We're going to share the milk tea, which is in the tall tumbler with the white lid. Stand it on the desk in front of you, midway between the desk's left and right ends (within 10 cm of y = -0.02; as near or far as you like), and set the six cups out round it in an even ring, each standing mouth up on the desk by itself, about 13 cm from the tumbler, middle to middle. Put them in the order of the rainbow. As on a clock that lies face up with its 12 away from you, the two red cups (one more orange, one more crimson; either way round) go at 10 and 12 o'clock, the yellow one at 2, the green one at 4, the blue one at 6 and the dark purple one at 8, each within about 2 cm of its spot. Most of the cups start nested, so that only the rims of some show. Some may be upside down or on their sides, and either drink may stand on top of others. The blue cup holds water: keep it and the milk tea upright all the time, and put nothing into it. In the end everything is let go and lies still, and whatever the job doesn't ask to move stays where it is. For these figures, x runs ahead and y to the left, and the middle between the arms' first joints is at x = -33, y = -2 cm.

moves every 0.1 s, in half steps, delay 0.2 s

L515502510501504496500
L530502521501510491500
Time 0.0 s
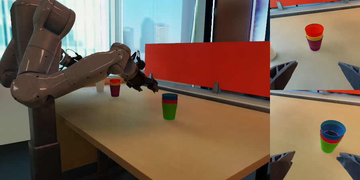C510 R516551500550558564579500439079e414538435 L427549624576557532536504407079e333538545

L543506532500514486500
L550506540500518483500
L554508542500518483500
L549508541500516486500
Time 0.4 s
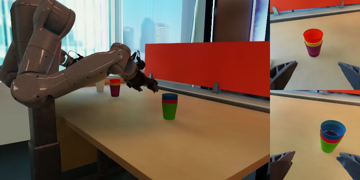C510 R516551500550558564579500439079e414538435 L434550629584549524527502404079e336540551

L535506527500510490500
L528504522501508491500
L528502519500510490500
L525504520498508492500
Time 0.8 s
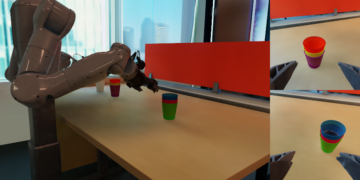C510 R516551500550558564579500439079e414538435 L442551635589542517519501402079e341541560

L522502518500506493500
L518500510501506496500
L513500509
L512500508499504497500
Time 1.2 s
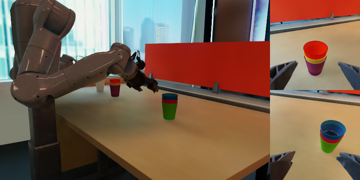C510 R516551500550558564579500439079e414538435 L446551639592538513513500401079e344541564

L511500505
L510500507501504496500
L510498507
L510500507499502497500
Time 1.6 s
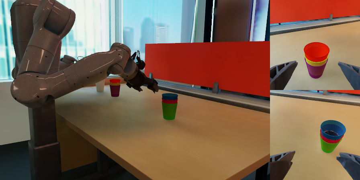C510 R516551500550558564579500439079e414538435 L448551640593536511511500401079e346541566

L508498503
L504500501
hold
hold
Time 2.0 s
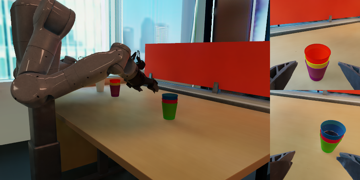C510 R516551500550558564579500439079e414538435 L449552641593535510511500401079e347541568

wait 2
L518502503
L532508503
L551514504
L561520503
L561518503
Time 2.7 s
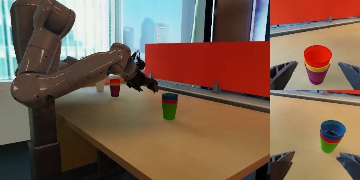C510 R516551500550558564579500439079e414538435 L455553641593535510510500401079e350541569

L554518503
L538512502
L526508501
L515506503
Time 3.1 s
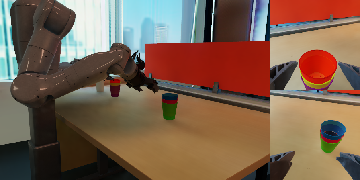C510 R516551500550558564579500439079e414538435 L465557642593535509510500401079e357542572

L510504502
L504502501500500500460
L503500499500500500460
L502502501500500500460
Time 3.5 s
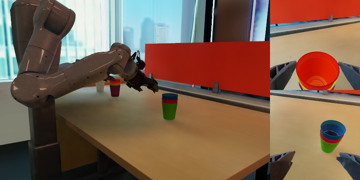C510 R516551500550558564579500439079e414538435 L467557642593534509510500401075e359542573

L502502501500500500460
L500502500500500500460
L500476500
L500452500
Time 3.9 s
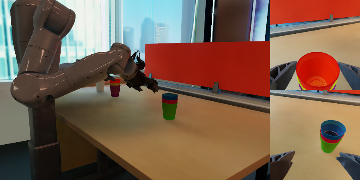C510 R516551500550558564579500439079e414538435 L468557642593534509510500400075e359541573

L500422500
L501408503
L501416503
L501430503
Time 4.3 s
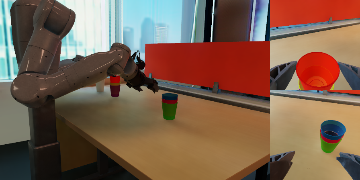C510 R516551500550558564579500439079e414538435 L467546642593535509510499401075e359541575

L500462500
L502482501
L500498500
hold
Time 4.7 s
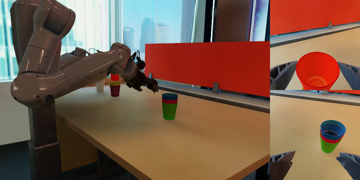C510 R516551500550558564579500439079e414538435 L468537642593535509510500400075e360540577

R507500500503496499500 L502494487
R514500497504490498500 L508490471
R523500494504486498500 L510490454
R527500492507484497500 L513492443
R533500491509482497500 L511498435
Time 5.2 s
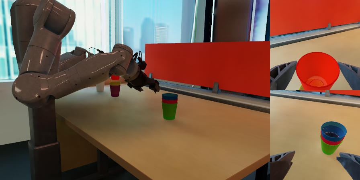C510 R518551500546556569583501444079e417538433 L469535637593534510510500401075e359541574

R536502491509482497500 L511500432
R538502490508482496500 L509520438
R540502491508480496500 L507534444
R540500491508478498500 L502552455
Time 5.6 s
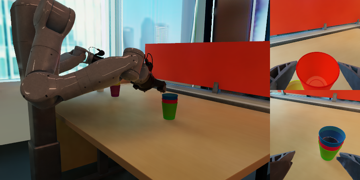C510 R524551499537549579590502456079e427537430 L471536625594534510510500401075e358543567

R540500491508480498500 L499558463
R539500493509480497500 L498566472
R538502495509478497500 L499570477
R535500495509482497500 L499568484
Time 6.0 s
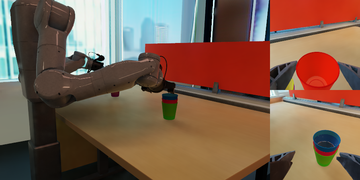C510 R531551497525543587596502471079e438535428 L472546618594534509510501400075e356545559

R531498494507486497500 L498560489
R522500496506488499500e543472484 L498548492
R519500496504490498500e536470479 L497538493
R515506496501492498500 L498532496
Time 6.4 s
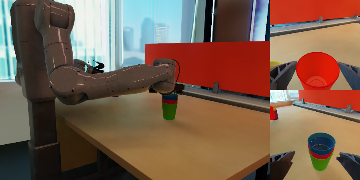C510 R537550497516537592599501483079e448532428 L472557615594534509510500400075e354545554

R511502498503494499500 L498528499
R510498500503494499500 L498522499
R507498500e519478484 L498518499
R506498499e513476477 L498512499
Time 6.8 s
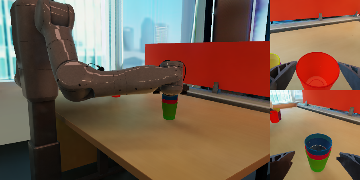C510 R539551496511536593599501488079e454528426 L471562615594534509510500400075e354546553

R502508497499496502500 L500512500
R504506498 L500512500
R508500498503496499500 L500514500
R508498498502494497500e520480492 L500512500
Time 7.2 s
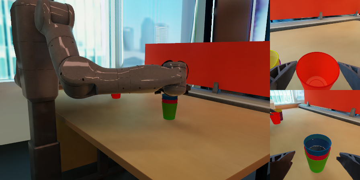C510 R540551496509535593599501490079e456525424 L471564615594534509510500400075e354546553

R507500500e516478487 L500510500
R502504497 L500506500500500500514
L500504500500500500505
hold
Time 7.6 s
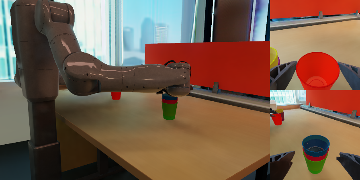C510 R541551496507534594600499492079e459523423 L471565615594534509510500400075e354546553

hold
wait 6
R503504514
R503510527
R502514543
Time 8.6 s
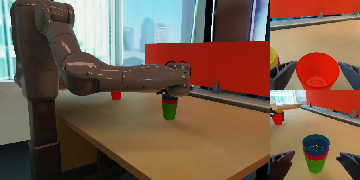C510 R541551496508534594600500492079e459523424 L471566615594534509510500400078e354546553

R502518550
R503518556e514506519
R505518557e515506520
R501514547
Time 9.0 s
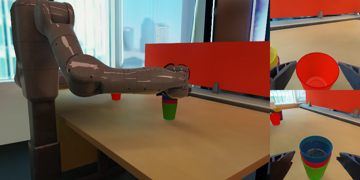C510 R542555505508534594600500492079e461524427 L471566615594534509510500400078e354546553

R501510537
R502506526
R502506518
R502504511
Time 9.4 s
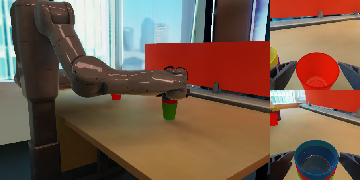C510 R542557513507534594600500492079e462526430 L471566615594534509510500400078e354546553

R500502510
R501500506500500500460
R501500503499500502460
R499500502499500502460
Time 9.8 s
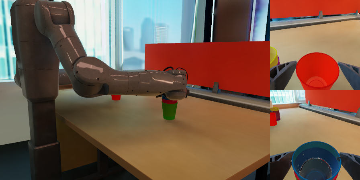C510 R542558514507534594600500492075e463526431 L471566615594534509510500400078e354546553

R499500502500500500460
R499500502500500500460
R499482502 L482494497
R500464500 L466488496
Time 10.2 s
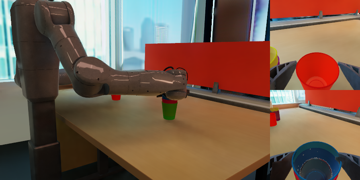C510 R542558514507534594600500492075e463526431 L471566615594534509510500400078e353545552

R503444499 L449480496
R503436499 L439476497
R500434500 L439458497
R500436500 L446440497
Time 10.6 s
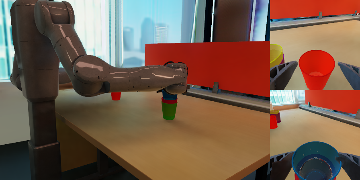C510 R542550515507535593600501492075e463524429 L463563614594534509510500400078e348544550

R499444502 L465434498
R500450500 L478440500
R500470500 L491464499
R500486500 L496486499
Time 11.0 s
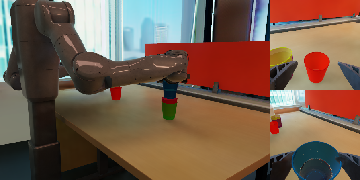C510 R542539515507535593600501492075e464522427 L455552613593535509510500400078e342543548

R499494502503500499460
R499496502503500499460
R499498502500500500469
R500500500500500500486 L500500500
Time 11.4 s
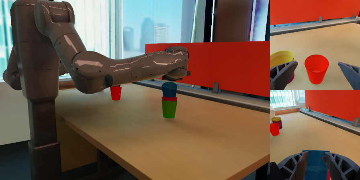C510 R542538515508534594600500492014e464522427 L455550613593534509510500400078e342542549

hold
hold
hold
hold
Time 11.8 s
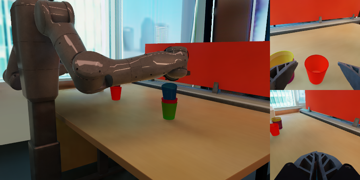C510 R542538515508534594600500492000e465521427 L455550613594534509510500400078e342542549

R499502497492500502540
R499502494483500503540
R499498494476500500540
R499496494471500499540
R497496493468500500536
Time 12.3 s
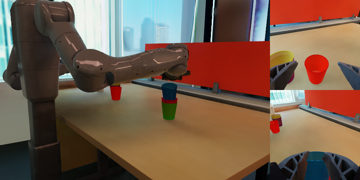C510 R542539513507544590600502491042e466518425 L455550613593534509510500400078e342542549

R500496493466498500521
R500496493466498500507
R500494493466500500500
R498494492466500500500
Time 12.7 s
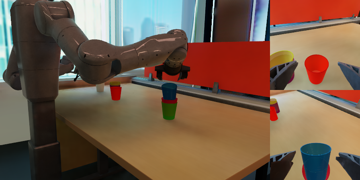C510 R542539511506564577600502491077e472511423 L455550613593534509510500400078e342542549

R498492492466498500500
R500492493468498500500
R502492494473498501500
R502494497477500501500
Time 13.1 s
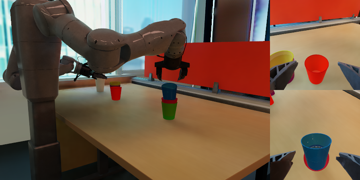C510 R541539509505581559600501490078e478503425 L455550613593534509510500400078e342542549

R504494498483500500500
R503494499491500499500e512474501
R503496499e505480496
R503498495
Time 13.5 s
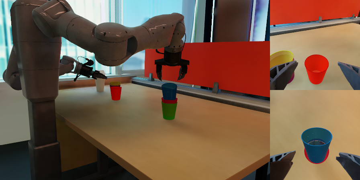C510 R541539509504587549600501491078e482499427 L455550613593534509510500400078e342542549

hold
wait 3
R500516507
R500532514
R497550525502496501500
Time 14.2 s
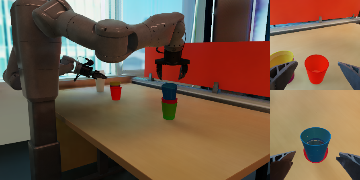C510 R542539509505587548599500490078e482498427 L455550613593534509510500400078e342542549

R499560529
R499560529
R501554527
R501540520
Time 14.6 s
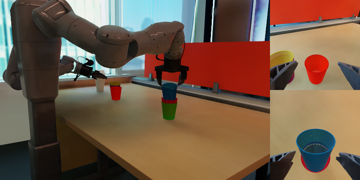C510 R542549514504587549600500492078e482502430 L455550613593534509510500400078e342542549

R498528513
R500516507e502498504
R499512504e502496501
R502506501500500500460
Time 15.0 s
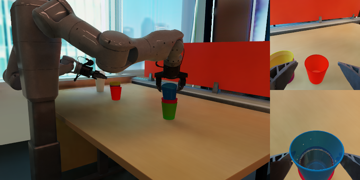C510 R542555517504587549600501492078e483505433 L455550613593534509510500400078e342542549

R503502499500500500460
R502502501500500500460
R500502500500500500460
R500500500500500500460
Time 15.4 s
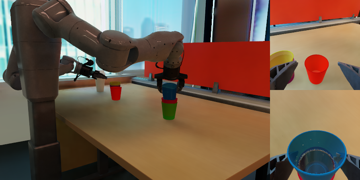C510 R542556517504587549600500492068e483505433 L455550613593534509510500400078e342542549

R500482500503500499490
R500466500506500499490
R501456503518500498490
R501458503531500497490
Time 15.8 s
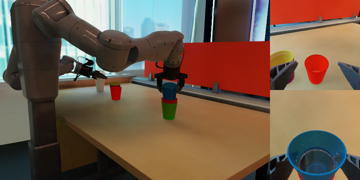C510 R542553517504586550600500492068e482505432 L455550613593534509510500400078e342542549

R501468498536500498490
R499474494536500498490
R498476496538502497490
R498478496538502497490
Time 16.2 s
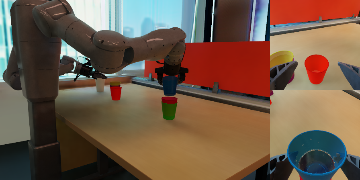C510 R542545519505571570600500493068e477506427 L455550613593534509510500400078e342542549

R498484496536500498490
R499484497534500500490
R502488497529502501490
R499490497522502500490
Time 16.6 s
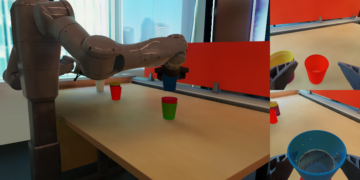C510 R542539519506550587600499493068e471511423 L455550613593534509510500400078e342542549

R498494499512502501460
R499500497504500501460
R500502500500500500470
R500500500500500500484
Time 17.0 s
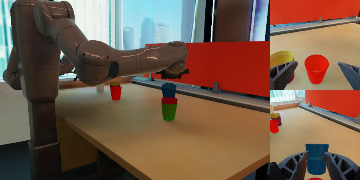C510 R542538519507541591600500492016e469514423 L455550613593534509510500400078e342542549

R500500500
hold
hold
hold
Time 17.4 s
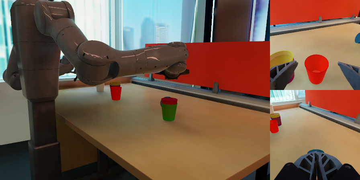C510 R542538519507541591600500492000e469514423 L455550613593534509510500400078e342542549

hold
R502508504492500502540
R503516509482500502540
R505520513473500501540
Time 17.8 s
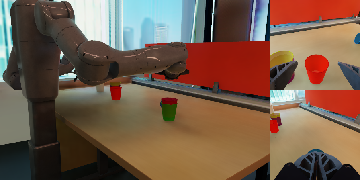C510 R542539519507543590600501492010e470513423 L455550613593534509510500400078e342542549

R505520518470498498540
R505522521468498500536
R506524523466498500522
R506524523466498500507
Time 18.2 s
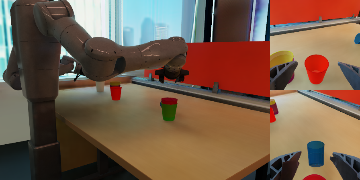C510 R543545522506561579600501492071e475510427 L455550613593534509510500400078e342542549

R506522523466498500500
R504522522466498500500
R506522523467498502500
R504522522467498502500
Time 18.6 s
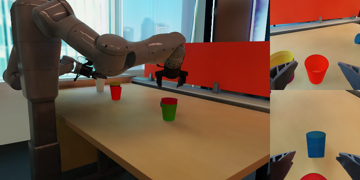C510 R543552525504580560600500493078e482507435 L455550613593534509510500400078e342542549

R505524521466498500500
R505522521466498500500
R504518519470498501500
R504510515480498501500
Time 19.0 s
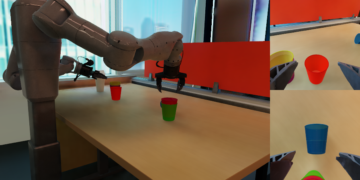C510 R544558528502592538600500495078e489504446 L455550613593534509510500400078e342542549

R505510511483500500500
R504510505483502500500
R503510507486500500500
R504508505487500501500e513474526
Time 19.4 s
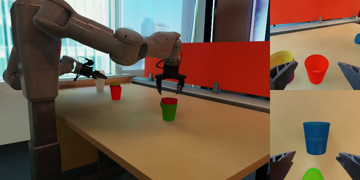C510 R544560530501597525600500495078e492500455 L455550613593534509510500400078e342542549

R503504502492500502500e511476515
R507502500490500498500
R505506503488500499500
R501508506488500499500
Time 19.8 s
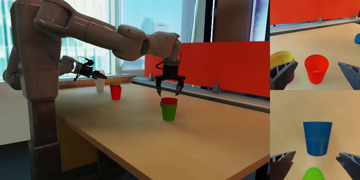C510 R544562531500598518600500496078e494497460 L455550613593534509510500400078e342542549

R503504502494500498500
hold
hold
hold
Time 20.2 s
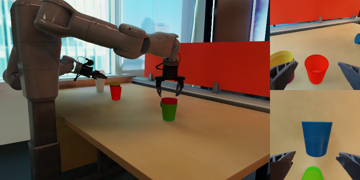C510 R544563532501599513600500496078e495496464 L455550613593534509510500400078e342542549

R503518499
R502534501
R498556503499502502500
R497566508
R494566508
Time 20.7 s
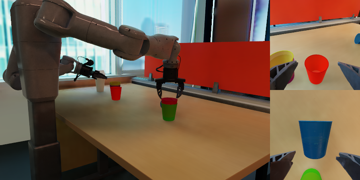C510 R545568532502599513600499496078e494498465 L455550613593534509510500400078e342542549

R495558507
R497542505
R496528502
R498516503
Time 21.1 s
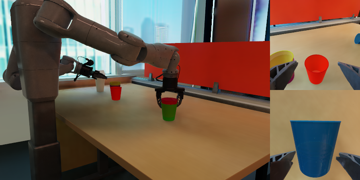C510 R545580533501599512600500496078e492503469 L455550613593534509510500400078e342542549

R499512502
R499506502502502501460
R497504501502502501460
R498502499500500500460
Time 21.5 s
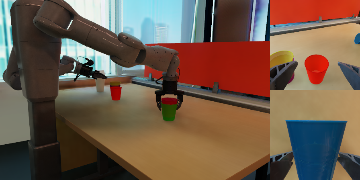C510 R545582534501599513600500495065e491504470 L455550613593534509510500400078e342542549

R498502499500500500460
R500502500500500500460
R500502500500500500460
R500480500
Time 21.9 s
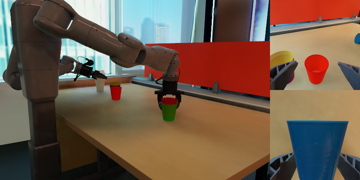C510 R545582534501599513600500495060e491504470 L455550613593534509510500400078e342542549

R500460500
R503446502
R505444503
R503466502
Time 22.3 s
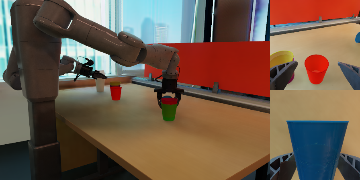C510 R544576534500599513600501495060e492502469 L455550613593534509510500400078e342542549

R503484502
R503496499
hold
hold
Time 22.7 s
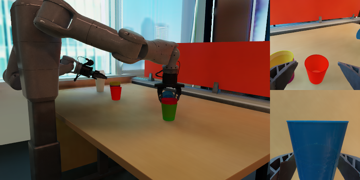C510 R544572534500599513600500495060e493500467 L455550613593534509510500400078e342542549

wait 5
R491498506509500501490 L504496491501506503500
R480498511519498501490 L511494481501510506500
R467498516526498501490 L517488473504516508500
R460500519530498502490 L521484466506520509500
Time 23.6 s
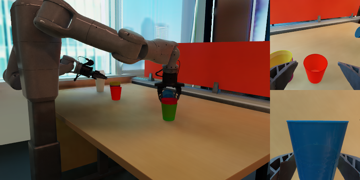C510 R543571535501598519600500495060e492502464 L455550611593536506507500400078e341542551

R456498521535498502490 L523482463506522509500
R453496519538496502490 L527482458505524511500
R448494522538496502490 L527484458506526512500
R445494523535498502490 L528482456508526510500
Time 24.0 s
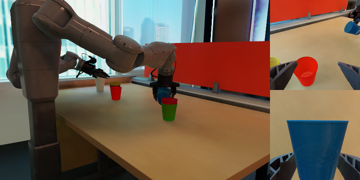C510 R536570540500591542600501498060e487509452 L459548604590543493491503400078e342541560

R442492523535498502490 L527484458505526511500
R440492524537498503490 L527486458505526511500
R438490523537498503490 L527486461506524512500
R437490524535496502490 L528488459506524512500
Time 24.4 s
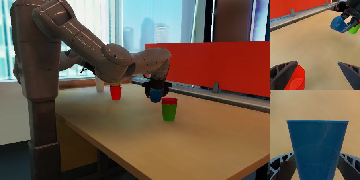C510 R525567546498576565600502500060e479517442 L464545595583551479472505404078e345538572

R436488526536496501490 L528486459506526512500
R435488528537498503490 L527488458505526511500
R433488527537498503490 L528486459505524511500
R435488528535498502490 L528488459506524512500
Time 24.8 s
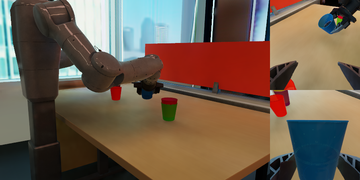C510 R514564552497557582600502503060e469524436 L469543586574558466455505411078e353535584

R435488528535498502490 L527486461506526512500
R435486528537496503490 L527488461506526512500
R437488527535496505490 L526490462506524512500
R444492525531498504490 L524492465506520509500e546462542
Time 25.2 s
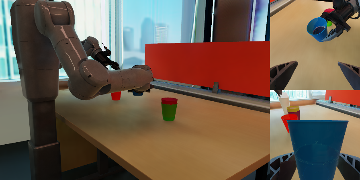C510 R501560558494533594600501506060e460530434 L474541578561566456440503420078e363529593

R463496515522500503490 L517492475504514505500e529466535
R469498513518500503490 L513498485504510505500
R472496512516500501490 L511498484504510505500
R472500512513500502490 L511496484502510504500
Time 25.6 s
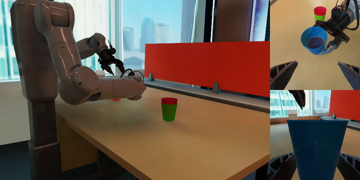C510 R493558562493515599600500507060e453534435 L478540572553570452431502428078e370524599

R479500510510500502490e475516512 L509496487501508503500e515474520
R485500507509500501490e480512511 L507498493e507474522
R489496505509500501490 L504502498503502502500
R489498505506500502490 L503500495503504502500
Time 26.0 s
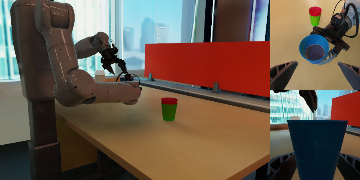C510 R489557564492507599600500508060e449536436 L479539569548571449427501431078e374520602

R488500506506500502490 L505498493
R489500505506500502490 L506498495502504501500
R489500505506500502490 L505498493e510478514
R488498504506500502490 L505498493501504503500e507476517
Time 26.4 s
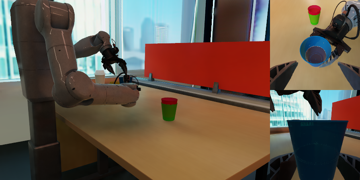C510 R487557565492503600600500508060e447537437 L480539568546573449426500433078e375518604

R491500503
R496500502
R500500500
hold
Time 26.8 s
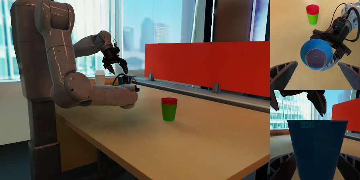C510 R486557565492500600600500508060e446538438 L480539568544573449425500434078e377515605

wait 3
L509510494
L516522487
L520532482
L518534481
L514530483
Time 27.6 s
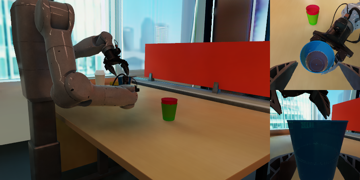C510 R486557565492500600600501508060e446538438 L483542565545573449424500435078e379517604

L512524486
L511520488
L508518488
L506516492
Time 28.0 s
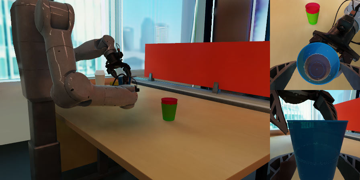C510 R486557565492500600600501508060e446538438 L486546562544573448424500435078e381519602

L505514493
L504510498
L502508497e499496504
L504510498e499496504
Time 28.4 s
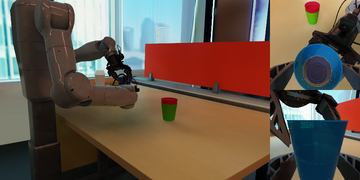C510 R486557565492500600600501508060e446538438 L487548561544573448424500435078e382520601

L504510498
L504508498
L504504498500500500460
L502504501500500500460
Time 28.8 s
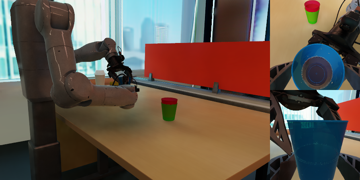C510 R486557565492500600600501508060e446538438 L488550560544573448424499435078e382519601

L500502500500500500460
L500502500500500500460
L500502500500500500460
hold
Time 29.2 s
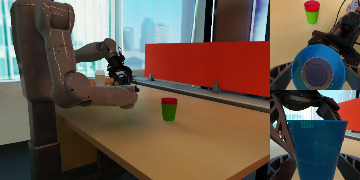C510 R486557565492500600600501508060e446538438 L488550560544573448424499435074e382520601

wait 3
R497500501500500500519
R497500501500500500519
R500498500500500500517
R501504498
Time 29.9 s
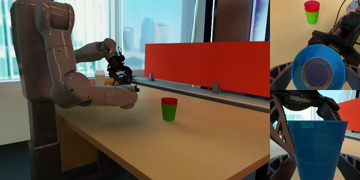C510 R485556566492500600600501508075e446538438 L488551560544573448424499435074e382520601

hold
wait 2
R502502490
R503502478
R502500465 L496476502
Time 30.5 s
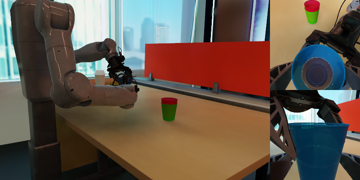C510 R485557565492500600600501508078e446538437 L488551560544573448424499435074e382519601

R501498460 L492454502
R503500453 L473454501
R504500449 L452470499501498498490
R506500449 L438498498
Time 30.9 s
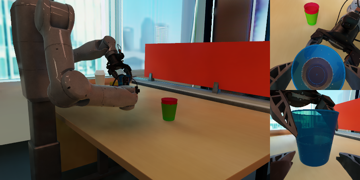C510 R486557557492500600600501508078e445535432 L486545560544573448424500435074e380519602

R508498450 L435516496500498500490
R513494450 L435526496
R517492451 L436526494500496500490
R524488455 L439532497500494500490
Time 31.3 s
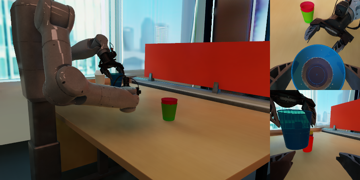C510 R488556547492500600600501508078e444532426 L473546560545573449426500433074e368519603

R527484458 L440536495500494500490
R530484460 L441538501
R532484461e502490490 L440536502499496502490
R532484461e501492491 L442538506
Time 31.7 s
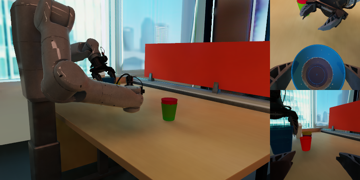C510 R493553539492500600600501508078e445528421 L462553559548573451428501430074e354520601

R535484461 L442540503
R531488463 L453544504500498500490
R524490468 L466544500
R518492474 L474538499
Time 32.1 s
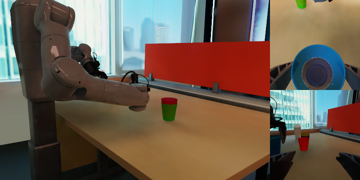C510 R499550531492500600600501508078e446526419 L452561561549573453430501429074e342517599

R515492479 L486532500
R514494483 L493530503
R511496488 L494526501
R508496488 L496520499
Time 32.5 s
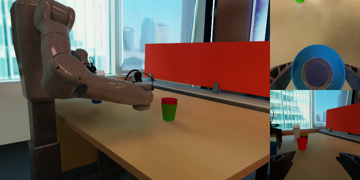C510 R502548527492500600600501508078e447524417 L449567561549573453430501429074e338516597

R507496490 L497516501
R505498493 L498510499
R505498493 L498510499
R506498492 L500510500
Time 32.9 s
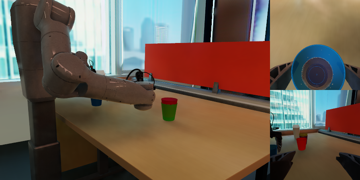C510 R503547526492500600600501508078e447523417 L448570561549573453430500429074e337517597

R507498490 L500512500
R507496490 L500512500
R506498492 L498510499
R502500497 L498506499500500500514
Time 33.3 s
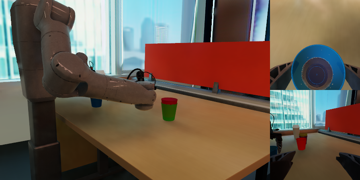C510 R504547524492500600600501508078e448523416 L448572561549573453430501429074e337517596

L498502499500500500505
hold
hold
hold
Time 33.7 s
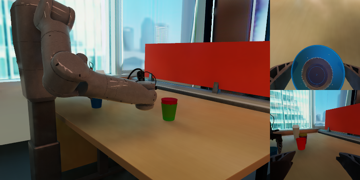C510 R504547524492500600600501508078e448522416 L448573561549573453430501429078e337517596

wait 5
L490486510
L479470520
L469452534
L463442540
L474450552
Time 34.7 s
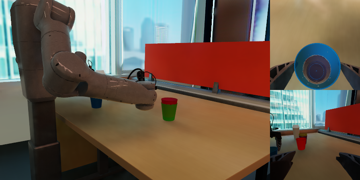C510 R504547524492500600600501508078e448522416 L444567564549573452430500429078e334512598

L483462559500498500500
L499478568498496499500
L508488573499494497500
L516492572499494497500
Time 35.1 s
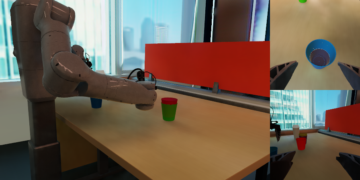C510 R504547524492500600600501508078e448522416 L440559575549572452430500428078e330503601

L520496572499494497500
L522498574499492494500
L520498572497490493500
L516496572494488491500e509522494
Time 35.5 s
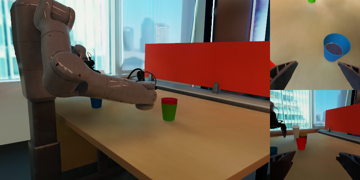C510 R504547524492500600600501508078e448522416 L444558589553571453433501426078e332504602

L515494573494486488500e507522493
L512496574494484488500
L509496572492482487500
L506494572490480486500
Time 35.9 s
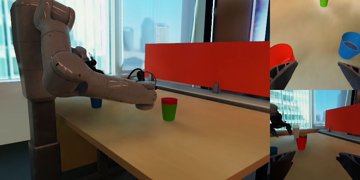C510 R504547524492500600600501508078e448522416 L447557603562564456440503420078e333507601

L503496573490478486500
L502496574491478484500
L502496574490478483500
L502496574490478483500
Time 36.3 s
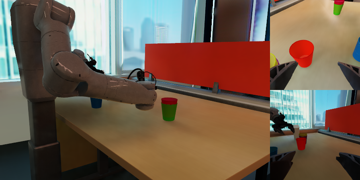C510 R504547524492500600600501508078e448522416 L448556617575554461452504412078e333510599

L503496573490478486500
L506498572492480487500
L508496566494484488500
L507498546494490491500
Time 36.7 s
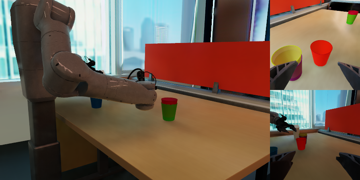C510 R504547524492500600600501508078e448522416 L449555631585543470465502406078e335514598

L507498536497492493500e523518499
L507500532496494495500
L506498531496494495500
L505498528498496496500
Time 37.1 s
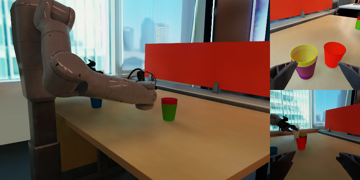C510 R504547524492500600600501508078e448522416 L450555639589538473471501404078e339517598

L503500517
L504500515499498497500
L504500512
L503502509498498499500
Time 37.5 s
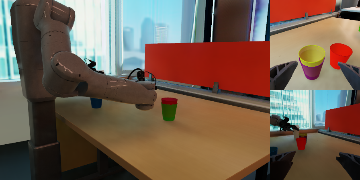C510 R504547524492500600600501508078e448522416 L450555643590536475473501404078e342518598

L502500511
L502500511498498499500
L504500512499496497500
L503500507
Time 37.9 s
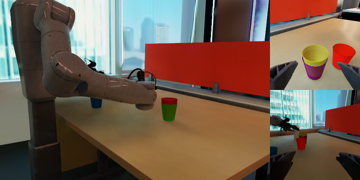C510 R504547524492500600600501508078e448522416 L451555645591535476474500403078e343518599

hold
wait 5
L518504495
L533510491
L550518484
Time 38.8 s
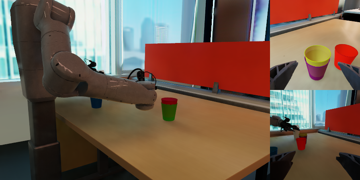C510 R504547524492500600600501508078e448522416 L452555646591534478476500403078e345519599

L559522482
L559520482
L552518485
L536512491
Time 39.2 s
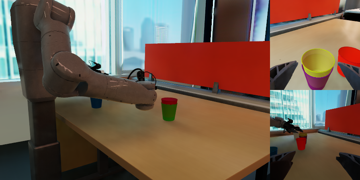C510 R504547524492500600600501508078e448522416 L462559643591534477476500403078e351522598

L525508493
L514506497
L511506495
L506504499499500502460
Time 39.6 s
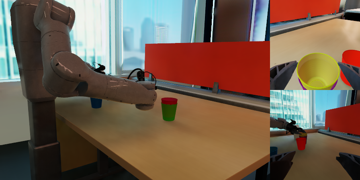C510 R504547524492500600600501508078e448522416 L468561641591534477476500403078e356524598

L503502499499502502460
L500500500500502500460
L501502498500500500460
L499502497500500500460
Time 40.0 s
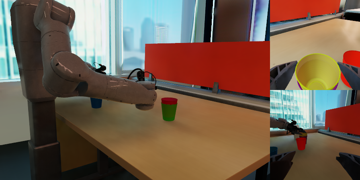C510 R504547524492500600600501508078e448522416 L469562641591534477475500403075e357524598

L499476497
L498452499
L501424503
L500414500
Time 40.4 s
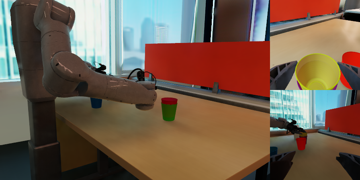C510 R504547524492500600600501508078e448522416 L469557641591534477475499403075e356523599

L500422500
L500438500
L500468500
L500486500
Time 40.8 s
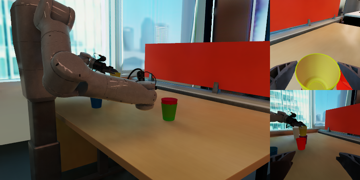C510 R504547524492500600600501508078e448522416 L469542641591534477475499403075e352520601

hold
hold
hold
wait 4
R506500495497498498500 L507498486
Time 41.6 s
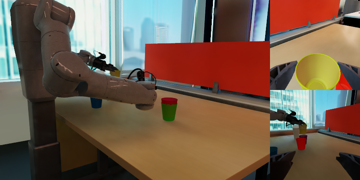C510 R504547524492500600600501508078e448522416 L469541641591534477475500403075e352519601

R512502489494498498500 L515494471
R520504485491500499500 L523492453
R521506483488500499500 L527490443
R525506481488500499500 L531490438
R526506479487500498500 L532490437
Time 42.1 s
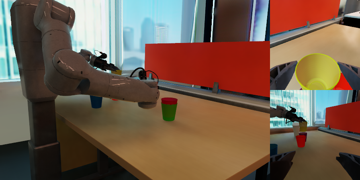C510 R507548521491506599600501509078e450520415 L473540634591534477476500403075e351521599

R530506477485500497500 L533494435
R530506477485500497500 L532498432
R532506476484500499500 L533500435
R532506476484500499500 L533502435
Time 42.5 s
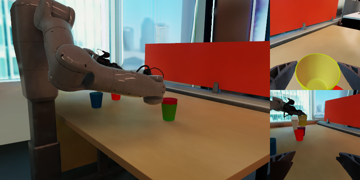C510 R513549517491515598600500509078e454516414 L479538622591534478476500403075e352524597

R532506476485500497500 L533506435
R532506476484500499500 L534510433e521528473
R532506476484500499500 L533512435e524530473
R532506476485500497500 L533512435
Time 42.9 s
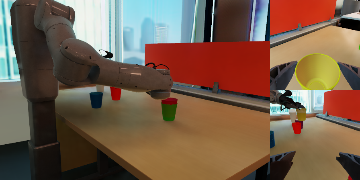C510 R518550512491526596600501509078e458512413 L486539610591534477476500403075e354528593

R529506476484500499500 L532516437
R530506477482500497500 L531518434
R532506476482500497500 L528520434
R532506476484500499500e517492507 L528522434
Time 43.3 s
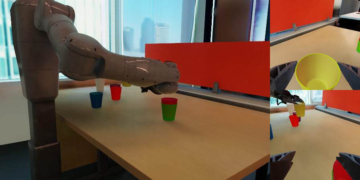C510 R524551507492537593600500509078e462508413 L492542598591534477476500403075e358533588

R532506476484500499500e518494510 L527524436
R532502478485500497500 L526524435
R532504476484500499500 L526526435
R532504476484500499500 L526526435
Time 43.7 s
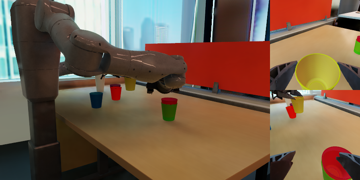C510 R530553502492547588600500509078e465506414 L498547587591534478476500403075e362537583

R533506477484500499500 L525530439
R532506478484500499500 L524536441
R528504481485500497500 L518542449
R523502484490500498500 L514542459
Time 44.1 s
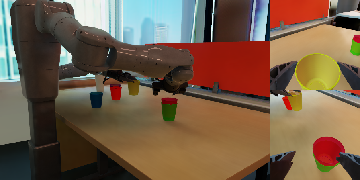C510 R536554497492557582600501509078e469503416 L503552575591534477476500403075e365540578

R518502488491500499500 L511536471e511512474
R514502490493500500500 L508532481e509510477
R512500494 L504528488
R510502492496500499500 L502526494
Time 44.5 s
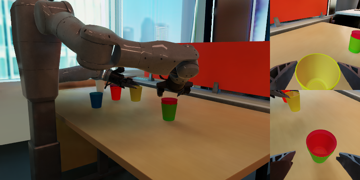C510 R539555495492563578600500510078e472502417 L505559569591534477475500403075e367542573

R508504496 L503522492
R505502496496500499500 L502518494
R504502498e504486498 L501512496
R502502497e507486497 L499510497
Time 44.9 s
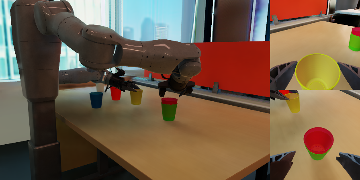C510 R541555494493565576600500510078e473501418 L505563568591534477475500403075e367542572

R503502495496500499500 L501510498
R506502495 L501514498
R508502496 L501514496
R505502496497500501500 L501510496
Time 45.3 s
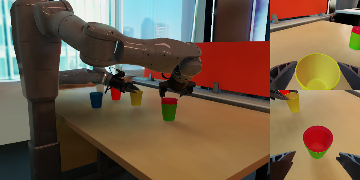C510 R542555493493566575600500510078e474500418 L505565568591534477476500403075e367543572

L501506496502500501514
L501504498
hold
hold
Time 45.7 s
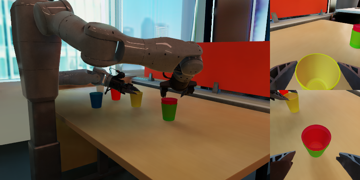C510 R542555493493567574600500510078e474500418 L505566568591534477476500403077e367543571

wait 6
R499508516
R497516532
R496522551
R494522564
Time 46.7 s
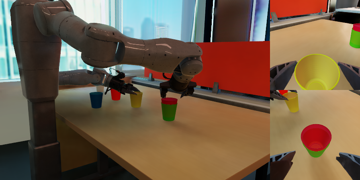C510 R542557495493567574600501509078e475502420 L505566568591534477476500403078e367543571

R492520565
R493516559
R496512541
R497506529
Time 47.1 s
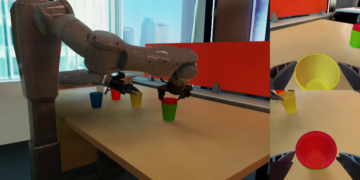C510 R541562506493567574600501509078e476506425 L505566568591534477476500403078e367543571

R500504517
R498502513
R500500507501500498460
R501500503500500500460
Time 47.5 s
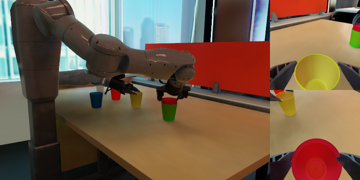C510 R541563510492567574600501510078e477508427 L505566568591534477476500403078e367543571

R499500502500500500460
R499500502500500500460
R500498500500500500460
R500480500 L483494503
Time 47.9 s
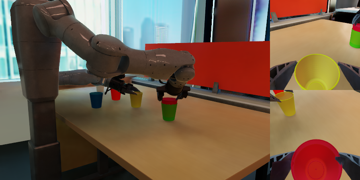C510 R541563511493567574600500510075e477508427 L505566568591534477476500403078e366543571

R500462500 L468488507
R502446501 L449482514
R502438501 L440476517
R502434501 L443458516
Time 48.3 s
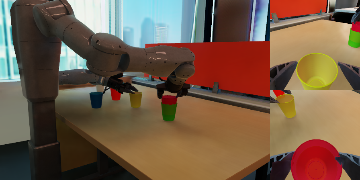C510 R541558510492567573600501509075e477506426 L500564569591534477475501403078e362542572

R502436501 L451440515
R502444501 L467434509
R501450503 L479440505
R501470503 L491464503
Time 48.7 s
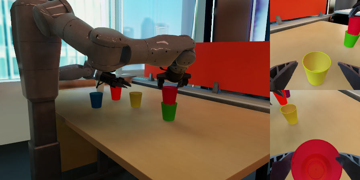C510 R541547510492567573600501509075e478503424 L491554572591535477476500403078e354540574

R501486503 L496486502
hold
hold
hold
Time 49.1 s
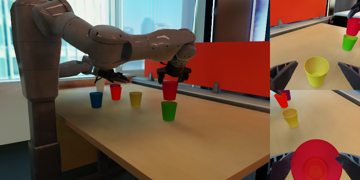C510 R541543511493567574600501510075e478502424 L489550572591534477475501403078e352539575

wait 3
R497498515 L491500516499498502500
R494496530 L481500531499496502500
R490494546 L470500547499492502500
R488492555 L465500554499490502500
R486492563 L462500559501490503500
R486494566 L461500560502490501500
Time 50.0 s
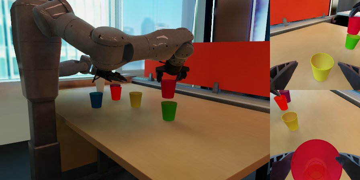C510 R539542518493567574600501509075e480503427 L484550580592536481480499402078e347538576

R485498567 L458500561501490503500
R485500567 L458502561501490503500
R485504567 L458500561501488503500
R486506566 L459502559501488503500
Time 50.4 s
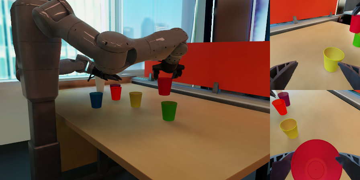C510 R536541531493567574600501509075e482507434 L476550592592537488487499401078e341535576

R484508565 L457502558501490503500
R484510565 L456504560501490503500
R484512565 L457506562499488504500e480496486
R487512564 L455506561499488504500e481498485
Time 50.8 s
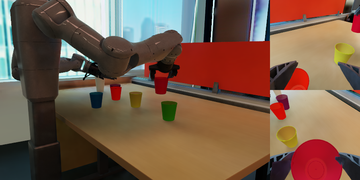C510 R533542544493567574600501510075e484510442 L468550604592539494494499400078e335532576

R487514564 L457504562499486502500
R487516564 L455506561501486503500
R483516563 L455508561499488504500
R484516562 L455506561499488504500
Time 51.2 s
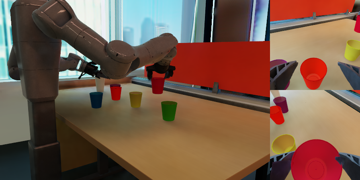C510 R530545557492567574600501510075e485513451 L459551616591541502503499400078e331531574

R481516562 L455506561501488503500
R481516562 L455506559501488503500
R477516562 L453508560499488504500
R477516562 L453508560499488504500
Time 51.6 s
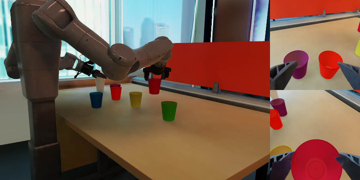C510 R527548569492567574600501510075e485515460 L450551627590543509511499401078e328529574

R473516559 L455506561501486503500
R470514557 L455506561499486502500
R467514555e484518545 L455506561499488502500
R464514555e482518544 L455506561499488504500
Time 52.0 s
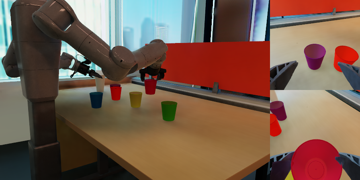C510 R522550581493567574600501509075e483518469 L442552639588544517520499402078e326527574

R458512554 L455506561499488504500
R455514547 L458506561501488503500
R450516543 L457506562501488503500
R448516544 L458504564501488503500
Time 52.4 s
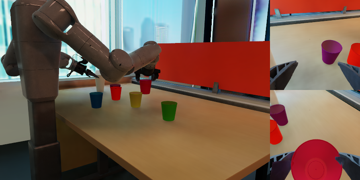C510 R514552591493567574600501509075e480520476 L433553651585547524528499404078e325526576

R447518541 L460500565501488503500e510500514
R448522540 L463500564499488502500e513500516
R453530536 L468498568499488502500
R461534529 L472500561499490502500
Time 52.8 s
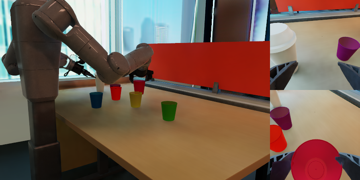C510 R505555599493567574600500509075e476523482 L425554663582548530535499406078e326524578

R474530516 L482498544
R484530509 L488500535500496500500
R494530505 L492498533502496501500
R495530504 L491498530
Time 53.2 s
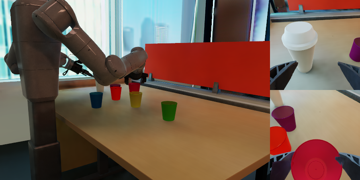C510 R499560604492567574600500510075e473525485 L420554673580549534540499408078e327523582

R496524502 L493500524500496500500
R496518502 L495502518
R497516501 L497500515
R498514499 L497500515
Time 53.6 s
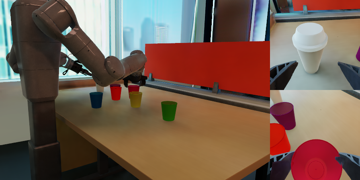C510 R498564604492567574600501510075e472526485 L419554677579550536542500409078e328522584

R498512499 L498500513500498500500
R500512500 L498500510
R500512500 L498500510
R500514500 L496500512
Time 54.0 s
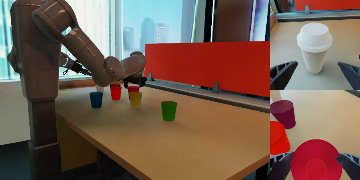C510 R498565604492567574600501510075e472527485 L418554680579550537543500410078e329522586

R500510500 L499500509
R498508499498500499514 L499500504
R500506500
R500504500
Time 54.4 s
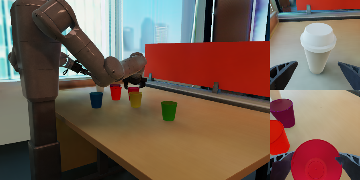C510 R498566604492567574600501510075e471527485 L418554681578550537543500410078e330521587

R500504500
R500504500
hold
hold
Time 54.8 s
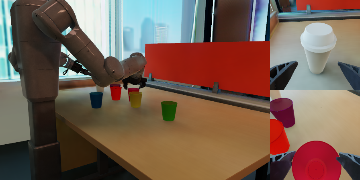C510 R498567604493567574600500510078e471527485 L418554681578550537543500410078e330522587

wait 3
L514506505
L525514510
L537522516
L542528520501498503500
L548530521
L550532523
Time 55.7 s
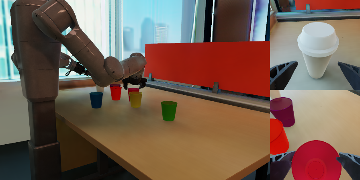C510 R498567604493567574600500510078e471527485 L424558684578550537543500410078e335522590

L542528520
L535522517
L524514512
L516510509
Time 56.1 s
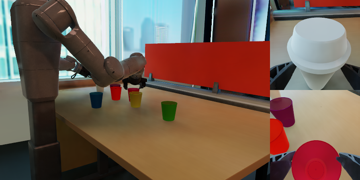C510 R498567604493567574600500510078e471527485 L433563688578550537543500410078e343523594

L510508507
L507506505
L503502502500500500460
L500502500500500500460
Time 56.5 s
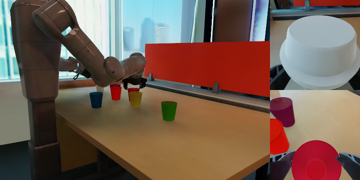C510 R498567604493567574600500510078e471527485 L435565689578550537543500410078e346524595

L500502500500500500460
L500502500500500500460
L500502500500500500460
R501494484 L500490500
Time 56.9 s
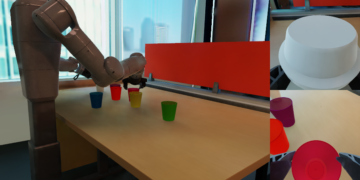C510 R498567604493567574600500510078e471527485 L435565689578550537543500410073e346524595

R503488468 L500480500
R506478449 L500470500
R506474439 L501462503
R506464449 L502464504
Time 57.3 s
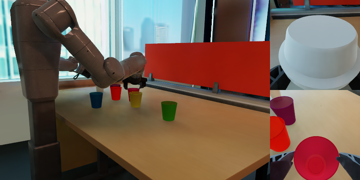C510 R499565599493568573600500510078e472528480 L435564689577552537543499410073e346523595

R502460465 L502472504
R500458478 L503476502
R501466481 L501478503
R501480488 L501482503
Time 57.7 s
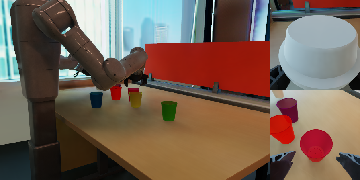C510 R500558591493568573600500510078e474528473 L435560689577551537543500410073e345523596

R500482493 L501482503
R499482494 L502482504
R501478496 L502480504
R501480496 L502480504
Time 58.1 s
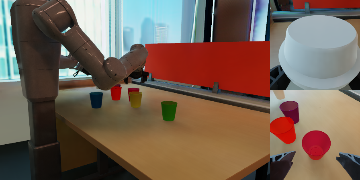C510 R500555589493568573600500510078e475527471 L435559689577551537543500410073e345522596

R499482497 L502480504
R499484497 L502482504
R501484498 L502482504
R501484498 L502482504
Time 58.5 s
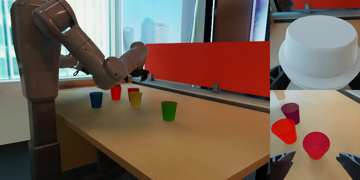C510 R500553588493568573600500510078e475527471 L435558689577551537543500410073e344522596

R501486498 L502482504
R500490500 L502484504
R500494500 L502486504
R498496499e506494492 L502486504
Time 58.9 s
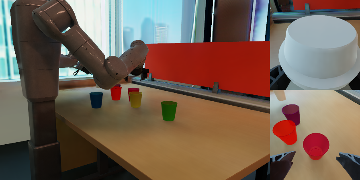C510 R500551588493568573600500510078e476526471 L435557689577551537543500410073e344522596

R498496499e506494492 L502486504
R501496498 L501488503
L502492501
L502496501
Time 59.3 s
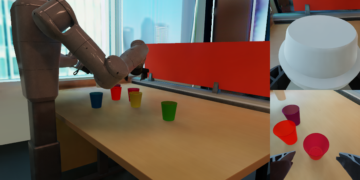C510 R500551588493568573600500510078e477526470 L435556689578551537543500410073e344522596

hold
hold
hold
hold
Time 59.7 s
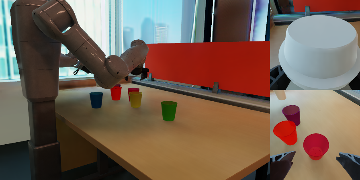C510 R500550588493567574600500510078e477525470 L435555689578550537543500410073e344522596

R505502489 L504500483
R510502478 L507498466500504500490
R517504465 L512498445500508500490
R520504458 L513498436500510500490
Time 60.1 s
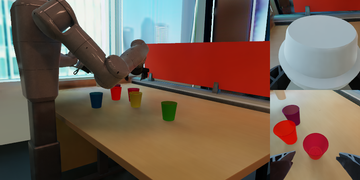C510 R501550586493567574600500510078e477525468 L436555686578550537542500409073e343523595

R524506451 L516498431498510499490
R524506448 L515498430499510502490
R525508447 L513496429499510502490
R525508447497500501500 L511496428500510500490
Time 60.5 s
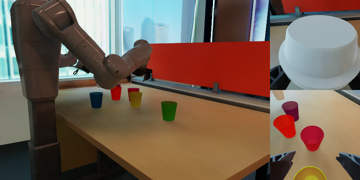C510 R505551577493567574600500510078e478524461 L439554674580551531536500407073e338525590

R525506447 L510496426500508500490
R525504447 L510498426500508500490
R525506447 L510496426500510500490
R525506447497502501500 L507498427500510500490
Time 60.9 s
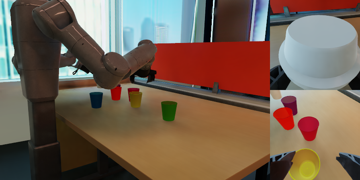C510 R510552567492568573599500510078e478522452 L442553659582550526530500405073e334526584

R525506447 L507496427500508500490
R525504447 L505498426499508502490
R526506445498500499500 L505496426500510500490
R525504447 L504496427500510500490e488510465
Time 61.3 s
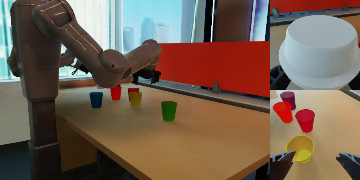C510 R515552556493569572600500510078e478520445 L443552645584550521524500403073e330528578

R525504447497500501500 L506498429500508500490e488510465
R526506445 L507496427498508499490
R529506444 L509498428499510502490
R528506446497502501500 L512500426499510502490
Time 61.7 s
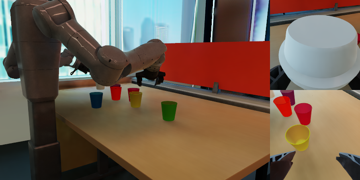C510 R520552546493569572599500511078e478516438 L445550631585550516518500402073e327529573

R526506445 L517502427500510500490
R526506445 L518502425498510499490
R527508443497502501500 L521502427499510502490
R526508445 L527502429499510502490
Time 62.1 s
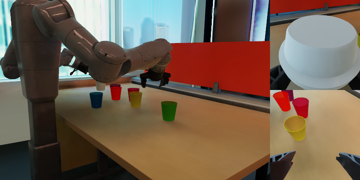C510 R525553536493570571599499510078e477513432 L448550617586550510512500401073e326529569

R526508445 L532504432500510500490
R526508445496502502500 L537502433498510499490
R526510445 L542502436498510499490
R528508446 L547502440500510500490
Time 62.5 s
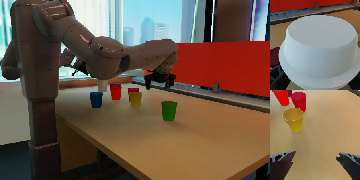C510 R529554526493571570600500510078e476509428 L454551604586551504505500400073e327531568

R526510445497500501500 L550504445500508500490
R526512445 L553504444498508499490
R526512445 L554510447498510499490
R524514444 L553516449500510500490
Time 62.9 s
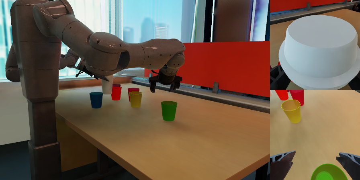C510 R534555516493572569599500511078e476506424 L463551593586550500500500400073e333534569

R521516449497502501500 L545524456500508500490
R519516455 L539526461500506500490
R514514466 L529526472
R512512472 L519524479498504499490
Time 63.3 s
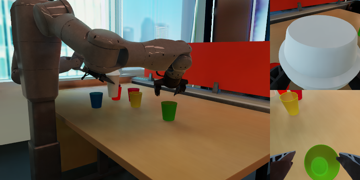C510 R538557506493572569599500510078e476504423 L472556585586551495494500400073e340537570

R510510475 L511526488
R510508478 L506526492
R508506481 L506520492
R506504485 L505516493
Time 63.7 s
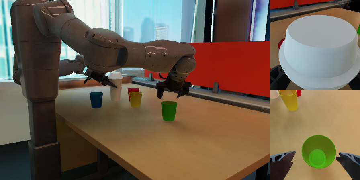C510 R541559501493572569599500510078e475504422 L475561582586550493492500400073e342539569

R504504491 L502510497
R503504492497502501500 L501508498
R504504491 L501508498
R504504488 L501512496
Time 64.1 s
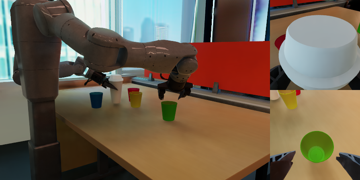C510 R541560500493572569600500510078e475504422 L476562582586550493492500400073e342539569

R505506486 L501512496
R504506488 L498514496e497498505
R503504492 L498510496499500502514
R501502496 L498506496499500502506
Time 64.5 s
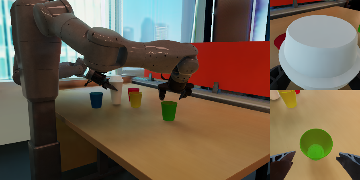C510 R542560498494573568600500509078e475503422 L476564582587550494493500400073e342539569

R501502496 L501502496500500500505
R501502496 L499504497
R501502498 L498506496
L498506496
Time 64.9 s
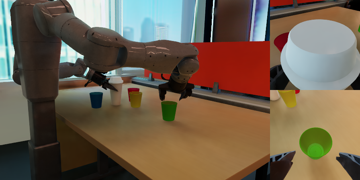C510 R542560498493573568600500509078e475503422 L476564582587549494493500400077e342538569

L498506496
L498504499
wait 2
R498514510
R497526522
R494540537
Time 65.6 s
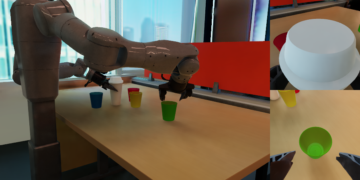C510 R542561498494573568600500509078e476505423 L476564582587550494493500400077e342539569

R494544544
R494544544
R496540541
R498528530
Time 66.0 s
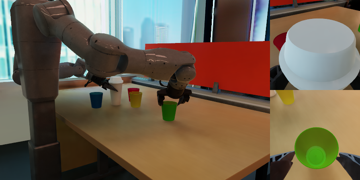C510 R541570506493573568600500509078e476509427 L476564582587550494493500400077e342539569

R498518520
R501508513
R502506508
R502502504501500498460
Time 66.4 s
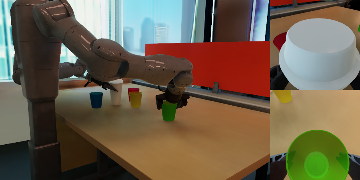C510 R540574510493573568600501509078e477512430 L476564582586550494493500400077e342539569

R502502501501500498460
R500500500500500500460
R500500500500500500460
R500500500500500500460
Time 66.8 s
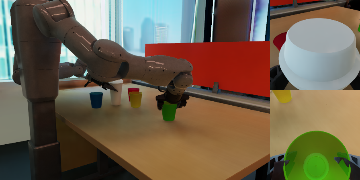C510 R541575511493573568600500510071e477512431 L476564582586550494493500400077e342538569

R500490500 L486492500
R500480500 L470482501
R500472500 L453470504
R499468502 L445464506
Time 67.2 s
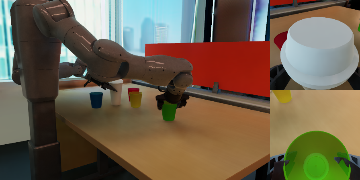C510 R541573511493573568600500509071e477512430 L473563582586550494493500400077e339537569

R499474502 L453456504
R499480502 L469454503
R500486500 L479456502
R500488500 L484464501
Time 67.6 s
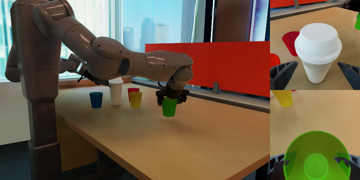C510 R541569511494573568600500509071e477510429 L464556583586550494493500400077e332534569

R501490503 L490476500
R501488503 L494480498
R501488503 L496480499
R500488500 L497480501
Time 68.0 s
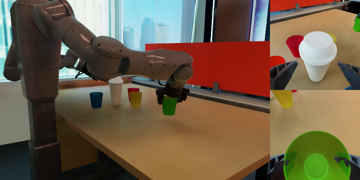C510 R541568510493573568600500509071e477510429 L462551583586550494493500400077e330532569

R499490502 L497482501
R499490502 L498484499
R499492502 L498486499e496490517
R500492500 L498486499e495490518
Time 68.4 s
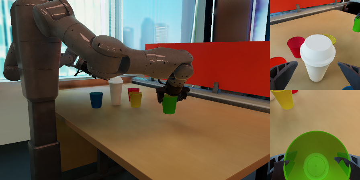C510 R541566511494573568600500509071e477509428 L461548583586550494493500400077e329532569

R500492500 L498486499
R499492502 L500488500
R501494503 L502492501
R501496503 L500496500
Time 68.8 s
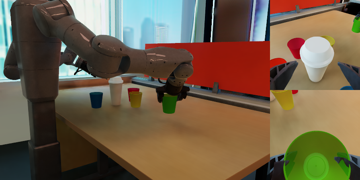C510 R541565510494573568600500509071e477509428 L460546583586550493493500400077e328531571

L500496500
L502496501
L503496499
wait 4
R484500509 L493500510501502503500
R470500518 L488500521501504506500
R452500527 L481502538502504508500
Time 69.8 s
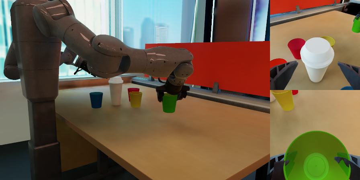C510 R540564511494573568600500509071e477509428 L460546583586550493492500400077e328530572

R444500532500496500490 L478504546502504508500
R436500536 L482508553503502509500
R436500536498496499490 L486510559503502509500
R433500537498492499490 L491510559503504507500e499466548
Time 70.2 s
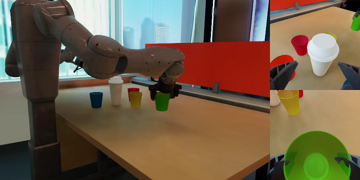C510 R530564518493573568599500510071e474510425 L457546591583555490488500401077e327526578

R435502538500492500490 L494510561501502506500e501464547
R436502536500490500490 L494514561502502508500
R432502535500488500490 L496514558503502507500
R435500538500490500490e490522508 L499516558501502506500
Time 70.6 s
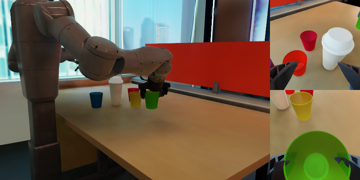C510 R517564525490573567599500515071e472511424 L455548602580559489486500401077e328520586

R434502539500490500490e488524511 L499516558501502506500
R434498539502492501490 L498516559501502506500
R437498539500494500490 L499516558501502506500
R437498539500494500490 L499516558502502508500
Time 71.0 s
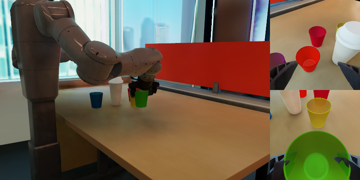C510 R505564533485573567598500521071e470515425 L455551612577562487483501401077e331516593

R435498540500494500490 L499514558502502508500
R437496542 L501514559501504506500
R436494543501496498490 L501516559501504506500
R436496543 L501516559502502508500
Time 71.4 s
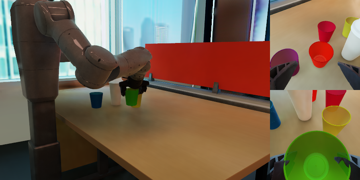C510 R493564540483574566597501524071e469519428 L455554623574565485480500402077e335513598

R437500542 L502514557502502508500
R442510538502496501490 L501512554503502507500
R450516533 L501512547501502506500
R463516525 L502510536499502504500
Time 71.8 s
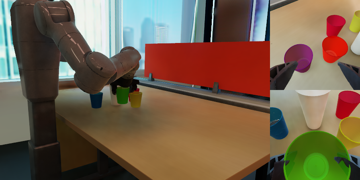C510 R481564548482573566597501526071e467523432 L455556634570570485478501402077e341511603

R476518517 L502508528499502504500
R487524508 L501506523
R492526504 L501504520501500503500
R493522503 L500506517
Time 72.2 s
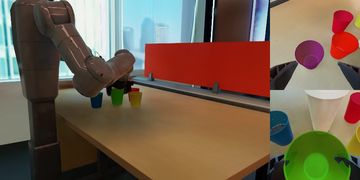C510 R475567552482573566596500526071e465526435 L455558640568571483476500403077e346511605

R493518503 L501504513
R497512501 L500504507
R500512500 L500504507501502503500
R500512500 L500504507
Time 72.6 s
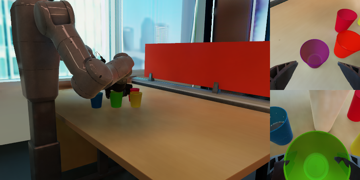C510 R474571553482573566596501526071e464528435 L455558643568572484477500403077e348510606

R500514500 L500504510
R500514500 L500506510
R501512498 L500506510
R501508498498498499514 L499502504
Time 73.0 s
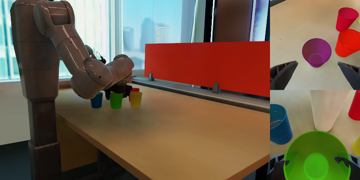C510 R474573553482573566597501526071e464528435 L455559644567573483476500403077e349510607

R501506498499498497508
R502502501501500498507
hold
hold
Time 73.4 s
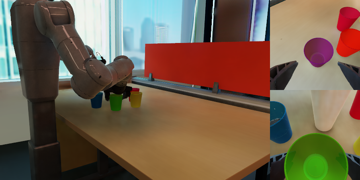C510 R474573553481573566596500527078e464528436 L456559645567573484476500403077e350510607

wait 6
L509510497
L519520494499502502500
L530532489
L535536488
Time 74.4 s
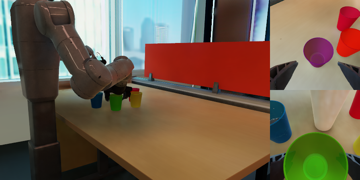C510 R474574553482573566596500527078e464528435 L457561644566573483475500403077e352511606

L538542487
L540542489
L533534491
L526526494
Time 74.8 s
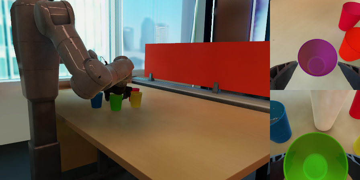C510 R474574553482573566596500527078e464528435 L464569642566573482475499403077e358515606

L517518500
L513514499
L508508498
L507506497
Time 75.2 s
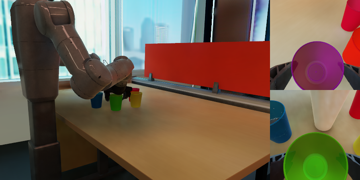C510 R474574553482573566596500527078e464528435 L468574641566573482475499403077e362517605

L504502501502500501460
L502502501502500501460
L502500501501498498460
L502500501501500498460
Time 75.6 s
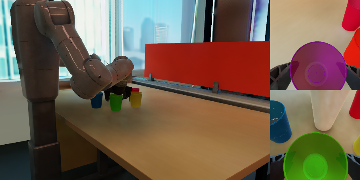C510 R474574553482573566596500527078e464528435 L468574641565574483475500403072e363517605

L501500498500500500460
R503486485 L500490500
R508470471 L500478500
R511454459 L502472501
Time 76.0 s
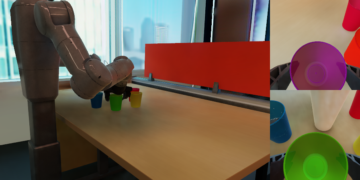C510 R475573552482573566596500527078e464527434 L469574641565574483475500403072e362517605

R512448455 L503470502
R508462467 L502478501
R505464479 L502482501
R500462486e515474486 L502484501
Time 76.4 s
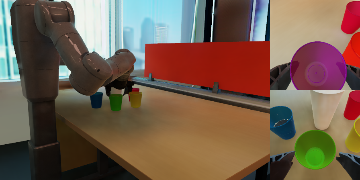C510 R477564545482573566596499526078e465522428 L469570641565574483475500403072e362516605

R504460488e516474487 L502484501
R504468491 L502486501
R502476494 L502490501
R501480496 L502490501
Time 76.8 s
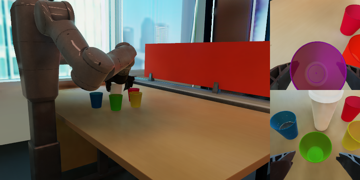C510 R477557542482573566596500526078e467518425 L469568641565574483475500403072e361516606

R501482496 L502488501
R499482497 L502488501
R498484499 L502488501
R498486499e512484496 L500490500
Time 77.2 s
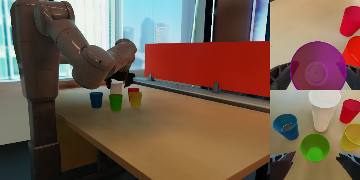C510 R478554542482573566596500526078e468517425 L469566641565574483475500403072e361515606

R499488497e513482495 L502490501
R501490496 L502490501
R498490499 L502492501
R498492499 L500494500
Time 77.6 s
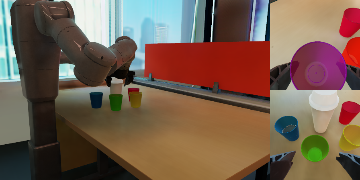C510 R478552541482573566596500526078e469515424 L469565641565574483475500403072e361515606

R498496499 L500496500
hold
hold
hold
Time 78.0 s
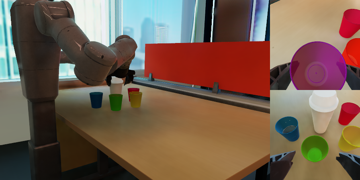C510 R478551541482573566596500527078e469514424 L469564641566573483475500403072e359514606

L485492494
L470488487
L455488476
L449490465
L447496454
L450500446
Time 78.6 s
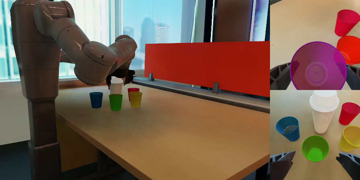C510 R478551541482573566596500527078e469514424 L461561636566573483475500403072e351513605

L454502439
L458504437
L466504433
L470504431
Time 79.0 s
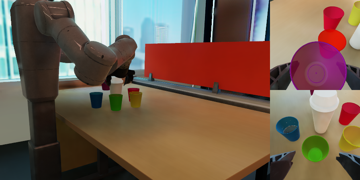C510 R478551541482573566596500527078e469514424 L452561625566573484476500403072e338512601

L477504428
L481506426e467512467
L486506425e472516466
L491506425
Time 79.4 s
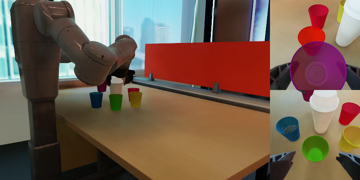C510 R478551541482573566596500527078e469514424 L448561612566574484475500403072e330511596

L492516434
L493524444
L492524458
L497528473
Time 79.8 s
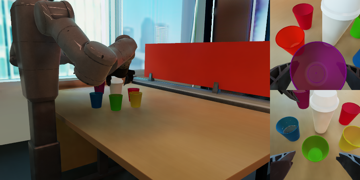C510 R478551541482573566596500527078e469514424 L446564599566573484475501403072e327514591

L497528486
L498528492
L499524494
L499520494
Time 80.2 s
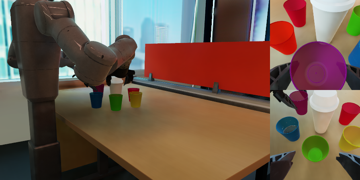C510 R478551541482573566596500527078e469514424 L446569595566573483475500403072e326516589

L498512499
L498510499e499494504
L497512501e499494504
L497516501
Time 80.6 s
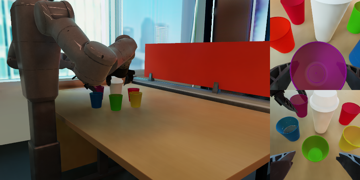C510 R478551541482573566596500527078e469514424 L446571595566573483475500403072e326516588

L499516502
L500512500
L502506501500500500514
L502502501500500500507
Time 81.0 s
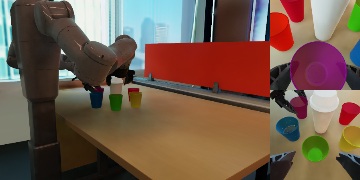C510 R478551541482573566596500527078e469514424 L445573595566574483475500403072e326516589

L501500503500500500506
hold
hold
hold
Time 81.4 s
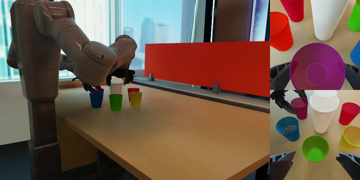C510 R478551541482573566596500527078e469514424 L446574595566574483475500403077e325515589

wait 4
L485484504
L468468507
L452448510
L443438512
L441424515
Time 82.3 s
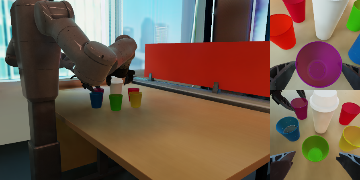C510 R478551541482573566596500527078e469514424 L440568596566573483475499403077e321511588

L441418515
L451412515
L460410511
L477422508
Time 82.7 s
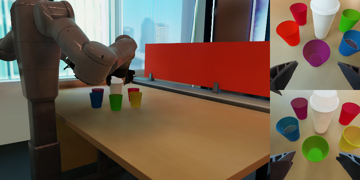C510 R478551541482573566596500527078e469514424 L429552599565574482474499403077e313504584

L485436507
L493466503
L499490502
hold
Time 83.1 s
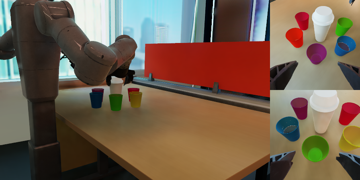C510 R478551541482573566596500527078e469514424 L426539600566573483475500403077e311503581

hold
hold
hold
hold
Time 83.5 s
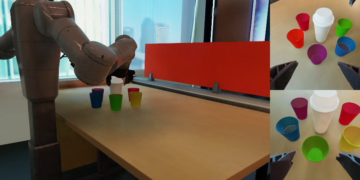C510 R478551541482573566596500527078e469514424 L426539600566573483475500403077e311503581

hold
hold
hold
hold
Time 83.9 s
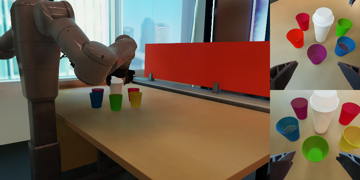C510 R478551541482573566596500527078e469514424 L426539600566573483475500403077e311503581

hold
hold
hold
hold
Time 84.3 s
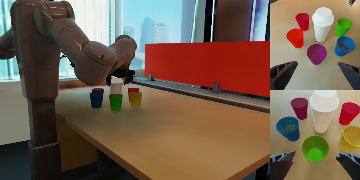C510 R478551541482573566596500527078e469514424 L426539600566573483475500403077e311503581

done
